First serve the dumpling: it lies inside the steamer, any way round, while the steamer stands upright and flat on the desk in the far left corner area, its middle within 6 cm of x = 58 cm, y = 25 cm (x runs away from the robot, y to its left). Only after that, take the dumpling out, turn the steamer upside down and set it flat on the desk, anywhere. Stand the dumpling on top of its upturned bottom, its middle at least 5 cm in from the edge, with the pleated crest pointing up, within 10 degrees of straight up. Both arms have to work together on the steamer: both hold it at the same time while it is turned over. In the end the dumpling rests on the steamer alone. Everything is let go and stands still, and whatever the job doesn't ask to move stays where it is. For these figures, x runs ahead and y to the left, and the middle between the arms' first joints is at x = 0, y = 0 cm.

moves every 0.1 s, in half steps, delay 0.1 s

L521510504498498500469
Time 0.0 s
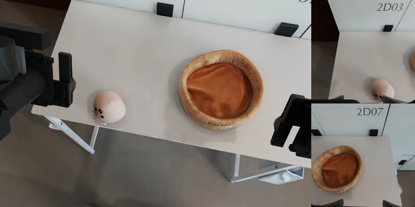C571 R572635285512566574598502482074 L451636308515567573598499481073

L544520506494496501469
L565534510490492502481
L574546515488488500500
L569552520486484503500
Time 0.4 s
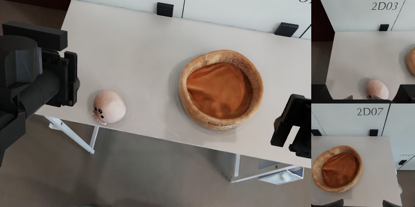C571 R572635285512566574598502482074 L458638309515568572598500479042

L567550520488482502500
L567546522490480502500
L569544520490480502500
L546534516492482501500
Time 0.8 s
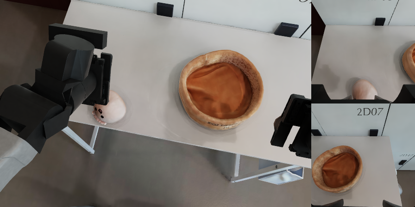C571 R572635285512566574598502482074 L471645311512573568599500483043

L548536516492484501500
L553540513490484502500
L566548514486484503500
L550546505486488503500
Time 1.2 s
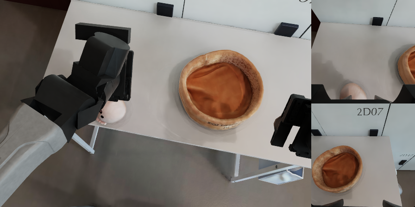C571 R572635285512566574598502482074 L481648314508574567599499488043

L547550500485486505500
L547552500485486507500
L562556507485484507500
L545552500485488507500
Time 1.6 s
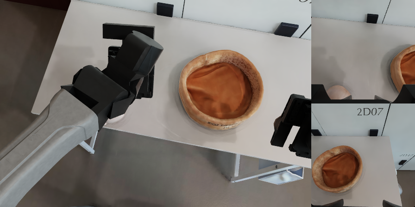C571 R572635285512566574598502482074 L492653316506577564600498492043

L544556496483488507500
L544554498483486507500
L560556505483486507500
L540554499485488509500
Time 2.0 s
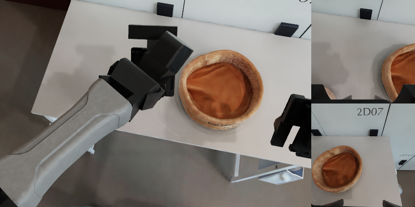C571 R572635285512566574598502482074 L503657318504579561600498496043

L537556489483490509500
L528554487484490511500
L530548497485490509500
L524550498486490511500
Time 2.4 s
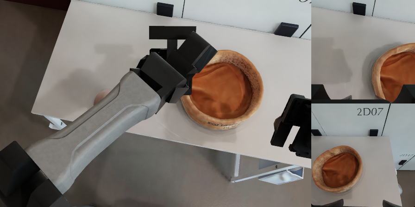C571 R572635285512566574598502482074 L512662319502581558600498499043

L517548491486492511500
L510546488486492511500
L506542487488494510500
L502540487488494510500
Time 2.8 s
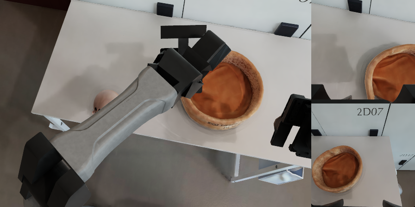C571 R572635285512566574598502482074 L517664320501583556600498502043

L502540489490496510500
L504542489490496510500
L504542491490496512500
L500540490490496512500
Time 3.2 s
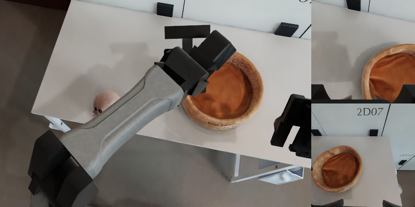C571 R572635285512566574598502482074 L519665320500584555600498503043

L494538489490496510500
L488536488490498510500
L488534490492498510500
L490532490492498510500
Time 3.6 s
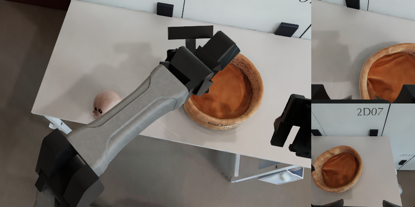C571 R572635285512566574598502482074 L521666320499584554600499504043

L490532490492498510500
L490530492494498509500
L493520495497498507500
L495506497
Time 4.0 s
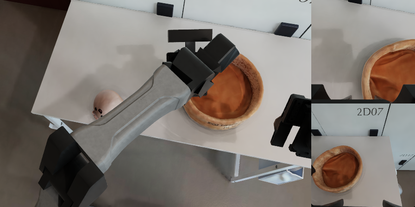C571 R572635285512566574598502482074 L520670319496586551600502505043

L500500498
hold
hold
hold
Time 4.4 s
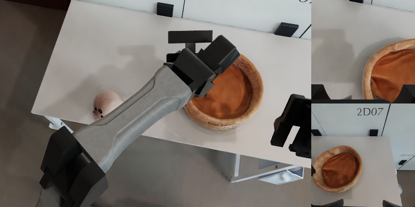C571 R572635285512566574598502482074 L519670319495586551600503505043

hold
L504512511
L508520519
L511526526500502498500
L513520524
L512514522
L511506524503502495500
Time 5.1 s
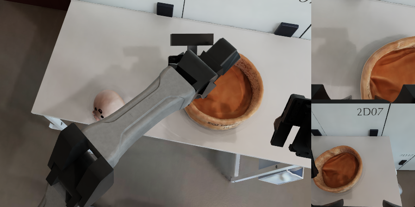C571 R572635285512566574598502482074 L520675319493586550600505505043

L511506526503502493500
L509508529503502495500
L507512527
L507512527503502495500
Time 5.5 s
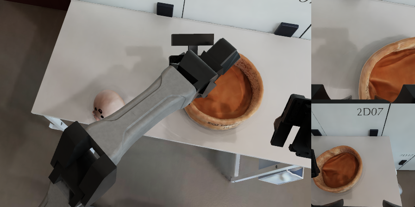C571 R572635285512566574598502482074 L521677321493586550600505505043

L507508525503502493500
L506504521503502493500
L506502519
L503504514499504496460
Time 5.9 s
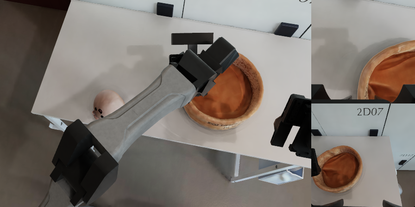C571 R572635285512566574598502482074 L521677323494586551600504506043

L504504511500504498460
L504504511500504498471
L504504509500502498485
L503504508500502498485
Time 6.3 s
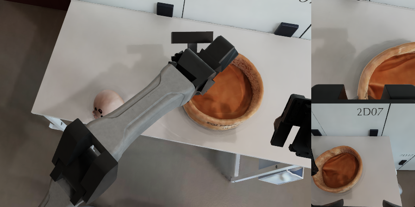C571 R572635285512566574598502482074 L521677323495586551600504505016

L503504504500500498485
L500504502
L500504500
L500504500
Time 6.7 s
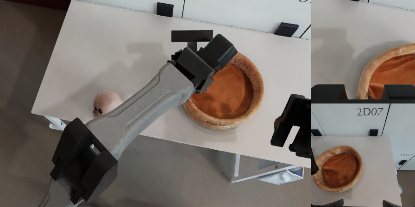C571 R572635285512566574598502482074 L521677324496586551600503504016

L500504498
L500504498
L500504498
L500504498
L500504498
L500504498
L500504498
L500504498
L500504498
hold
L490482502
L480458504
L454452515
L429446521500496502490
L425444522
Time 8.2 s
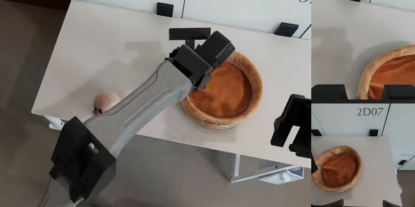C571 R572635285512566574598502482074 L520677326496586550600502505015

L411442523503496504490
L405444524
L414448520
L413448524507500503490
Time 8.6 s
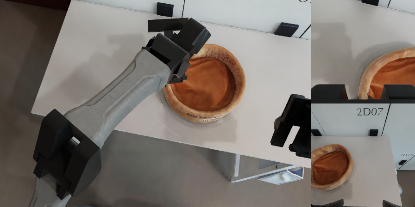C571 R572635285512566574598502482074 L507677330494588548600502509015

L414448528509500502490
L422448527508502501490
L416448528509500502490
L414446532509500502490
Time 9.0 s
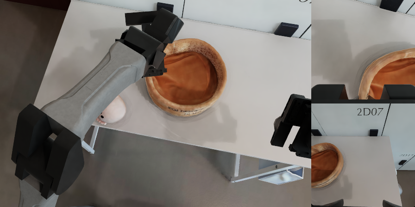C571 R572635285512566574598502482074 L495677334493588547599502512015

L422448529509500502490
L418448531511500502490
L417448534511502502490
L422446531511502502490
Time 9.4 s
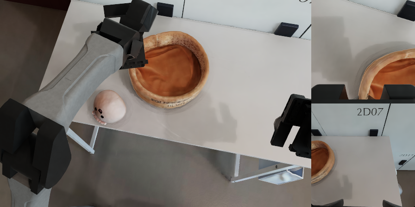C571 R572635285512566574598502482074 L483677340492588546599502515015

L419444533509500504490
L416446532509500502490
L424446528509502502490
L420446529511500504490
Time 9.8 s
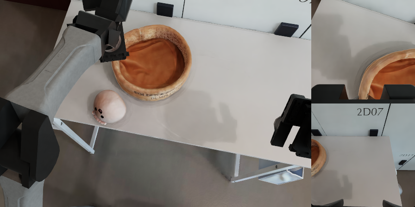C571 R572635285512566574598502482074 L471677344491589545599501517015

L416446530511500504490
L424446526511502504490
L419446525511500504490
L415446526511500504490
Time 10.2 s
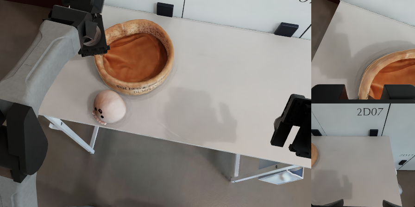C571 R572635285512566574598502482074 L459677348490589545598501519015

L423446524511500504490
L419448525511500504490
L425450524513502504490
L435454524511502502490
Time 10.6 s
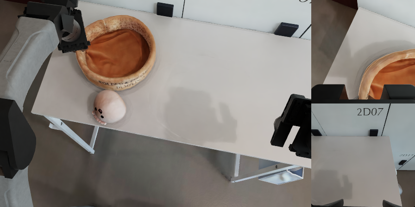C571 R572635285512566574598502482074 L446676350488589545598502522015

L453466523511504502490
L469476520511504502490
L483486517510504500490
L491488516510504500490
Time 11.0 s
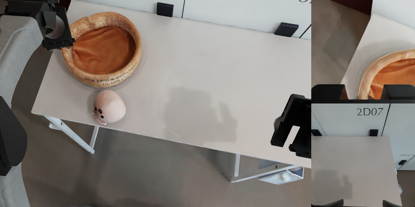C571 R572635285512566574598502482074 L437676352486588546597503523015

L492494512506504501490
L492496510506502501490
L491500508507502503490
L489504508505502503490
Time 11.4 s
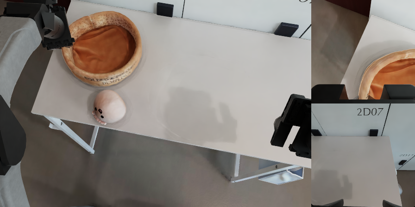C571 R572635285512566574598502482074 L437677353489587547598501522015

L487504506
L486508503
L487508498
L487508496
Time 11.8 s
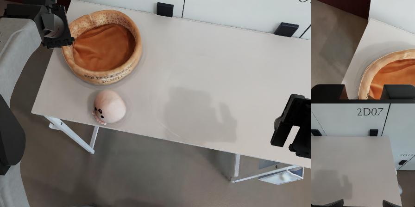C571 R572635285512566574598502482074 L437677355490586550598500521015

L489508494
L489508494
L489508494
L489508494
L489508494
L488508492
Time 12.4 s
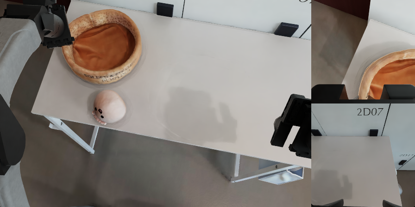C571 R572635285512566574598502482074 L437677355490586550598500521015

L490508492
L490508492
L490508490
L490508490
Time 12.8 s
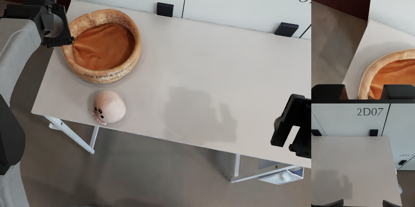C571 R572635285512566574598502482074 L437677356490586551598500521015

L490508490
L490508490496498503528
L490508490496498503528
L490508490496498503526
L495494497498498502505
L501476504
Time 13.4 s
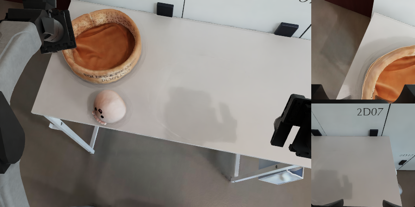C571 R572635285512566574598502482074 L435682354488587547598501522044

L505474505
L505474507
L506474509506502501500
L506476509506500499500
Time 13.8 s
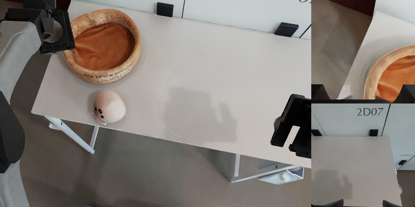C571 R572635285512566574598502482074 L434681353488588547598502522042

L507462495
L507448480
L508430468
L511418461
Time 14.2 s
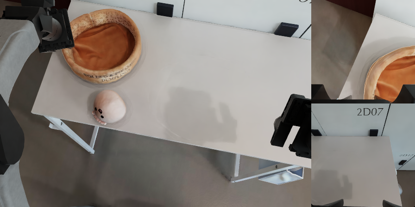C571 R572635285512566574598502482074 L434678353487587547598502522042

L512430463
L512452465
L521484458491494498532
L529502450485490495532
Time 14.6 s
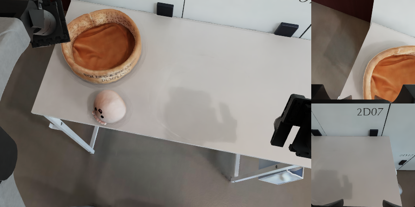C571 R572635285512566574598502482074 L435666350488585551598501522048

L547508434478482490520
L559504422473478487500
L548498432477478488500
L548492430477476486500
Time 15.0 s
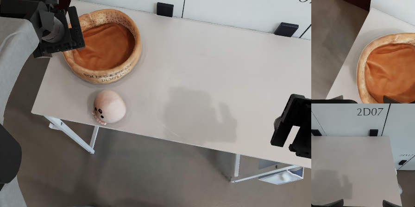C571 R572635285512566574598502482074 L442668342488591540596501527075

L550486430479472486500
L548482438481474487500
L553482435481472485500
L563482431479472484500
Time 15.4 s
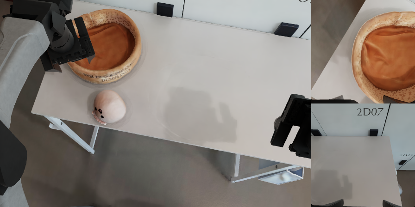C571 R572635285512566574598502482074 L449668333488595528593501537075

L556484439481474485500
L559484434479472484500
L559484434478472482500
L558486438481474483500
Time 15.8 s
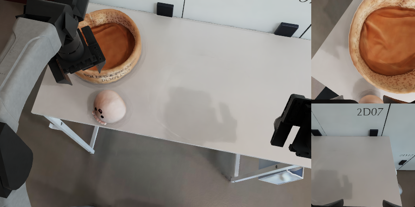C571 R572635285512566574598502482074 L457668324489598516588502547075

L555486443483476483500
L548486450485478484500
L540488454487480486500
L533492459488484488500
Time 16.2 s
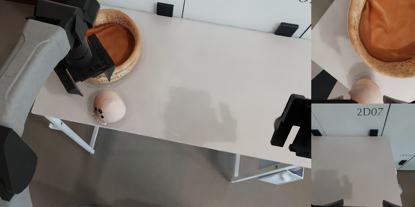C571 R572635285512566574598502482074 L464667318493599508583501555075

L528494462488486490500
L524496467490488490500
L523498469490490492500
L523498471490490492500
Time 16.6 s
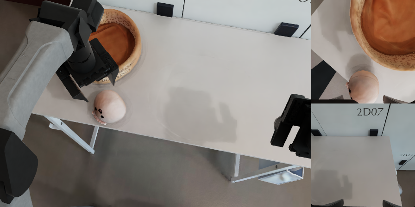C571 R572635285512566574598502482074 L467666314496600503580502560075

L524496473492492491500
L522496474492492491500
L516496479495494493500
L513496481495494495500
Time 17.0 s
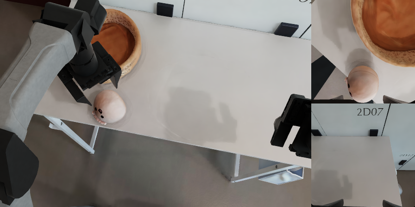C571 R572635285512566574598502482074 L469666312497600500578502562075

L510496486497496494500
L510496486497496494500
L510496486
L508496488
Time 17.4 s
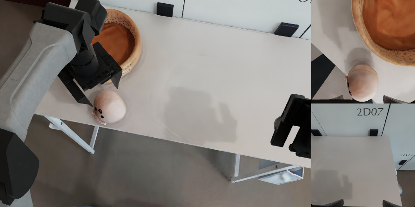C571 R572635285512566574598502482074 L470666312498600499578502563075

L506496491
L505498495
L504500497
hold
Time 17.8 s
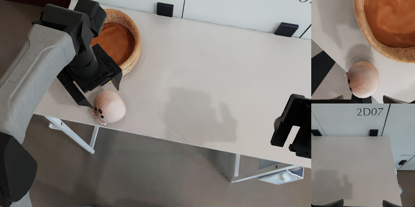C571 R572635285512566574598502482074 L470666310500600498577501564075

hold
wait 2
L500520500
L502536498498498502500
L504544497
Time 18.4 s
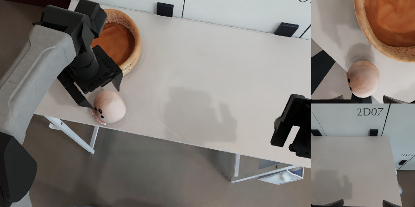C571 R572635285512566574598502482074 L470667309500600497577502564075

L505540505
L506532513
L503528516
L503524516
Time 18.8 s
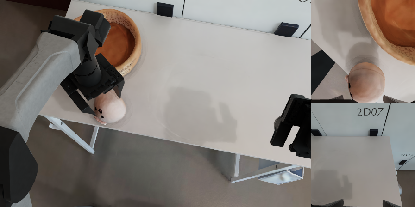C571 R572635285512566574598502482074 L471672307499600495576504565075

L502524512
L502524512
L502526510
L502524510
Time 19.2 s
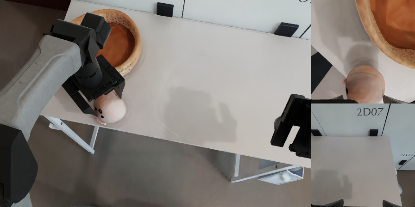C571 R572635285512566574598502482074 L471675308499600496576503565075

L500520510
L499514508
L499512506
L499512504
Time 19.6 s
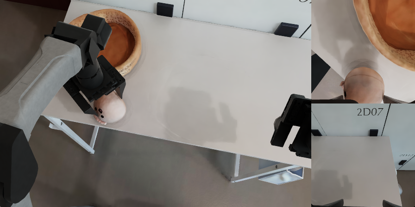C571 R572635285512566574598502482074 L471676308500600497576502565075

L499512504
L499512504
L499510504
L498510502
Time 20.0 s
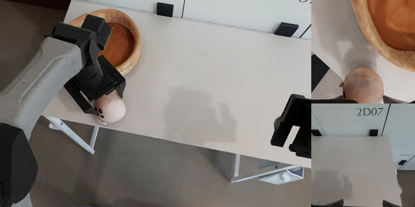C571 R572635285512566574598502482074 L472676309500600498576501565075

L498508500
L498508500
L498508500
L498506500
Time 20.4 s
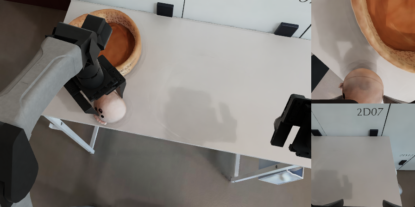C571 R572635285512566574598502482074 L472677309500600498576501565075

hold
hold
L500500500498498500495
L500500500498498500495
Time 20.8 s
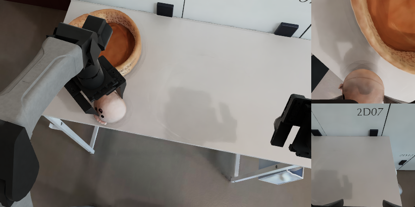C571 R572635285512566574598502482074 L472678309500600497576502565074

L500498500500498500493
L500498500500500500493
L500498500500500500495
L500498500500500500493
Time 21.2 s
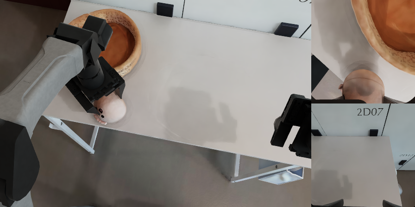C571 R572635285512566574598502482074 L472678309500600497576502565066

L500498500500500500495
L500498500500500500495
L500498502500500500507
hold
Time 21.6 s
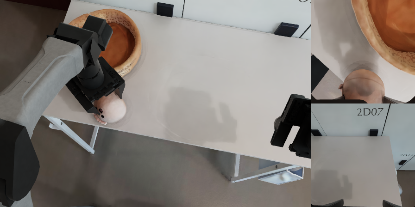C571 R572635285512566574598502482074 L472678309500600497576502565065

L500498502
hold
hold
L500474502
L500452502
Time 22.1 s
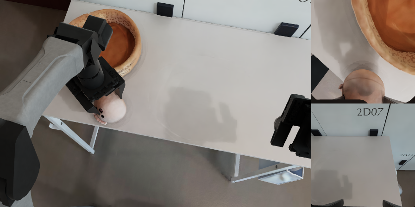C571 R572635285512566574598502482074 L472678309500600497576502565065

L496420513506508499500
L491400520508516499500
L483396532510530498500
L476404537510540500500
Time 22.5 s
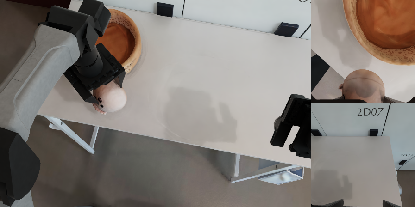C571 R572635285512566574598502482074 L473665314501600503578497562065

L468432536511546502500
L463454529511546504500
L464472525512548508500
L469478530514550508500
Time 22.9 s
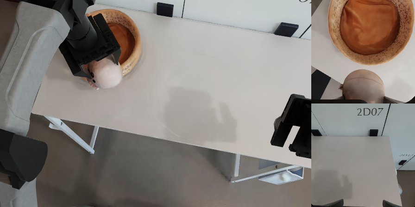C571 R572635285512566574598502482074 L470653324504599515588489545065

L471482542518552509500
L470486548520550509500
L469494551520550510500
L469500551521550512500
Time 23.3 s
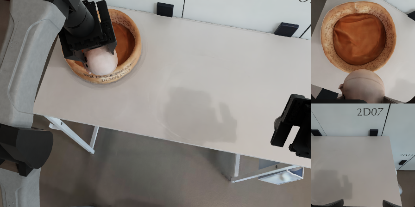C571 R572635285512566574598502482074 L467649331506597524597488523065

L470510556523550514500
L474516560523548514500
L479514553520538510500
L482522546514530512500
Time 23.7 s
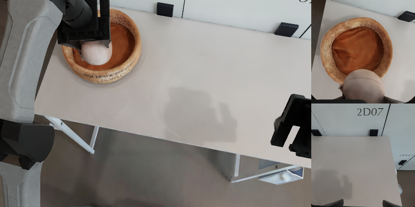C571 R572635285512566574598502482074 L464650338507594532600492500065

L483528540510526510500
L484530533508522509500
L485526531506518509500
L485522527505516507500
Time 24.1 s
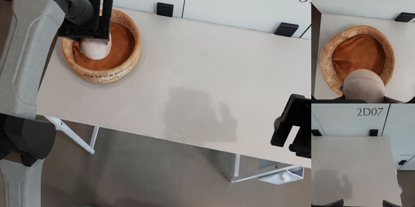C571 R572635285512566574598502482074 L463653343508593536599496488065

L486518525505514505500
L488512523507512505500
L488510523509512504500
L488512521507510505500
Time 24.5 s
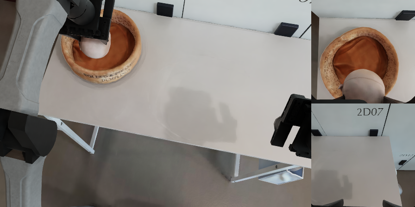C571 R572635285512566574598502482074 L462656346508593537598499482065

L488508514505508503500
L490496512507506503500
L492496510506504501500
L491496508
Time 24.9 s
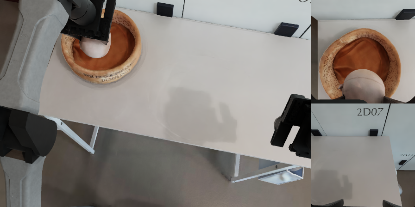C571 R572635285512566574598502482074 L462658347508593537598500479065

L491494504
L491488504
L492488503
L494484501
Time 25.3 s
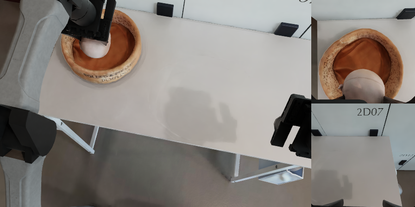C571 R572635285512566574598502482074 L461660348507593537598501479065

L500480500
L502480500
L502484500
L502492500
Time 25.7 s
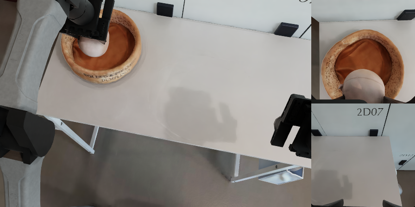C571 R572635285512566574598502482074 L460658348508592538598501478065

hold
hold
hold
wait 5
L502504498
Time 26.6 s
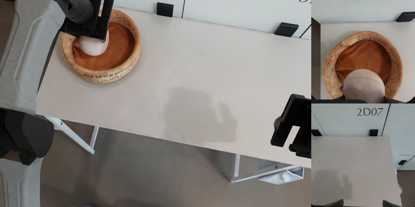C571 R572635285512566574598502482074 L460657348508592539598501478065

L500506498
L502508498
L500506498
L499530496492500501500
L499554496486500503500
L499554496486500503500
L499570496482500503500
L499576494480500504500
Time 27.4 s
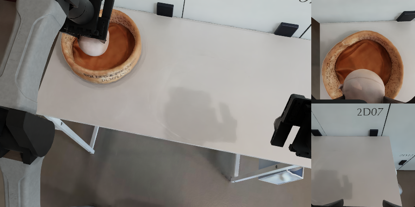C571 R572635285512566574598502482074 L460659349508592538598501478065

L499576492480500504500
L499562492484500503500
L499552494487500505500
L497548494489500504500
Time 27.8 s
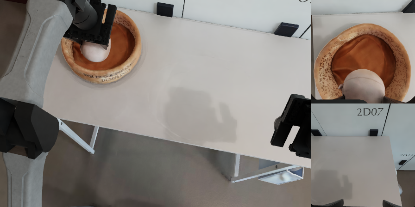C571 R572635285512566574598502482074 L460666348506594533598501478065

L497550496488500502500
L497546496490500502500
L499546496492500501500
L499548496492500501500
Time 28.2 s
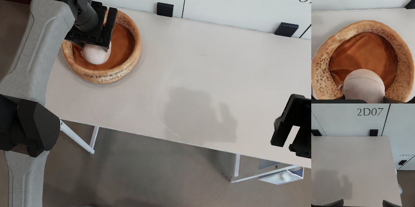C571 R572635285512566574598502482074 L460669348506595530598501478065

L500546498
L501530504
L501522506
L501514506
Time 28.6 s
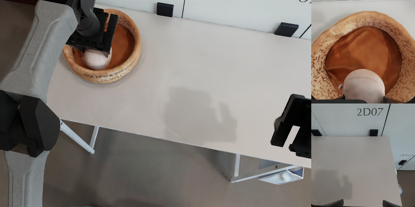C571 R572635285512566574598502482074 L460674347505596527598501478065

L501512506
L501510504
L501510504
L500510502
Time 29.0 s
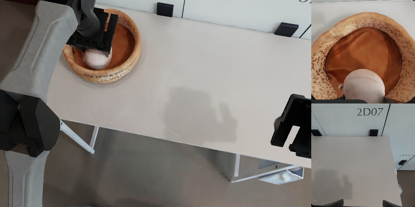C571 R572635285512566574598502482074 L460674347505596527598501478065

L500510500
L500510498
L500504498
hold
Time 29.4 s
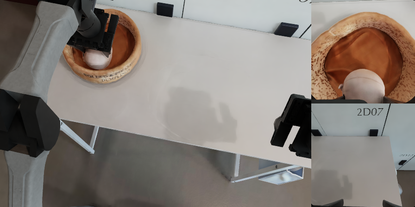C571 R572635285512566574598502482074 L460675347505596528598501478065

hold
L500502500500500500514
L500502500500500500509
L500502500500500500506
hold
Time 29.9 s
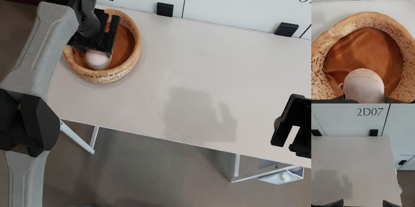C571 R572635285512566574598502482074 L460675347505596527598501478074

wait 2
L499484494
L498470490
L495452485
L494434481
L495426483
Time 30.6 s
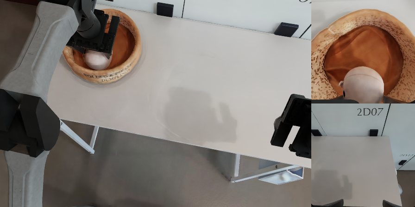C571 R572635285512566574598502482074 L460674346505596526598501478074

L495428483
L495446483
L495460483
L496468489
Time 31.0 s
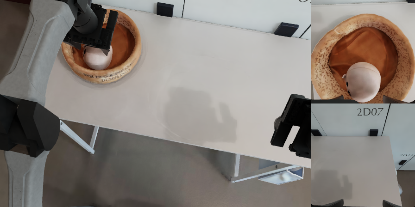C571 R572635285512566574598502482074 L460668345505596527598501478074

L498470490
L499470494
L499470496
L500470498
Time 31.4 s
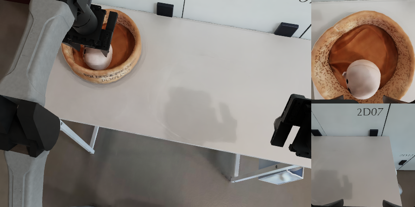C571 R572635285512566574598502482074 L459668344505597525598501478074

L500476500
L500482500
L500490500
hold
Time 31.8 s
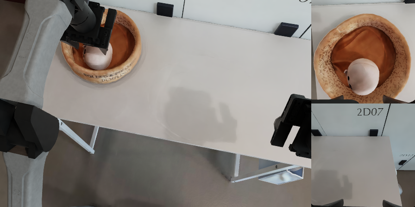C571 R572635285512566574598502482074 L459664344505596527598501478074

hold
L500504500
L500504500
L500504500
L500504500
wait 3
L500504500
L499518504501500494500
L498534511504502487500
L497540517505504485500
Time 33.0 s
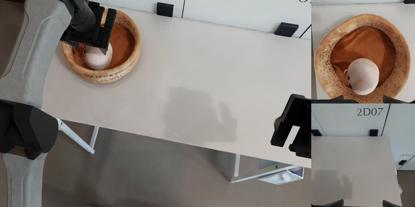C571 R572635285512566574598502482074 L459666343506596527598500478074

L499532529511504482500
L503520536515504481500
L506512531514504485500
L509506529512504490500
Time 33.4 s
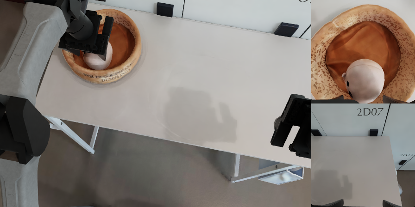C571 R572635285512566574598502482074 L458673344511596526597494478074

L509504525511504494500
L508508519507502495500
L506512513505502495500
L506514511
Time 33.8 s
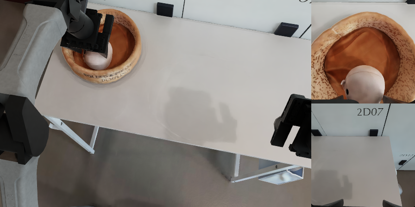C571 R572635285512566574598502482074 L459674347514595530597493477074

L506512509
L503506508
L503502508
L501502506
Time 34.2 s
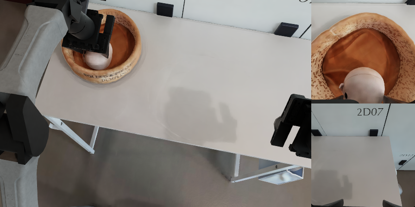C571 R572635285512566574598502482074 L459675347515594530597492477074

L501504504
L503504504
L501504504
hold
L500502500498502500495
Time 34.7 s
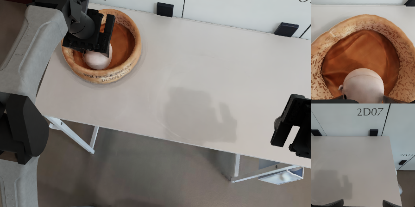C571 R572635285512566574598502482074 L459676348516594531597492477074

L500502500498500500495
L498502500498500500493
L498502500498500500493
L498502500498500500495
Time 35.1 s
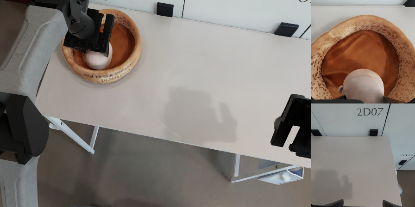C571 R572635285512566574598502482074 L460675348516594531597491476067

L498504500498500500493
L500506498498500500495
L500510498498500500495
L500512498496500501507
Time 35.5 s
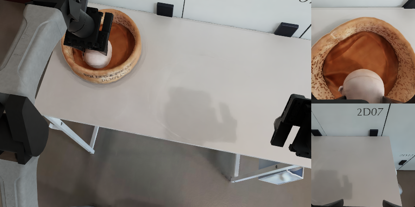C571 R572635285512566574598502482074 L459674348516593532597492476064

L500512498
L500510498
L500506498
hold
hold
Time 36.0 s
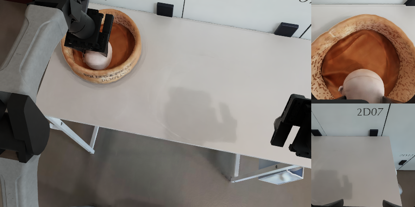C571 R572635285512566574598502482074 L459676348516594530597491476064

hold
L500474500504500499500
L500450500508500499500
L508408499514500497500
L514370497520500496500
L531368490524514498500
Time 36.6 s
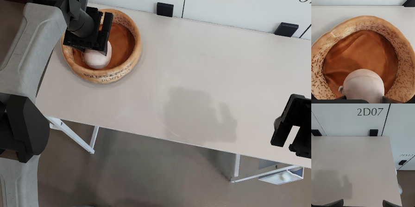C571 R572635285512566574598502482074 L459672348516594531597491476064

L545382479526528499500
L559412465525540502500
L574440458521548504500
L580462461521552504500
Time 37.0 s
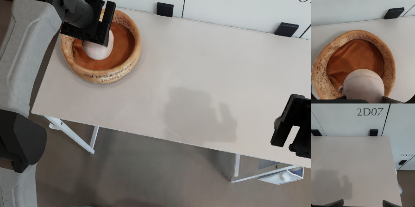C571 R572635285512566574598502482074 L464658346520590538593494465064

L582468471525552504500
L579466475529552503500
L577458478533552500500
L580452479535554500500
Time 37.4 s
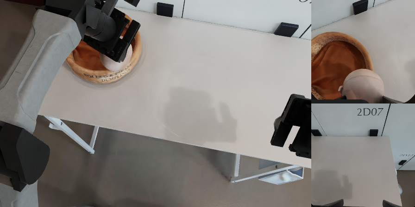C571 R572635285512566574598502482074 L476659339527590535581499441064

L582454479534554498500
L583460478534552498500
L583464477536550497500
L581466475538550495500
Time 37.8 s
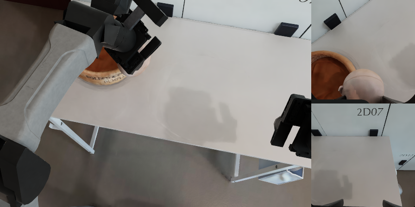C571 R572635285512566574598502482074 L488658334535587535563506422064

L581466477540550495500
L583464478541550492500
L586464482543548492500
L586464480543548492500
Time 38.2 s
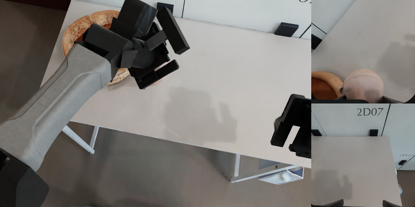C571 R572635285512566574598502482074 L499660328544583535541516410064

L586466480543548492500
L585464478541550492500
L585464478541550490500
L585464476541550490500
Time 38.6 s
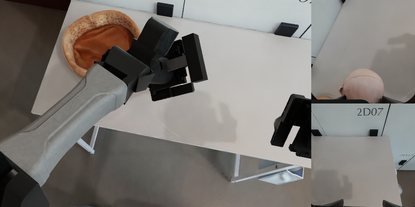C571 R572635285512566574598502482074 L511662323552578533518528406064

L584466472541548490500
L584466472541548490500
L584464470541550490500
L584464470541550488500
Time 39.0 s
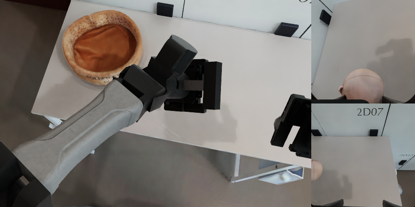C571 R572635285512566574598502482074 L523664318560574529495540408064

L584468470539550491500
L584476468537550491500
L584484468537550491500
L583498466535550493500
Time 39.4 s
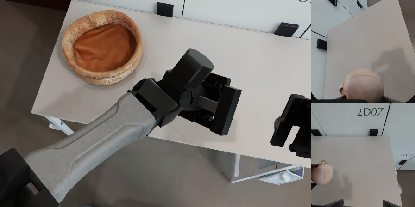C571 R572635285512566574598502482074 L535662313569568524474554420064

L581514465532550496500
L583524462532548496500
L584522460533548494500
L586514462537548489500
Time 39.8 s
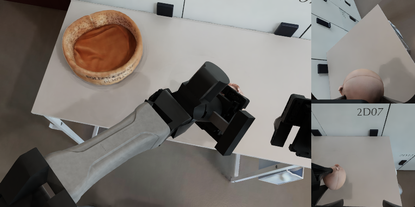C571 R572635285512566574598502482074 L546664308574565515457564436064

L588510461538548485500
L586512462538546485500
L586516460538546485500
L582516460536544485500
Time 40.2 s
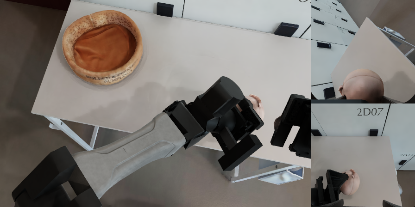C571 R572635285512566574598502482074 L558668303579561507447574458064

L577510463534542486500
L566496472530534484500
L560482481527530483500
L556472484525524481500
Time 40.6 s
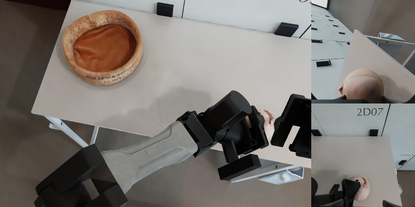C571 R572635285512566574598502482074 L567676297581559498442578477064

L550472487521522482500
L544478484517518485500
L540482485516516487500
L536484485514514489500
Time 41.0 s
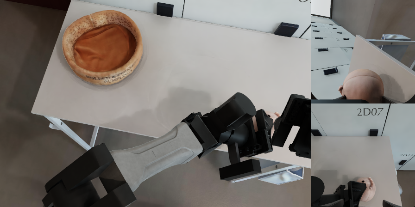C571 R572635285512566574598502482074 L572675296583556495444582488064

L534484486514514489500
L534484486512514490500
L530484486510512490500
L526482487508508490500
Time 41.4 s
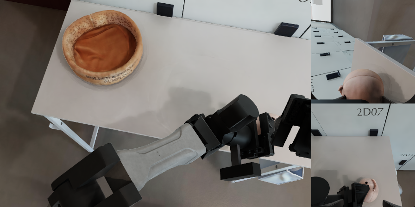C571 R572635285512566574598502482074 L574676295583555493445583494064

L520482488507506493500
L519480490507504493500
L517480493507504493500
L515482493505504493500
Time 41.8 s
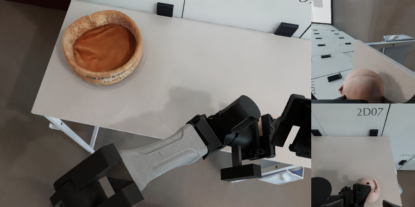C571 R572635285512566574598502482074 L575676294583555492445583496064

L515482493505502493500
L513484494505502493500
L511488496503502493500
L506492501
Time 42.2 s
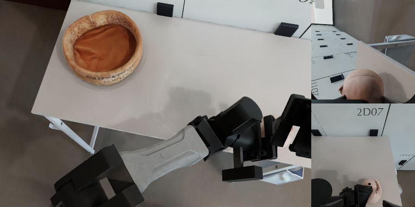C571 R572635285512566574598502482074 L577675293584553492447585498063

L501496504
hold
hold
hold
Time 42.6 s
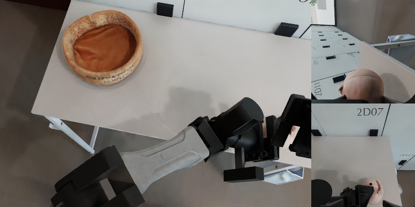C571 R572635285512566574598502482074 L578674293585551492448586499063

hold
L498516500
L500528500
L500542498
L498552498
L493542497
L491532496
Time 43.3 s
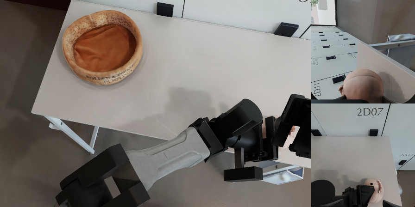C571 R572635285512566574598502482074 L579677294586551492449586500063

L491522496
L491518496
L491522496497500505514
L493524493497500505511
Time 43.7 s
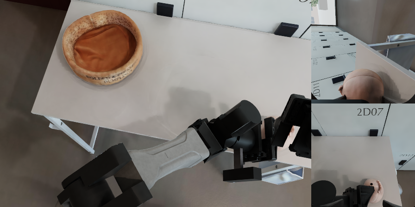C571 R572635285512566574598502482074 L579678294586550492450586500065

L483518497498500509507
L473516499498500511500
L457516500499500514500
L445512500499498518500
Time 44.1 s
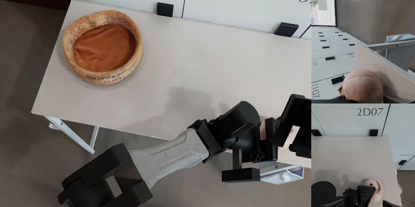C571 R572635285512566574598502482074 L578679293586551491449586501074

L431504503498498523495
L426500508496496525495
L420504509495496527500
L418512507495496529500
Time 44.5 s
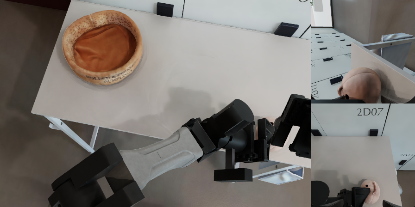C571 R572635285512566574598502482074 L573678293583555491445584503067

L423514502497496529500
L429514499497496527500
L437514499496496525500
L443512500498496523500
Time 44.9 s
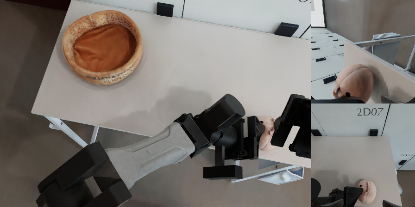C571 R572635285512566574598502482074 L566679294579561491439579503068

L452510503498494521500
L458508502499494518500
L458494502499494516500
L455484500499494514500
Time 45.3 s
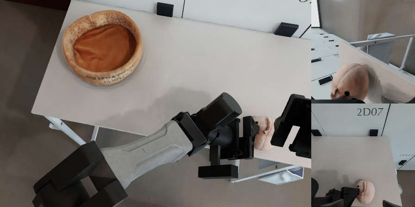C571 R572635285512566574598502482074 L563680294576564491436577503068

L445472502496492513506
L440460505496492511506
L437452510495490507500
L437444512495490505500
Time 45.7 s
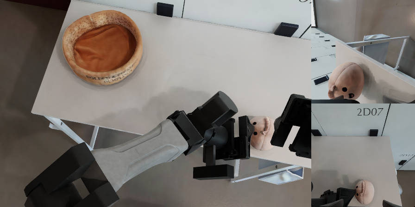C571 R572635285512566574598502482074 L558678294573567490433574500073

L450456505495492505500
L465468500495494505500
L478482492495498505500
L480488491495498505500
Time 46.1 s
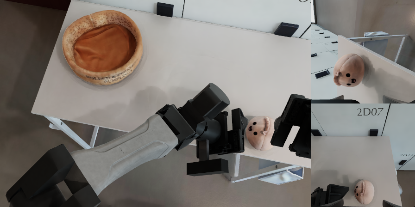C571 R572635285512566574598502482074 L553674296573568492432573498073

L482484493
L485482495
L487482496
L492484499
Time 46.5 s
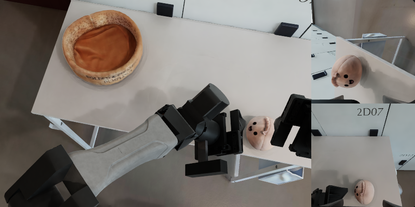C571 R572635285512566574598502482074 L552673295572569491431572497073

L494492501
L496502501
L496508501
L498506500
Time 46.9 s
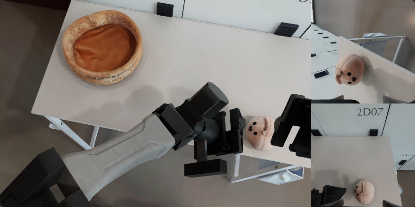C571 R572635285512566574598502482074 L551671295572569492431572496073

hold
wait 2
L496500503498494500495
L491498506494488501495
L479496510488478502493
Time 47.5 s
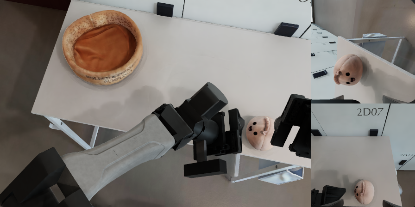C571 R572635285512566574598502482074 L550672295572569491430572494069

L471488518485468505493
L462482525481460506493
L456480528479454508493
L450486528476452511493
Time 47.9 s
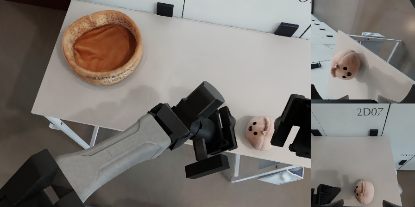C571 R572635285512566574598502482074 L546672297571570495431569478057

L448490526474450513493
L447492524472448513496
L450490526474448513493
L452480527476448511495
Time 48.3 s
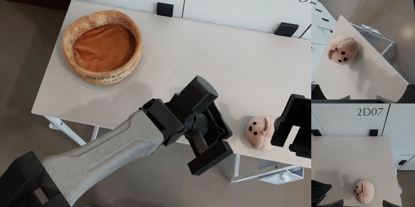C571 R572635285512566574598502482074 L539672299567574501435560453042

L455472531477448508506
L455470531477448508500
L454472529477448508500
L454476527477450508500
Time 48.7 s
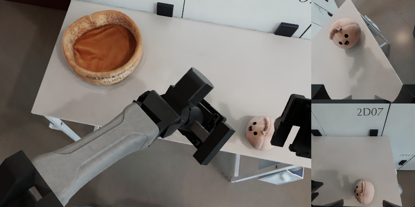C571 R572635285512566574598502482074 L531671302562578506446548431042

L452480525476450511500
L452480525477448508500
L452484525481446506500
L451492523482444503500
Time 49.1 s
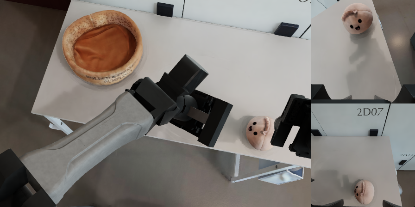C571 R572635285512566574598502482074 L524668306557581510463537415042

L451492521482444503500
L451486523484444503500
L451484523484444503500
L452480525486444501500
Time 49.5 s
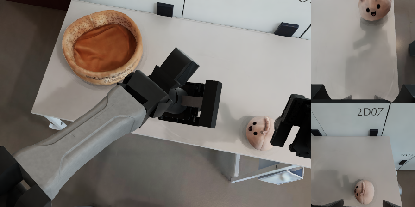C571 R572635285512566574598502482074 L517669308552584516487526404042

L454476527488444500500
L456474528488444500500
L458472528488444500500
L458474528488444500500
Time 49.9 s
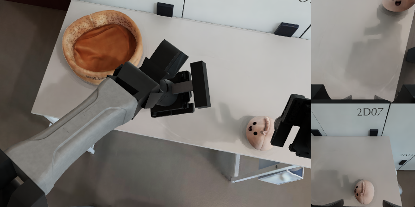C571 R572635285512566574598502482074 L509669311545587521513517402042

L456480526488444500500
L454488525486444501500
L453492523484444503500
L454492525484444503500
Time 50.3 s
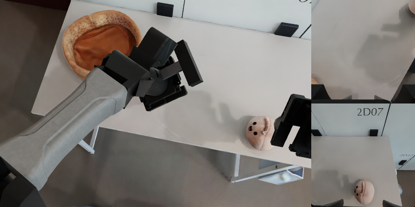C571 R572635285512566574598502482074 L502667314539588526539510408042

L456494524484444503500
L456504524482446503500
L453514523479446506500
L453520521477446506500
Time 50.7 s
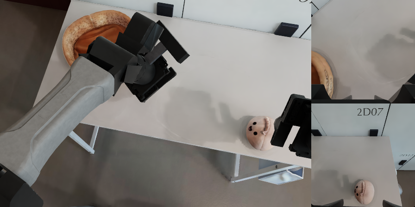C571 R572635285512566574598502482074 L495663317533590530562503422042

L453520519477446506500
L452518517477446506500
L455516519479446506500
L455516519479446506500
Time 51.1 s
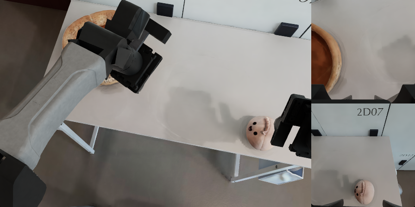C571 R572635285512566574598502482074 L488663320525593528580496441042

L455516519479446506500
L452518517477446506500
L452518517477446506500
L452518517476446504500
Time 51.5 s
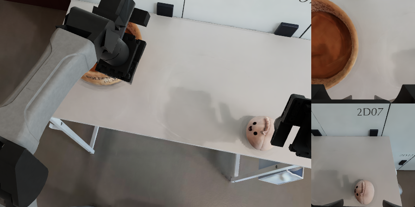C571 R572635285512566574598502482074 L481663323518595524593491465042

L454518515476446504500
L454520515481446506500
L454520515485446507500
L454520517487446508500
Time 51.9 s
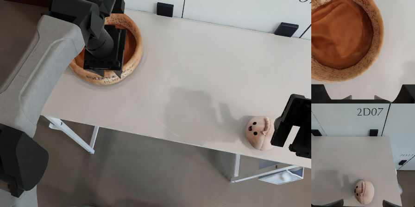C571 R572635285512566574598502482074 L473663325512597520599489492042

L455520521489444508500
L454520525492444510500
L452520525490444510500
L452520525490444510500
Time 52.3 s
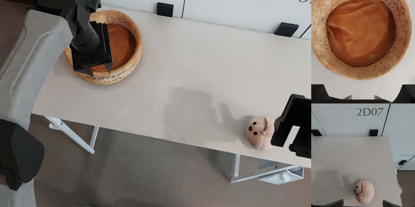C571 R572635285512566574598502482074 L466663327505598517598491520042

L452522525491444508500
L451522521489442508500
L451524519490442510500
L467522518494460509500
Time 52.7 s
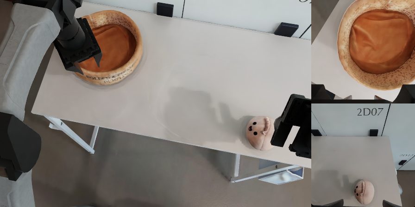C571 R572635285512566574598502482074 L459664330499599514588494547042

L470522514493464507500
L472522513493466507500
L471522518493466507500
L475522517493474507500
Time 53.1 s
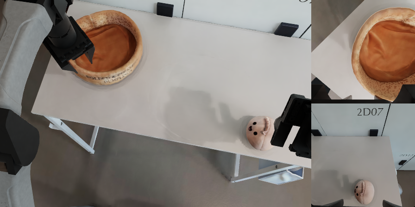C571 R572635285512566574598502482074 L455664331495599511578497563042

L478522514493478507500
L482522512493480507500
L479520510495480507500
L479522510495482507500
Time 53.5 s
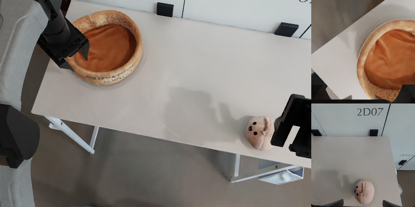C571 R572635285512566574598502482074 L452664333492599509570499571042

L478522512495482505500
L480522514495484505500
L486522513497488505500
L489522508497492507500
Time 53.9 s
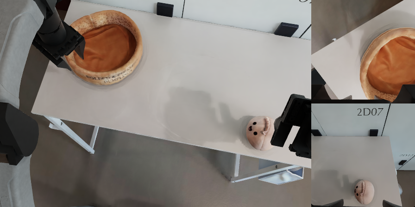C571 R572635285512566574598502482074 L450664333491599507564500577042

L493520505497496507500
L495520505495498505500
L495520505495500505500
L495520505497500505500
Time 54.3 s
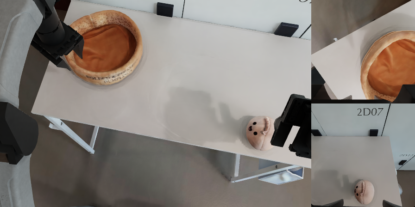C571 R572635285512566574598502482074 L449665334491599507562500579042

L495520505
L497514505
L499510504
L501510504
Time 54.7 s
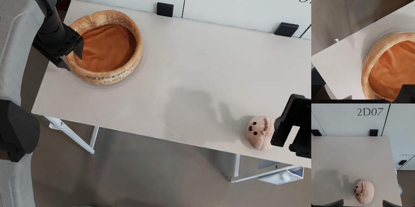C571 R572635285512566574598502482074 L449666334489599506562502579042

L503506504
hold
hold
hold
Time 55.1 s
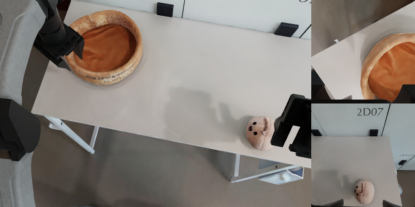C571 R572635285512566574598502482074 L448667335489599506562502579042

hold
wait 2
L496516503
L495530505
L493536505
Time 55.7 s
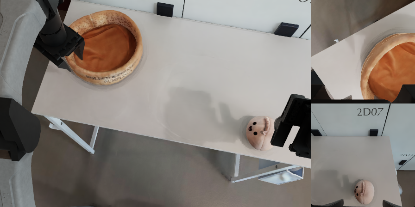C571 R572635285512566574598502482074 L448669334488599505561503579042

L494522509
L493512516506500499500
L491506518508500499500
L490506514506500499500
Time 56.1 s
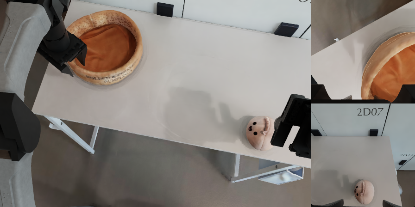C571 R572635285512566574598502482074 L448675334488599503561505579042

L490512510
L491512508
L491514508
L491514506
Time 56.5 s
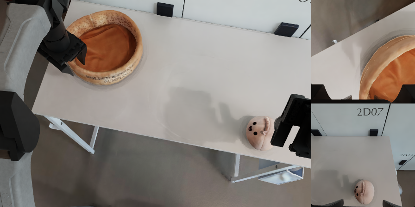C571 R572635285512566574598502482074 L448677335488599504561504579042

L491508506
L491502506
L493500505502502500460
L494500503502502500460
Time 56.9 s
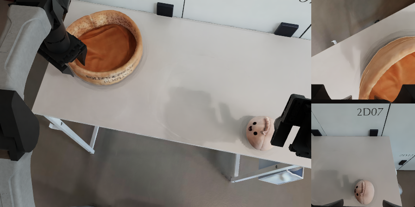C571 R572635285512566574598502482074 L447678336488599505561503579035

L494500501502502500472
L494500501500500500485
L494498499500500500485
L494498501500500500485
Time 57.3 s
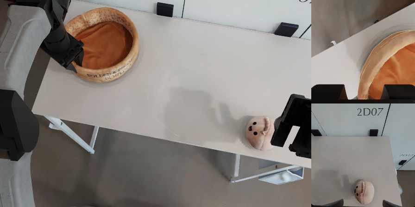C571 R572635285512566574598502482074 L447678336489599505561503579015

L496498501
L496498501
hold
hold
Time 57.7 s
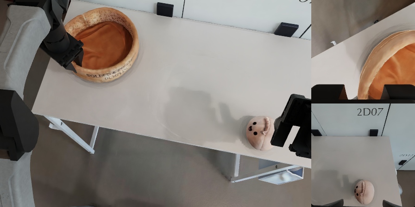C571 R572635285512566574598502482074 L447678336489599505562503579015

hold
L501476494500502500490
L504454489500504500490
L516446475500518500490
L530442466502532500490
L546450453504546499490
L557452443506552499490
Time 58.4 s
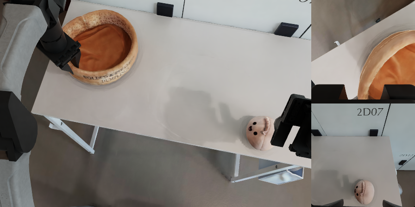C571 R572635285512566574598502482074 L446676333489599503566506575015

L567456445509558496490
L571460454513560495490
L568466463513558494490
L569470465513558494490
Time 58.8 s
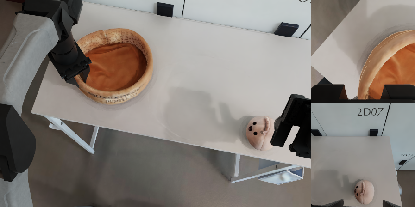C571 R572635285512566574598502482074 L453674322489599503583508555015

R488510502492500501468 L573470464513558492490
R478518504484500503468 L576470462513558492490
R461536509470500505481 L582468460510558490490
R445546510461502507500 L584468460510558490490
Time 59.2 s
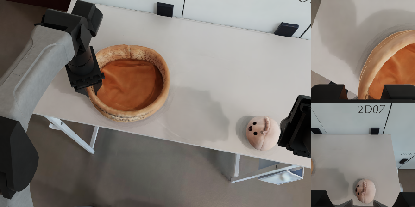C571 R570636286511569572599502483039 L461674315490599505595508531015

R438554507454504506500 L586470460510556490490
R437558501449506507500 L587472455508556490490
R439560499446506506500 L580476459508552490490
R438560497446508506500 L573482464508548490490
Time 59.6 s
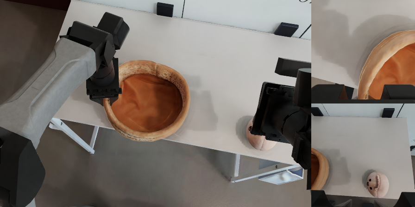C571 R559644290507583555599502485042 L472673308493599508600507504015

R436560494446506506500 L556496473506536491490
R435558492444506506500 L549508481506526491490
R438554493446506506500 L539516489506518489490
R444548492452506507500 L533516492508514490490
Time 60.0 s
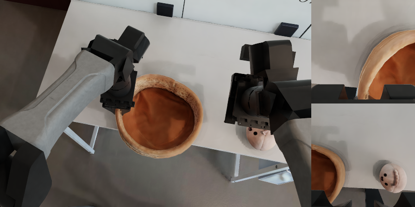C571 R549654293504595531599501484042 L479676304496600509599506487015

R453538486459506508500 L527514493506512491490
R460528483465504507500 L521504492505508493490
R465520486470504505500 L521502492503508495490
R468518490474502505500 L519502492501506496490
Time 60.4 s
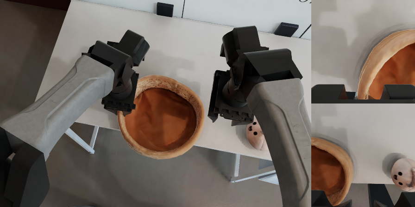C571 R542660294503599512598500482042 L479678304498599511599503485015

R470518489478502504500 L519502492501506496490
R474516491480502504500 L521502492501506496490
R482510491486500503500 L521502492502506498490
R483510495489500504500 L519502492502506498527
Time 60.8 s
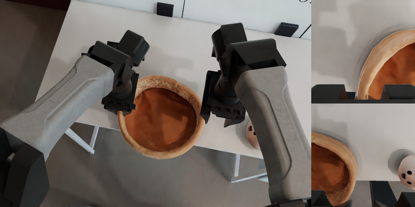C571 R539663294501600503598499481042 L479678304498599511599503484015

R483510495489500504500 L517502493502504498527
R480514500487500505500 L509502496500502498525
R478516500486500503500 L500494502500498498505
R481512497490500502500 L497492507
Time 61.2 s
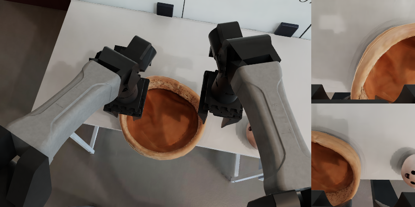C571 R537664294500600499598500481042 L483680302500599511598503481043

R487506494492500501500 L497492507
R491502496 L497492507
R493502497 L497492507
R494504499 L497492505
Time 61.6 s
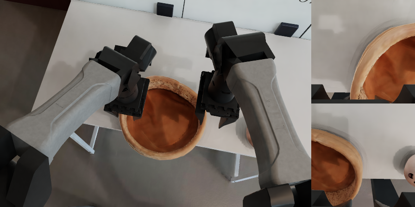C571 R536664293500600496598499482042 L483680303500599512598502481043

R494506499 L498494500
R494506501 L498498498
R494504501 L499498496
R496502501
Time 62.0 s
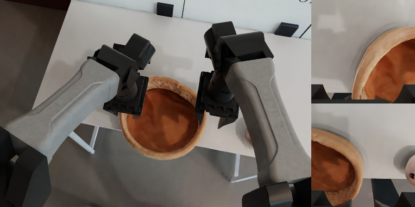C571 R536665293500600495598499481042 L482679303500599512598502481043

hold
hold
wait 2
R498522511496500503500 L498500502492500501500
R496546521491500506500 L497500505486500503500
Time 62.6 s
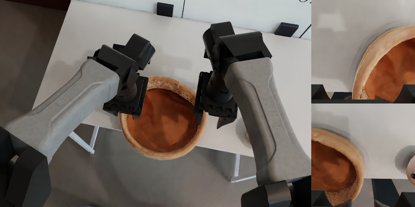C571 R535665293499600494598500481042 L482679303500599511598502482043

R495546519491500506500 L497504505486502503500
R496554513489500504500 L490518500477502506500
R499546508489500504500 L486526488469502508500
R500542512491500504500 L486526490469504508500
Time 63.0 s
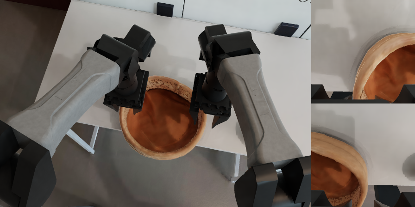C571 R533673296497599488598500481042 L483677306500600508599501483043

R502534512492500503500 L486522488473504507500
R505528503492498501500 L485518484475504507500
R508522499494498501500 L489516486477504506500
R508520499494498501500 L490518490479504506500
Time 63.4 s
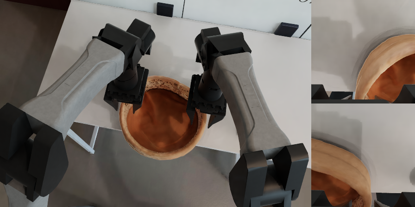C571 R532679297496599484598501481042 L482678307498600498599501483043

R508522499 L490518490480504504500
R509524496494500499500 L488518490480504504500
R509526496494500499500 L488518490480504504500
R509522496494500499500 L490518492485504505500
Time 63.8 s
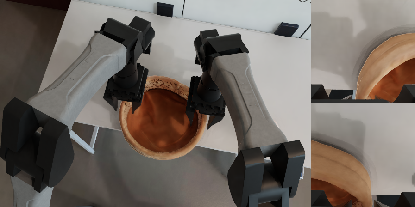C571 R532681297496598482598500481042 L482678307497600492599501483043

R509518496 L491520494481504506500
R509512496 L491520494477504506500
R508508499 L491520496480504504500
R508506501 L490520490482504503500
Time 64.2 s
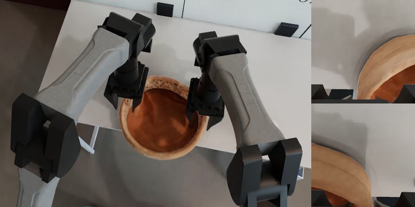C571 R532683296497598480598499481042 L482678308496599487598501483043

R508506501498500500460 L488516482486504503460
R508506499498500500460 L494514487490504502460
R508506501498498500473 L494516491492504501471
R504506501500502500483 L494516491492502503483
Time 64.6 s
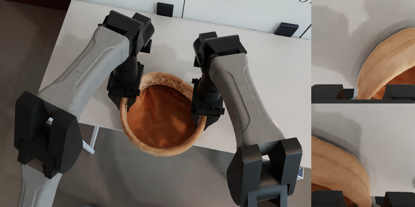C571 R533683296497598479599500484018 L481678307496599484598501481018

R504504501500506500484 L494516491492500503483
R503504504500506500484 L494514491492498503483
R503504504500506500490 L494514491492498503490
R503504504500506500490 L494512491492498503490
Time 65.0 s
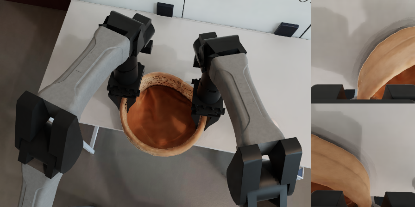C571 R533683296497598479599500485017 L481679307496598483598501479017

R503504504502506500490 L496510491492496503490
R503504504502506500490 L496508491494496503490
R503504504502506500490 L496508491494496503490
R503504504502506500490 L495506493494496503490
R503504504502506500490 L497506492494496503490
R503504504 L497506492494496503490
R503504504 L497506492494496503490
R503504504 L497506492494496503490
R503504504 L497506492494496503490
R503504504 L497506492494496503490
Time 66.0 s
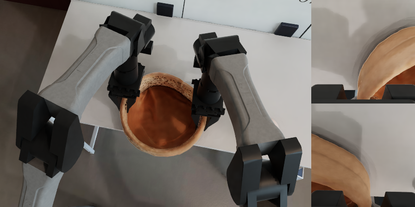C571 R533683296497598479599500485017 L481679307496598482598501479017

R503504504 L497506492494496503490
R503494504506506499490 L497496492498496502490
R503482506510506498490 L497486492502496502490
R503462508520506496490 L497466492514496499490
R503444508530504495490 L497446492526496497490
R506424523545504492490 L498430509542496494490
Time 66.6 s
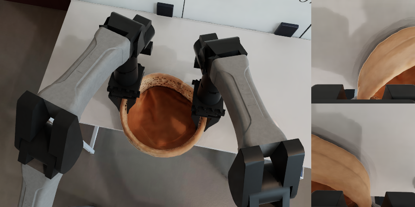C571 R533683294497598480599500484017 L481679306496598482598501480017

R507406548561506491490 L500412535557498489490
R505394572573504490490 L503396558569500489490
R505392584577504490490 L501394569573500489490
R506400586577504490490 L501402571573498490490
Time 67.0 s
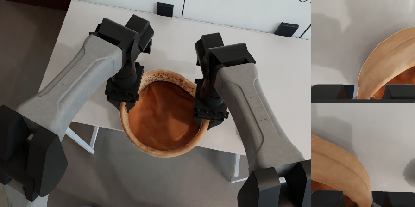C571 R534675296501600498599499484017 L482672306500600500598500480017

R505408582575504490490 L501412569572498491490
R506416588573504490490 L502420577572498491490
R510416600575504490490 L504422587573498489490
R510418610577504490490 L506422599575498488490
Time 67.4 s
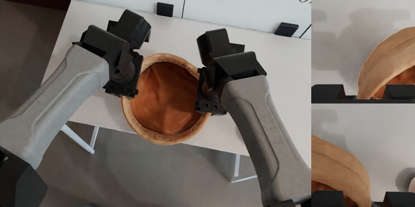C571 R535669304506597524599498484017 L483666313505597526598500481017

R511416616579502489490 L507422602577498488490
R514412617581502489490 L507420606577498488490
R512408620584502491490 L508416608579498487490
R512404620584502491490 L508412610581500489490
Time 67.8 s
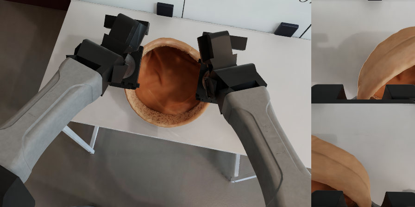C571 R537669315510587548599498484017 L484666323509587549598500481017

R512400622586502490490 L509410612583498487490
R512398622585500488490 L509408614583498487490
R512396620588500490490 L509404616585498484490
R511400616586500490490 L509408616585498484490
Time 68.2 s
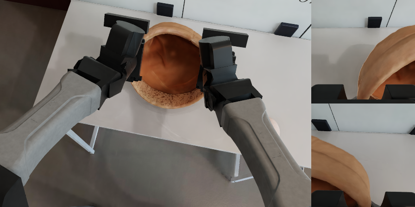C571 R539669328514570570598497483017 L486667335512570570598502481016

R509404612584500491490 L509412614585498484490
R508406610581500489490 L511414614583498485490
R509412612581500489490 L509418614583498485490
R507414606579498489490 L508416608583498485490
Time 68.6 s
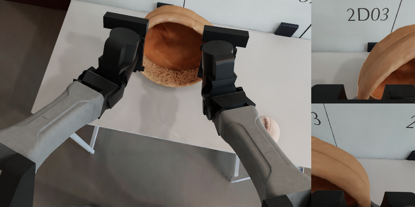C571 R541667341517545588598497482016 L488667347516547587598501481016

R504412601579498489490 L505414603581498485490
R505414591577498490490 L503414595579496485490
R503416581573498490490 L503414585575496486490
R499418559557498491490 L497414564561496489490
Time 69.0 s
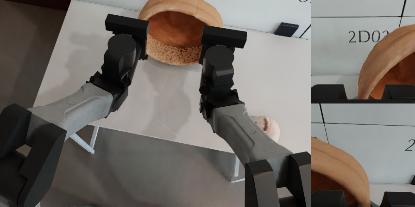C571 R544666355518516597598498482016 L491667361518518597598501481016

R495432540555498492490 L494426544559496489490
R491442526553498490490 L491436530557496489490
R490450520551498491490 L490442522557496489490
R488460512545498492490 L489450516550496493490
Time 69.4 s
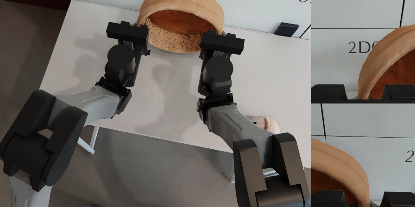C571 R545665361519494598598499481016 L492667367518496598598501482016

R489468508535498493490 L488458512540496495490
R489476508529498493490 L488462512534498496490
R489482508525498493490 L488468512530498497490
R489488508523498492490 L490474512528498497490
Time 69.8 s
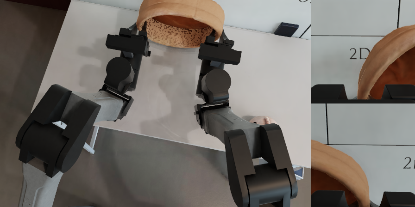C571 R545664362519477595598500481015 L492667368518480596598500482016

R489496506521498492490 L490480510526496497490
R489496506513498494490 L489478508518496501490
R489496504507498495490 L489478508513496502490
R489496506 L489478508507496503490
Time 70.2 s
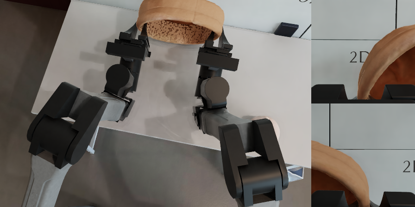C571 R545664362518467593598501481015 L492667369518470594598500482016

R489496506 L489478508506496501490
R489496506 L489478508506496501490
R489496506 L489478508504496501490
R489496506 L489478508504496501490
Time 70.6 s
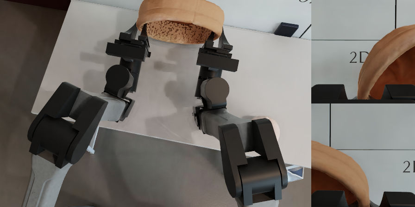C571 R545664362518466592598501482015 L492667369518470594598500482016

R491496504 L491478508504496501490
R492498503 L491478506504496501490
R492498501 L492478503506496499490
R492498499 L492480503506498499490
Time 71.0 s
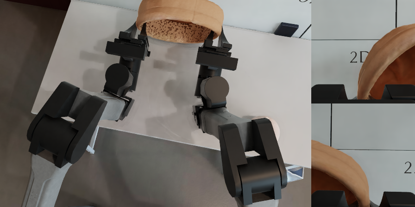C571 R544663363517466592598500482015 L492668370518470594598501482016

R494498499 L494478501506498499490
R494498499 L496480501506498499490
R494498499 L496480501
R496498499 L496480501
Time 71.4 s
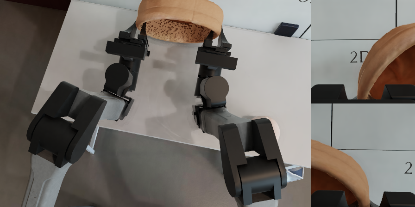C571 R544663363517466592598499482015 L491668370518470594598502482016

R496498499 L498480500
L498480500
L498482500
L498482500
L498482500
L500482500
L500482500
L500484500
L500484498
L500484498
L500486498
L500486498
L500486498
L500486500
L500486498
L500486500
L500486500
L500488500
L500488500
L500488498
L500488498
L500488500
L500488498
L500488500
L500490498
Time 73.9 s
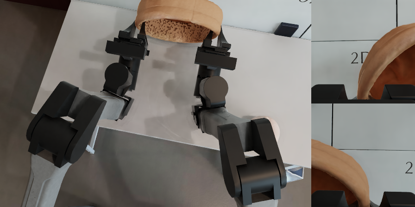C571 R544663363517466593598500482015 L491667370517470594598502482016

L500492498
L502494498
L502494498
L502494500
R500510500 L502500498
R500516498 L502506498500500500490
R500520498 L501512496498500500490
R499526496 L499518496
R501528496 L501520496
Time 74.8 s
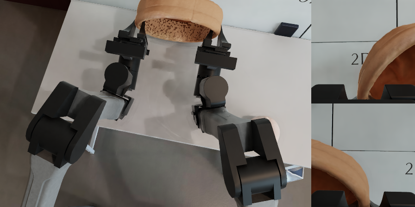C571 R544663363517465592598500482015 L491666370517469594598502483016

R501528496 L501520496
R502530498 L501520496
R500530498 L501522496
R500530498 L501522496
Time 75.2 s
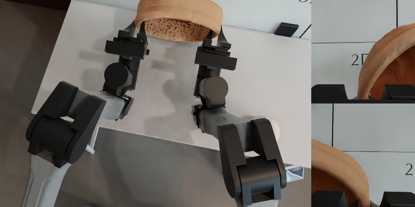C571 R544662363517465592598500482015 L491666370517469593598502483016

R500530498 L501522496
R502528500 L501522496
R500526500493500497490 L501522496
R500524502491500498490 L501520496
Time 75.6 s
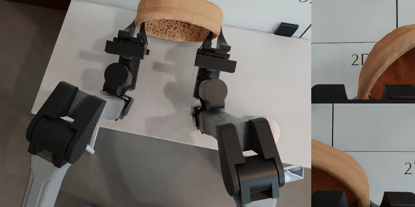C571 R544663362517463591598501482015 L491666370517469593598502483016

R500522502491500498490 L499520496
R500522502491500498490 L501518496
R500518502491500498490 L502516498
R500514502493500497490 L502510498
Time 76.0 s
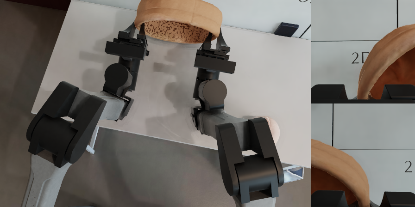C571 R543664362517464592598501482015 L491667370517470594599502483016

R500514502493500497490 L502510498
R500514502493500497490 L502510498
R500514502493500497490 L502508498
R500514502493500497490 L502508498
R502514502493500497490 L502508500
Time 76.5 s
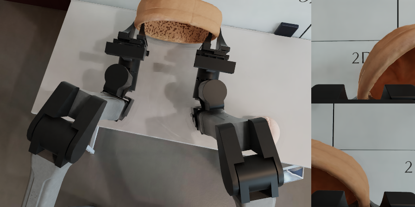C571 R543664362517463592598501482015 L490667370516469594599502483016

R502514502494500499490 L502508500
R502514502494500499490 L502508500
R502514502494500499490 L502508500
R502514502494500499490 L502508500
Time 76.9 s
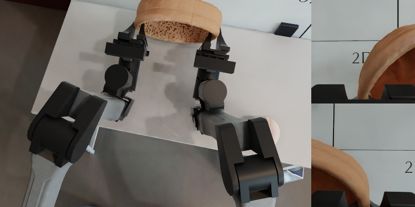C571 R543664362517463592598500482015 L490667370516469594599501484016

R502512502494500499490 L502506500
R502510502 L502508500
R502510502 L502508500
R502510502 L500508500
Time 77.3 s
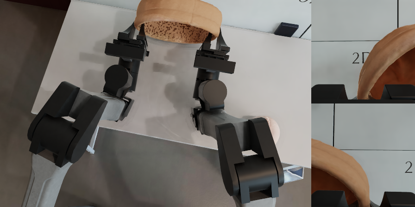C571 R543664362516464592598500482015 L490667370516469594599501484016

R502510502 L500506500
R502508502 L500508500
R502510502 L500508500
R502510502 L500508502
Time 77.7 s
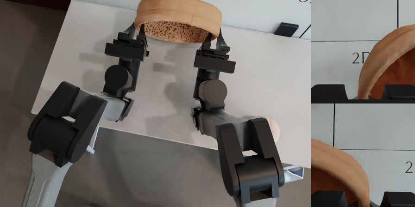C571 R543664362516464592598500483015 L490667370516468594599501484016

R502510502 L500506502
R502508502 L500508502
R500508502 L500508502
R500510500498500500508 L500508500496502503508
R502514500 L500512500
R501514494 L501514494494502503500
R497514486 L498514488492500503500
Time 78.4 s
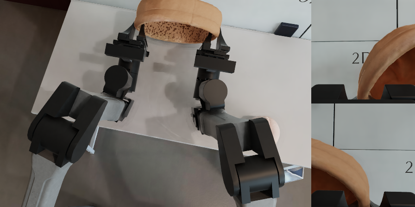C571 R543664362516464592599500483016 L490667369517468593599502483016

R496514480496502501508 L495518485489500504508
R494514477 L495520483487498505500
R494512477496504501500 L495518483487498505500
R492508479496504501508 L493518485487496505500
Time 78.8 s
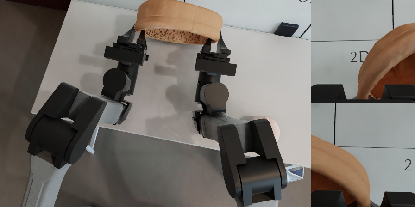C571 R543666360515466593599499484018 L491668367520469593598503480017

R492506479496504501500 L491518485487494505500
R492504481496504501500 L491516485487494505500
R495500483496506501500 L492512487488494502500
R496494489500506502508 L493510493490494502500
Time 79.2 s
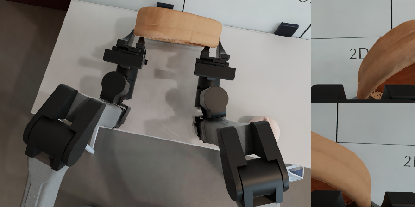C571 R543668357513470594599497485019 L490670364521473594598504480017

R497490494502506502500 L493508497490494502500
R495488497505506503500 L494506499492494501500
R495486497505506503500 L494506499492492501500
R495486497505506503500 L494506499492492501500
R496486499505506503500 L494506499492494501500
R502486498505506503500 L494506501492494501500
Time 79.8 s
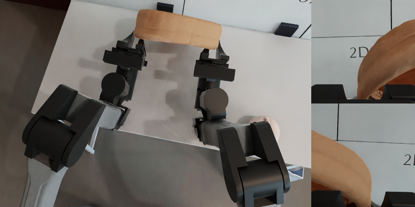C571 R543669356513471595599496485020 L490670363521473594598504480017

R502486500505506503500 L494504503492494503500
R502486500504504501500 L495504505492494503500
R502486500 L495504505494496503500
R502486502 L497504505494498503500
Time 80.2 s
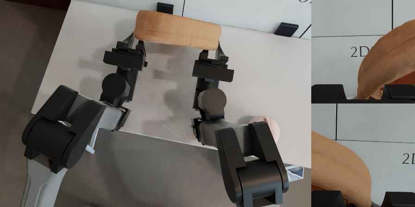C571 R543669356516472595598497483020 L490670363519475595598503481017

R500486502 L497506505
R500486502 L497504505
R500486502 L498506502
R500488502 L498504502
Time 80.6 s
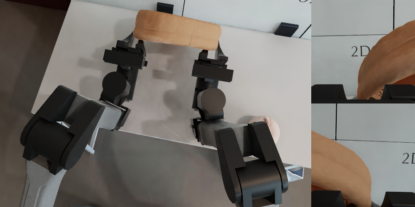C571 R542669356516472595598497482020 L490670363518476595598503482017

R498488500 L498506502
R498488500 L498506502
R498488500504500499517 L498506502498500502519
R500488500504500499517 L500504502498500502519
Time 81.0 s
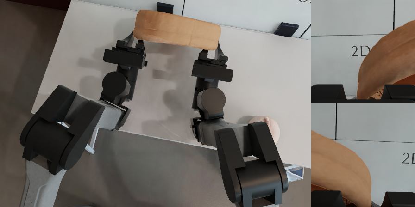C571 R542670356516473595598496482023 L490670363518476595598503482021

R498478500509498502509 L502502500500500502512
R498456498520496509500 L515490495506506497500
R500454498520498509500 L517490495506506497500
R500454498520498509500 L515488495506506497500
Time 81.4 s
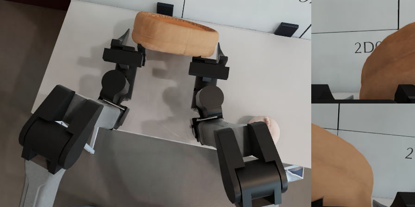C571 R542674356515479597598492483036 L487672364516479597599505485036

R502456498520498509500 L515490495506506497500
R502456498520498509500 L513490495506504497500
R497456484514490512500 L510486486501514494500
R495462472508480511500 L505484475499522492500
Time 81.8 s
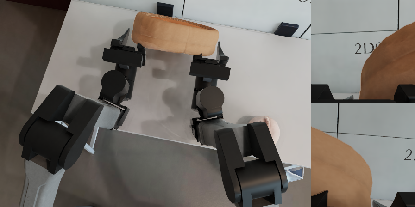C571 R542672356515476596598494483036 L488671364516478596599504484036

R488466457501466508500 L505482460495538493500
R481450455505454507500 L504466457497548494500
R473434454507446507500 L502452455501554494500
R467432453507440505500 L507450452501558494500
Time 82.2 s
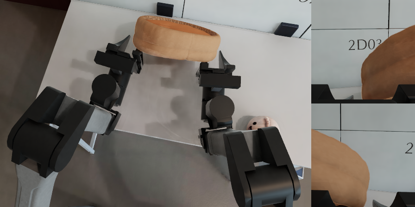C571 R543674349503482598600498497036 L487672358531483593595503469036

R467456453502444502500 L509476450497556496500
R469480455498448500500 L511500447494552499500
R470504457491462498500 L509520448489538504500
R470518457485474495500 L509532448485526507500
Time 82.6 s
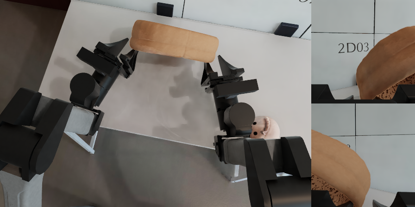C571 R541672342480484597598501520036 L486671352552484584585500448036

R470516461480484493500 L507532452482516512500
R476516468476490492500 L505532460478510514500
R481520473474492491500 L502538467475506517500
R483530475472494489500 L501544471473504519500
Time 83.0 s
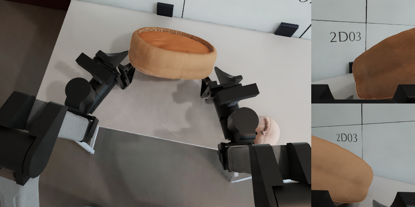C571 R540677336474495597597502526036 L486676346558494581581499442036

R481540475471494487500 L499554474471504520500
R481546475471494487500 L497560474471502520500
R482544477472494489500 L499558474471502520500
R486538478473496489500 L501556473473502519500
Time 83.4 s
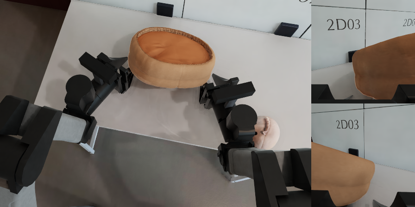C571 R539683333473509596596502527036 L485681343558508581581500442036

R490520479482496491500 L497538474480502514500
R492504479490496492500 L493522475488502510500
R493492475497496494500 L487512474491500506500
R495486474499496496500 L485504476494500503500
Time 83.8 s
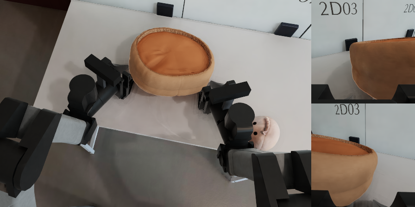C571 R539689330473519594596503527036 L485687340559518579580500441036

R499482472 L481498473
R501480471504496497500 L481496473
R500478478506496497500 L484494479
R496478480506496497500 L485488484
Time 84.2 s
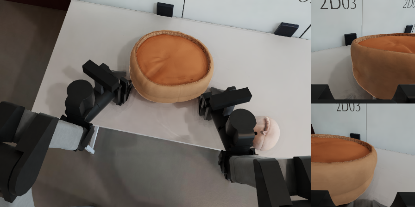C571 R539689325473522594596503527036 L483689336558522578581499441036

R499478484506496497500 L487484486
R499478482506496497500 L487482484
R501478484506496497500 L489480486506502499500
R503478483506496497500 L489480486506502499500
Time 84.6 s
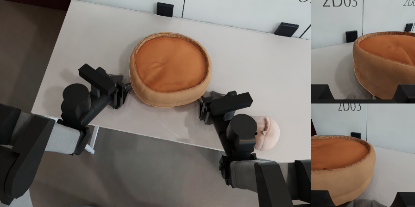C571 R539689322473522594596503527036 L481689333558523579581499441036

R503478483506496497500 L490482488506504499500
R500478490506496497500 L492482491506504499500
R497478496508496497500 L495482497
R496478501508496499500 L499484496
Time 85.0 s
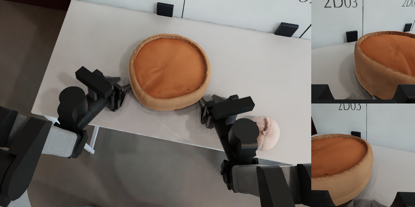C571 R540689320473522594596503527036 L479689332558522579581499441036

R496478501508496499500 L499486496
R496478501508496499500 L499488496
R496478501508496499500 L499488496
R496478501506496499500 L500490498
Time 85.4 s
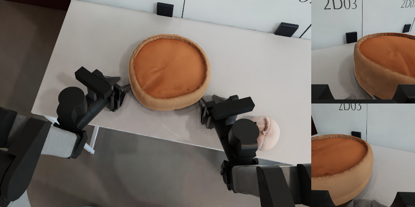C571 R540689320473522594596502527036 L479688331558521578580500440036

R496478503506496499500 L500492500
R499482504
R498494502
hold
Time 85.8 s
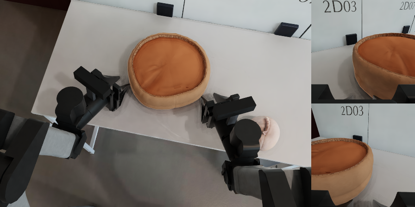C571 R540686320472519594596501529036 L479687331559520578580500440036

hold
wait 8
R501504496498506500500 L490496490
R504502491500512500500 L480490479
R511500482498524500500 L476462480
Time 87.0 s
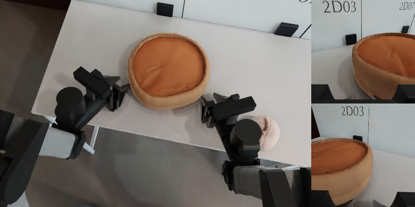C571 R540686320472519594596501529036 L479686330559520578580500440036

R517498472498536498500 L477436488
R518458474483530497500 L467412496495506505538
R524414485471522495500 L452408493488514510538
R534398488458516495538 L429422493477524517526
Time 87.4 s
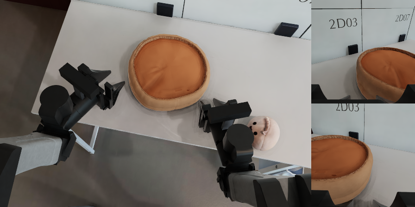C571 R540684317480524595598500520036 L474671329560516578579502439059

R541422482448512493538 L423436488469534522500
R548496461434510494525 L435464477463538521500
R550558438422508494500 L450488462459538520500
R543578427422504494500 L463500454456538516500
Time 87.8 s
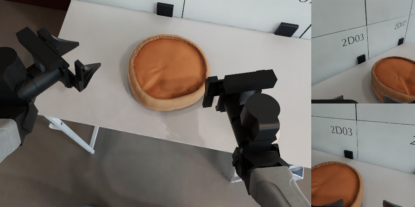C571 R544660321485531594599500515075 L460650334566521572572509431075

R541556427428502495500 L463496454458536514500
R541520437436500497500 L456480459464534513500
R537502448451500497500 L463494466467528510500
R541498448449498497500 L471512465467526508500
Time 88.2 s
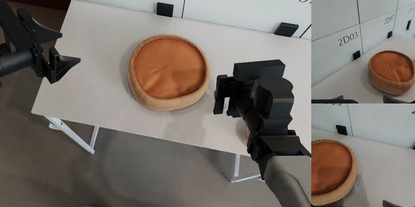C571 R551664315487558581599504513074 L452640332573533559560509421075

R543508437440498497500 L477524462465524507500
R549514434435498498500 L486528468470518503500
R552520429431498499500 L493528475478510502500
R552532419427496501500 L502532477482506499500
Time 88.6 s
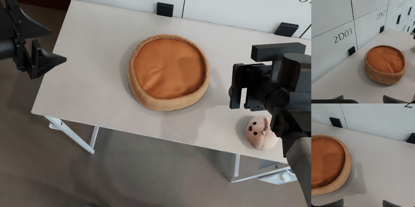C571 R558658313488572569599505512074 L448637330577541549552505415075

R551536415426496506500 L504528487486504499500
R549538414427496513500 L501524496487502498500
R549536414430498519500 L500522500490502500500
R543536415435498522500 L500518502492500499500
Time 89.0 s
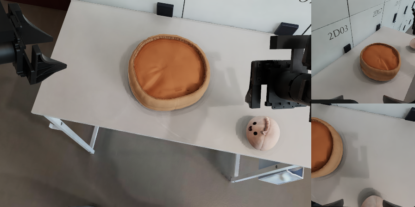C571 R568659307485587546599512509074 L448639327578543546550501413075

R534532420441498523500 L499510504
R524526431451496519500
R515520440459496518500 L501498504
R511516449466496514500
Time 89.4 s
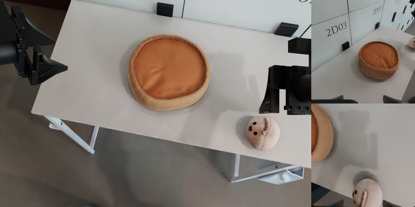C571 R575662300477594525597523504074 L448641327578544544550498413075

R510514457472498511500
R512514465475498509500
R511514472477498508500
R512514475479498508500
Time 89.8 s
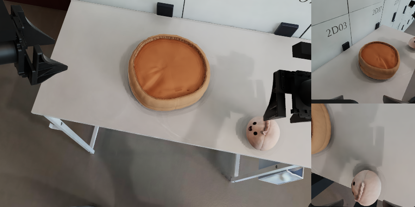C571 R577663296472595515596528502074 L448641327578544544550498413075

R514514475479500508500
R511512473481500508500
R508510478485500505500
R503508481489498504500
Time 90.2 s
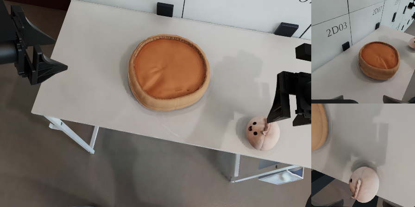C571 R579664295469595509595531499074 L448641327578544544550498413075

R502508487492498501500
R502508491492498501500
R502508491494500501500
R502508491494500501500
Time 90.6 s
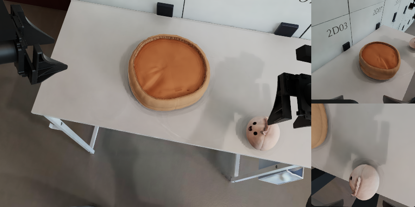C571 R579664294468594507595532499074 L448641328578544545550499413075

R502508491
R501508494
R501508496
R502504498
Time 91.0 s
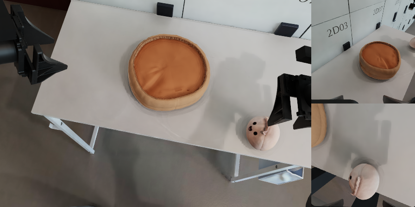C571 R579665293467594506594533499074 L448641328578544545550499414075

hold
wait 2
R496516501499498496500
R490534502499496494500
R490532502499496494500
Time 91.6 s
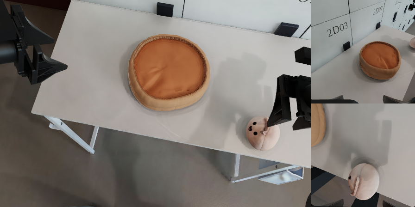C571 R579666293467594504594533498074 L448641328578544545550499414075

R489532506503498493500
R488524514507496493500
R486526515507496493500
R491510516509498492500
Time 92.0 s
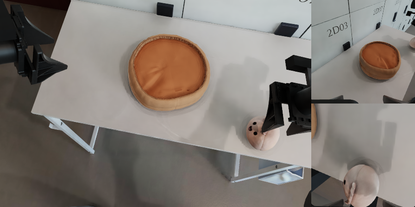C571 R578673291468595500595532499074 L448641328578544545550499414075

R493508516509500492500
R492506514509500494500
R492506512507500495500
R490504512507500495500
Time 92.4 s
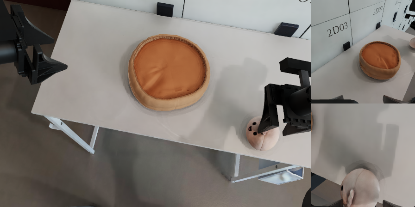C571 R577676292469595500595531500074 L448641328578544545550499414075

R490504514509500494500
R492508514509502494500
R495502515509502494500
R499498518511500494500
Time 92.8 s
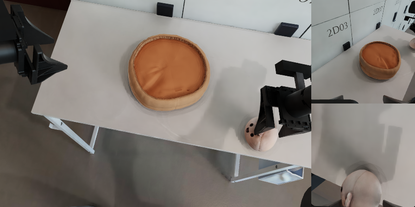C571 R575678291468595499595532499074 L448641328578544545550499414075

R503492518511500494500
R503492516509500494500
R502492512509500494500
R500492512509500494500
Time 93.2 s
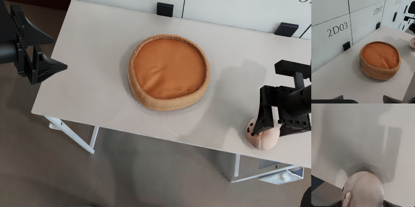C571 R576679292468595501595532500074 L448641328578544545550499414075

R500492510507500495500
R499490508505500495500
R499490506
R498492502
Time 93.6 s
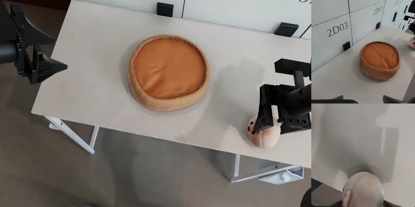C571 R576679293471596503596529501074 L448641328578544545550499414075

R498494498
R498494498
R498494498
R498496498
R498496498
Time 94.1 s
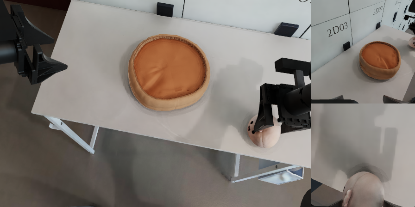C571 R576678293471596504596529501074 L448641328578544545550499414075

hold
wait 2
R498498500500500500495
R498498502502500500495
R498498502502500500493
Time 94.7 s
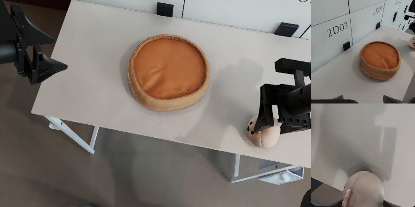C571 R576678293471596503596529501070 L448641328578544545550499414075

R500500502502500500493
R502500502500500500493
R502502502500500500493
R500502502500500500495
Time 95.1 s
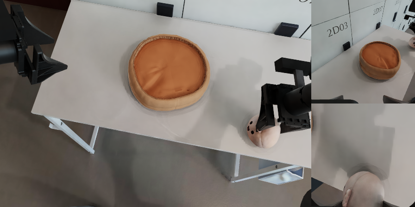C571 R576677293471596504596529501065 L448641328578544545550499414075

R500502500500500500495
R500502500500500500507
hold
hold
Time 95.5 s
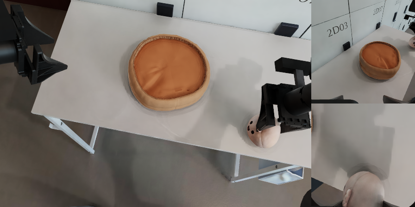C571 R576677293471596504596529501064 L448641328578544545550499414075

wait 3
R500478500
R500452500
R478418512502510500500
R455398522500518498500
R433412525497526496500
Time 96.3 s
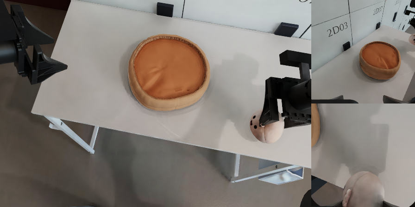C571 R575670296472596507596528500064 L448641328578544545550499414075

R423432522493530497500
R423460514487534496500
R450480505485530497500
R452490515487534498500
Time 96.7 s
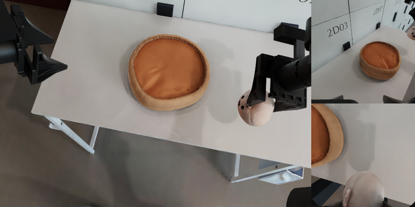C571 R563656303476596515596526491064 L448641328578544545550499414075

R449502522487536498500
R440506529489540498500
R429508535492540499500
R424508538494542501500
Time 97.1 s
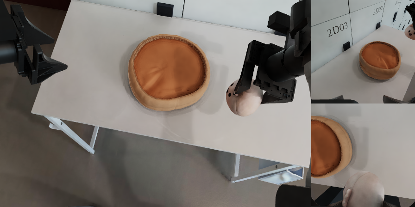C571 R554652307479596519594525476064 L448641328578544545550499414075

R428510542496542501500
R433514545496544503500
R432516549499546504500
R436518548499544506500
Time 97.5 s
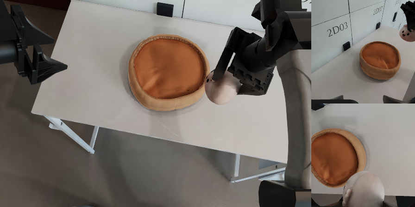C571 R541649313481595525588527461064 L448641328578544545550499414075

R434524551501542508500
R431528555504542509500
R437530556504540509500
R441534554504538509500
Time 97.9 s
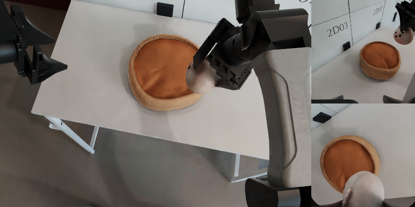C571 R529648319482593531578533447064 L448641328578544545550499414075

R452538550504532509500
R462536546503528508500
R470536538501524506500
R476528533501520504500
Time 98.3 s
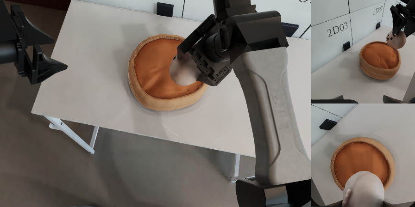C571 R521650324483591537569538438064 L448641328578544545550499414075

R484532525498514502500
R488536523498512502500
R488536523498510502500
R488536521498510500500
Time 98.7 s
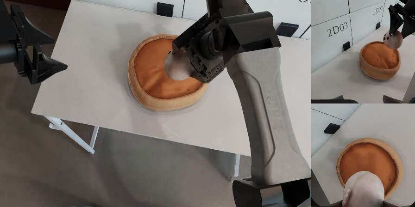C571 R518650327483590540563541434064 L448641328578544545550499414075

R483532517498508500500
R481534518498508502500
R487536517496508501500
R494538513496506499500
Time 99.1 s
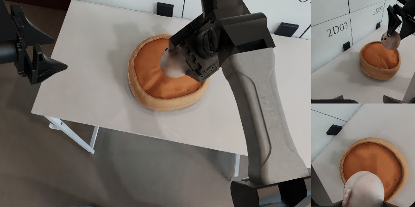C571 R516650328482589542560543433064 L448641328578544545550499414075

R500538510496504499500
R500538510495502497500
R501536506493502497500
R501528506
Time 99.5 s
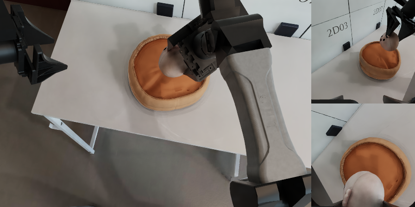C571 R515651329483589542559544432064 L448641328578544545550499414075

R501526506
R499520504
R498508502
hold
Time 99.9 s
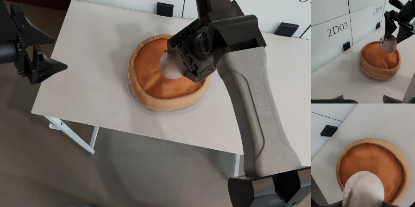C571 R516655330484590540559541430064 L448641328578544545550499414075

R500492500
R500496498
R501500496
R501500496
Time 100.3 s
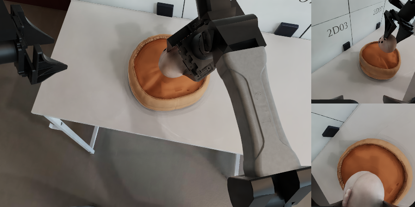C571 R515654330484590541559542431064 L448641328578544545550499414075

R501502496
R501500496
hold
hold
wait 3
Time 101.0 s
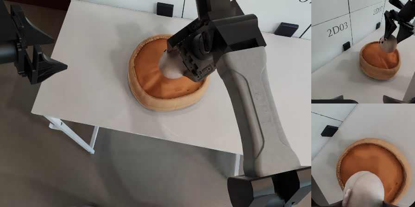C571 R515655330484590540559541430064 L448641328578544545550499414074

R500502498509500504500
R500506498518500509500
R500504500531500515500
R496476521551500521500
R492466532562498525500
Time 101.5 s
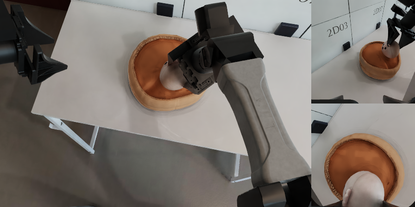C571 R516661325483590540558542431064 L448641328578544545550499414074

R493472538562500527500
R493474540558500526500
R495476540553500523500
R496480535542500517500
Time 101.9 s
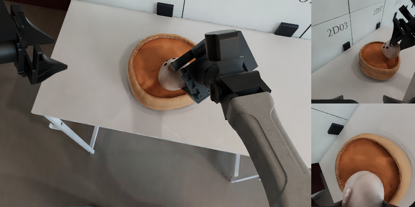C571 R516662324474577559553562443064 L448641328578544545550499414074

R499482529533500512500
R502486522522502508500
R505492513515502505500
R507492507511502504500
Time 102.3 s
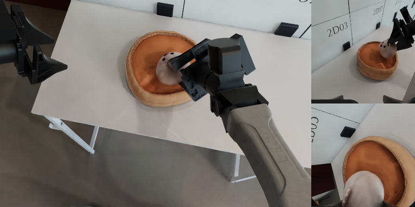C571 R514662328470567568550572452064 L448641328578544545550499414074

R509492504507502503500
R508492501
R510492500
R510492500
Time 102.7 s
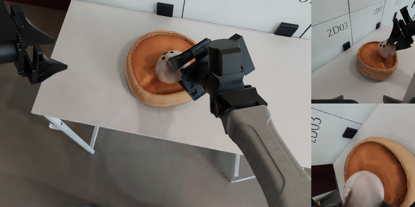C571 R514662328470565570549573453064 L448641328578544545550499414074

R510492500
R508492501
R508492499
R504494499
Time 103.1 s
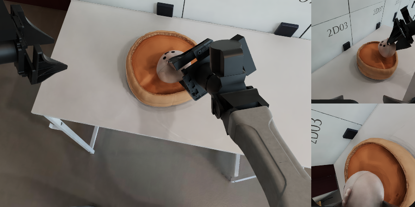C571 R515662328470564570549574453064 L448641328578544545550499414074

R502494500
R500496500
R498496500
R498496500
R498496502
R498496502
hold
R498496502
hold
R498496502
R498496502502500500514
R498496502502500500510
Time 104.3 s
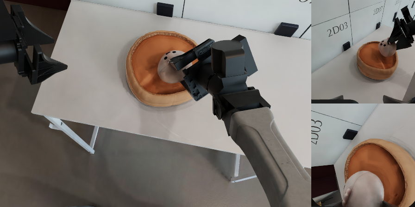C571 R515661328470564570548574453066 L448641328578544545550499414074

R498498502502500500507
R500498500
hold
hold
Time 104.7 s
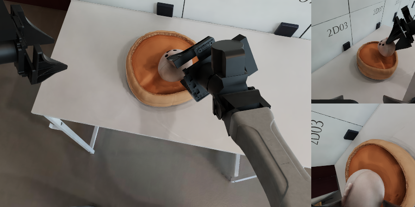C571 R515661328470564571548574454074 L448641328578544545550499414074

R501496496
R502492491
R504488489
R503488485
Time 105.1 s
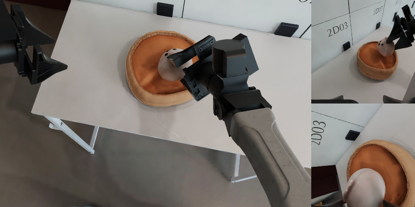C571 R515659328470563572548575455074 L448641328578544545550499414074

R505492483
R506500479494500499500
R513492463491500498500
R519484448489500498500
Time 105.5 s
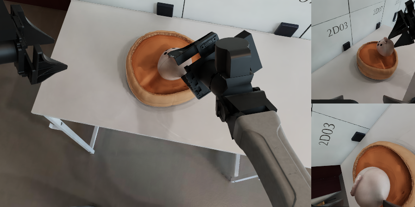C571 R516654328469560574548577457074 L448641328578544545550499414074

R526470432487500498500
R531460425489500498500
R532462421487498498500
R531468417486498499500
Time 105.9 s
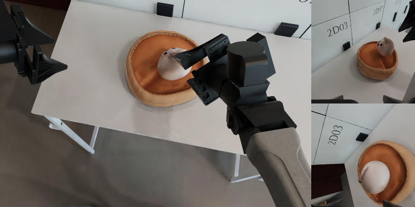C571 R519643320470558576547578459074 L448641328578544545550499414074

R525486424483496497500
R520500431481496497500
R511522451479496498500
R506538466479496498500
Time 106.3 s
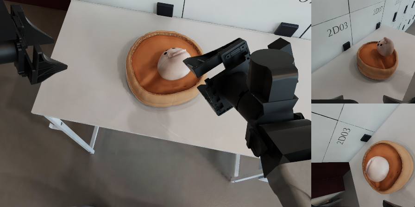C571 R522633311470557577546579460074 L448641328578544545550499414074

R504544479481496497500
R503542483483496497500
R503538485485496497500
R504538487486496499500
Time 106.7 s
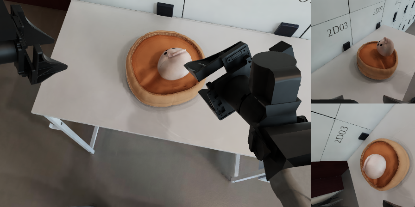C571 R523634309470559575547578458074 L448641328578544545550499414074

R502534489487496498500
R501528494490498500500
R500520498494498499500
R498512500
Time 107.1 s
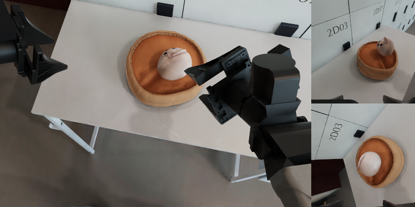C571 R523637308469563572548575455074 L448641328578544545550499414074

R500506502
hold
hold
hold
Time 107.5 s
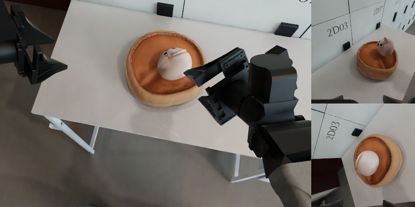C571 R523638308469564571548574454074 L448641328578544545550499414074

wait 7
R496504513495502497500
R492512524490502492500
R488522543481504485500
R485522552476506478500
R479522553471506475500
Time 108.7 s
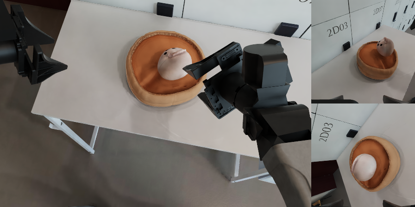C571 R523642313473570566550569448074 L448641328578544545550499414074

R481526540469506473500
R490528524469506475500
R498528511472506479500
R500524502474506480500
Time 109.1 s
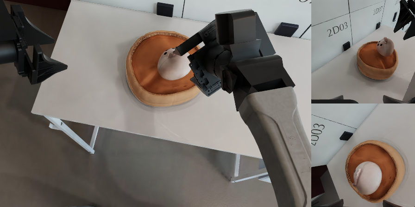C571 R519646324481579558555557440074 L448641328578544545550499414074

R498518500479504484500
R496512499481504487500
R495508495484502489500
R495506495486502490500
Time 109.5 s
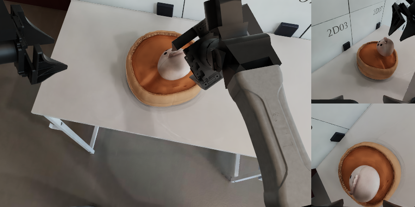C571 R519650327487585551558548434074 L448641328578544545550499414074

R493504497488502490500
R491506498488502490500
R491504496490502492500
R494502489491502494500
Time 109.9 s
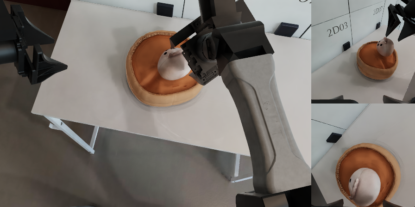C571 R518651329490588547559543432074 L448641328578544545550499414074

R497500484493502495500
R496494489495502497500
R495492493
R495490495
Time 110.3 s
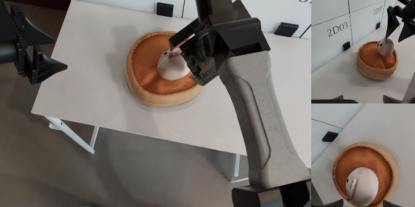C571 R518652328492590544560540430074 L448641328578544545550499414074

R495494495
R495498495
hold
hold
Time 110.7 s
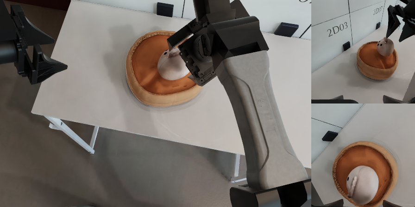C571 R518651328493590543560539430074 L448641328578544545550499414074

hold
R500496502
R500496502
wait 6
R495508507502498500500
R490514512504498497500
R489524516
R489532518
R491540520
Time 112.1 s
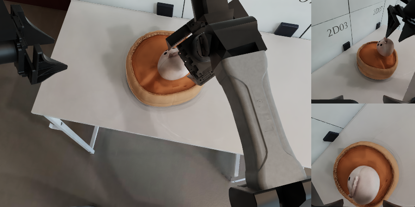C571 R517651328493589545560539430074 L448641328578544545550499414074

R495544517
R497538515
R498536513
R498532511
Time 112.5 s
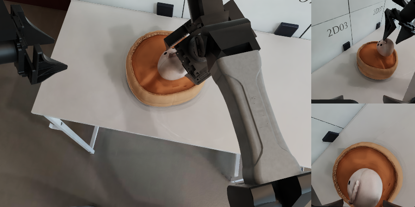C571 R516655330493589545560540431074 L448641328578544545550499414074

R499530508
R499530508
R501530508
R501528508
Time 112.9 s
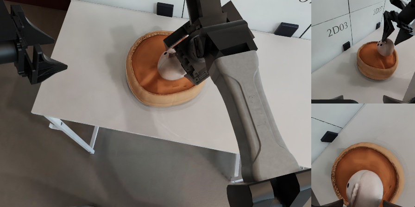C571 R516657331493589545560540431074 L448641328578544545550499414074

R501530508
R501524506
R501520506
R501522504
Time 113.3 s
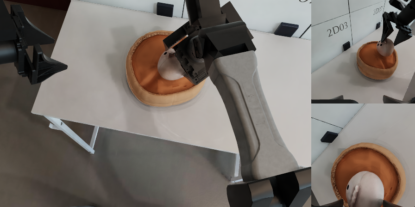C571 R516658332493589545560540431074 L448641328578544545550499414074

R500522502
R500522502
R502520502
R502514502
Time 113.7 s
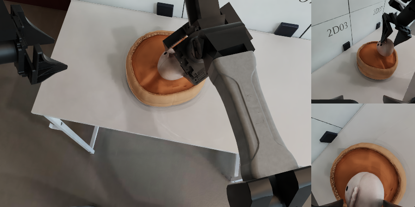C571 R516659332493589545560540431074 L448641328578544545550499414074

R500506502
hold
hold
hold
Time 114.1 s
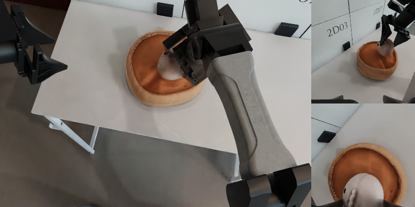C571 R516661332493589545560539431074 L448641328578544545550499414074

R502498500500498500495
R500498500500500500495
R500498498500500500493
R498498498500500502493
R500498500500500502493
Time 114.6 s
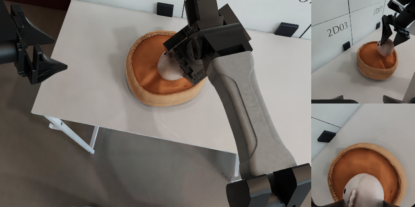C571 R516661332493589545561539431067 L448641328578544545550499414074

R500496500500500502493
R500496498500500500495
R498496498500500500495
R500496498500500500507
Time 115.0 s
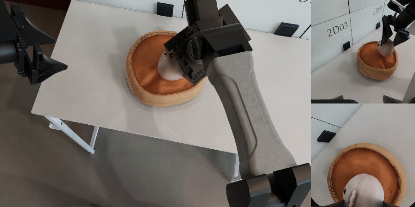C571 R516661332493589545561539431064 L448641328578544545550499414074

R500496500
hold
R500496498
hold
hold
R500496500
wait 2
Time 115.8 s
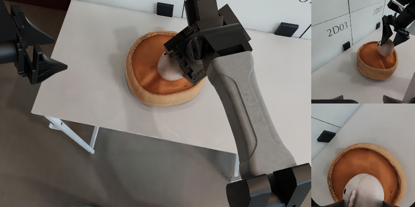C571 R516661332493589545561539431064 L448641328578544545550499414074

hold
hold
hold
hold
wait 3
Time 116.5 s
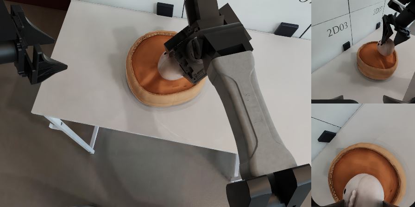C571 R516660332493589545561539431064 L448641328578544545550499414074

R500502500502500502500
R502502498506500501500
R501502494513500502500
R502492489519500503500
R502490487523500504500
R502492489525500504500
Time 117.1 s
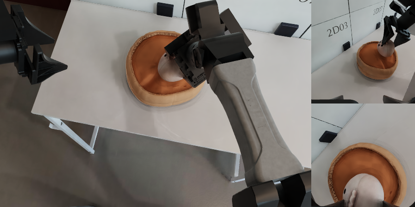C571 R516662331492587549560543433064 L448641328578544545550499414074

R501492492523500502500
R501492494522500500500
R499494496518500499500
R499492496516500499500
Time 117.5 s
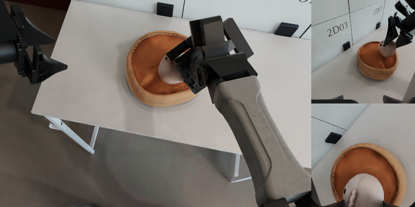C571 R516662329491581557559551438064 L448641328578544545550499414074

R500492498510500498500
R500494498508500499500
R499494496
R501496494
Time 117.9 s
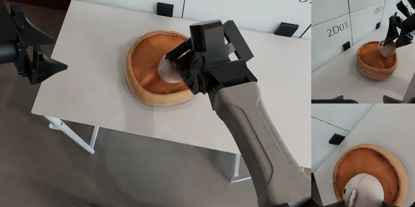C571 R516662330490579561559554440064 L448641328578544545550499414074

R501494494
R501494494
R501496494
R501496496
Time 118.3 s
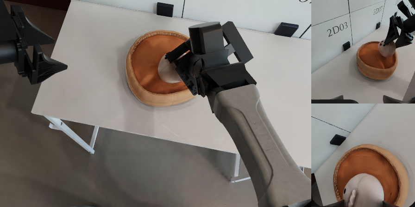C571 R516661330491578562559554440064 L448641328578544545550499414074

R501496496
hold
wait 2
R502498498498500500514
R502500498498500500510
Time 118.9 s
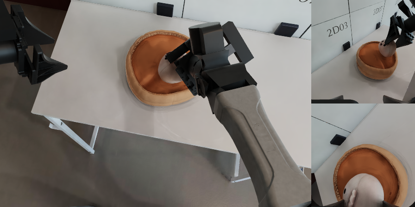C571 R516661329491578562560554441066 L448641328578544545550499414074

R500498498498500500506
hold
hold
hold
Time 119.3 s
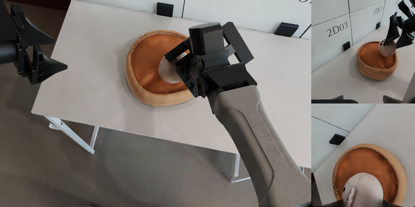C571 R516661329491578562560554440074 L448641328578544545550499414074

hold
R498496502
R500492500
R500488498
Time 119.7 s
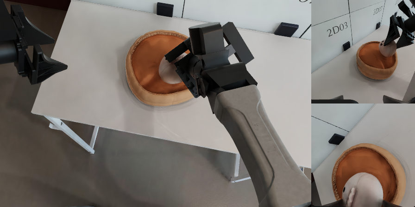C571 R516661328492579561560553440074 L448641328578544545550499414074

R499486496
R501480494
R501476492
R499474492
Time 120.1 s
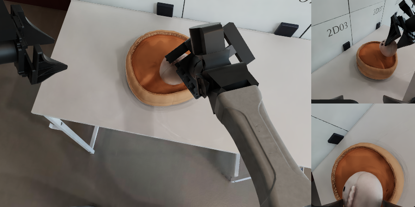C571 R517660327492579560560552439074 L448641328578544545550499414074

R502462479
R504452467
R507440448
R508438435
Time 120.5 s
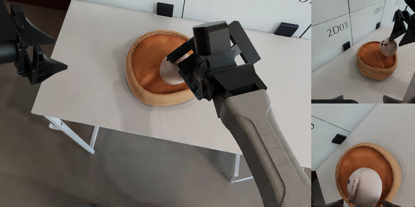C571 R518654324491578562560554440074 L448641328578544545550499414074

R511446427
R513454426
R512470435494502499500
R510482445494502499500
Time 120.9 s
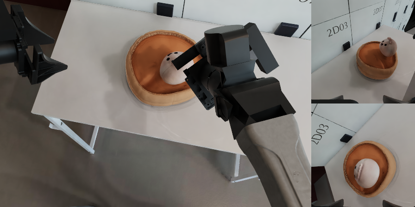C571 R519640314490576564560556443074 L448641328578544545550499414074

R506502464491502498500
R503516481491502498500
R501524494493502497500
R500522500
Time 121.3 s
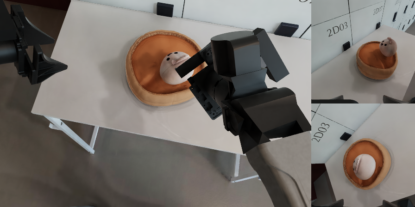C571 R520636308490577563560555442074 L448641328578544545550499414074

R498520502
R498518502
R498516502
R499512504
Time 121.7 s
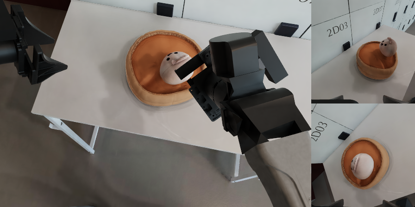C571 R520637308491578562561554441074 L448641328578544545550499414074

R499508506
R497504507
R498502509
R497502507
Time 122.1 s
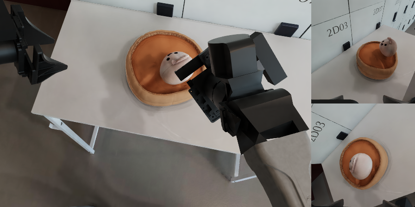C571 R520638308492578562560553441074 L448641328578544545550499414074

R499504504
R498504502
R500506502
R500504500
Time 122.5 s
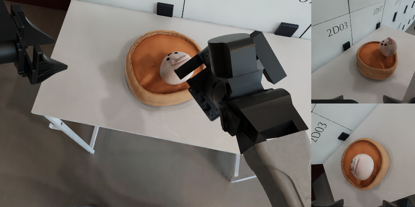C571 R520638308491578563560554441074 L448641328578544545550499414074

hold
hold
hold
hold
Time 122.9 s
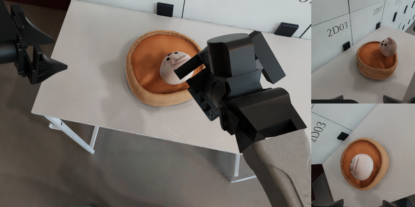C571 R520639308491578562560554441074 L448641328578544545550499414074

hold
hold
hold
hold
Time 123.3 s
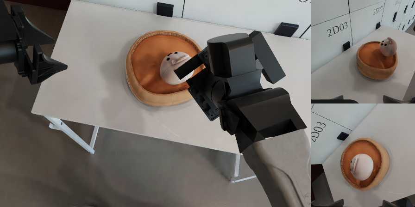C571 R520639308491578562560554441074 L448641328578544545550499414074

hold
hold
hold
hold
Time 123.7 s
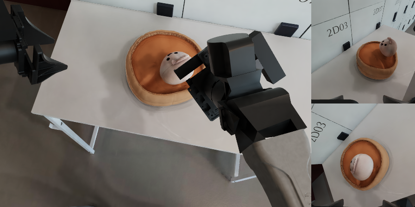C571 R520639308491578562560554441074 L448641328578544545550499414074

hold
hold
hold
hold
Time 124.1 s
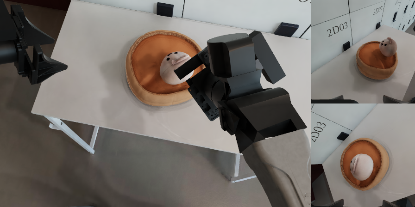C571 R520639308491578562560554441074 L448641328578544545550499414074

done
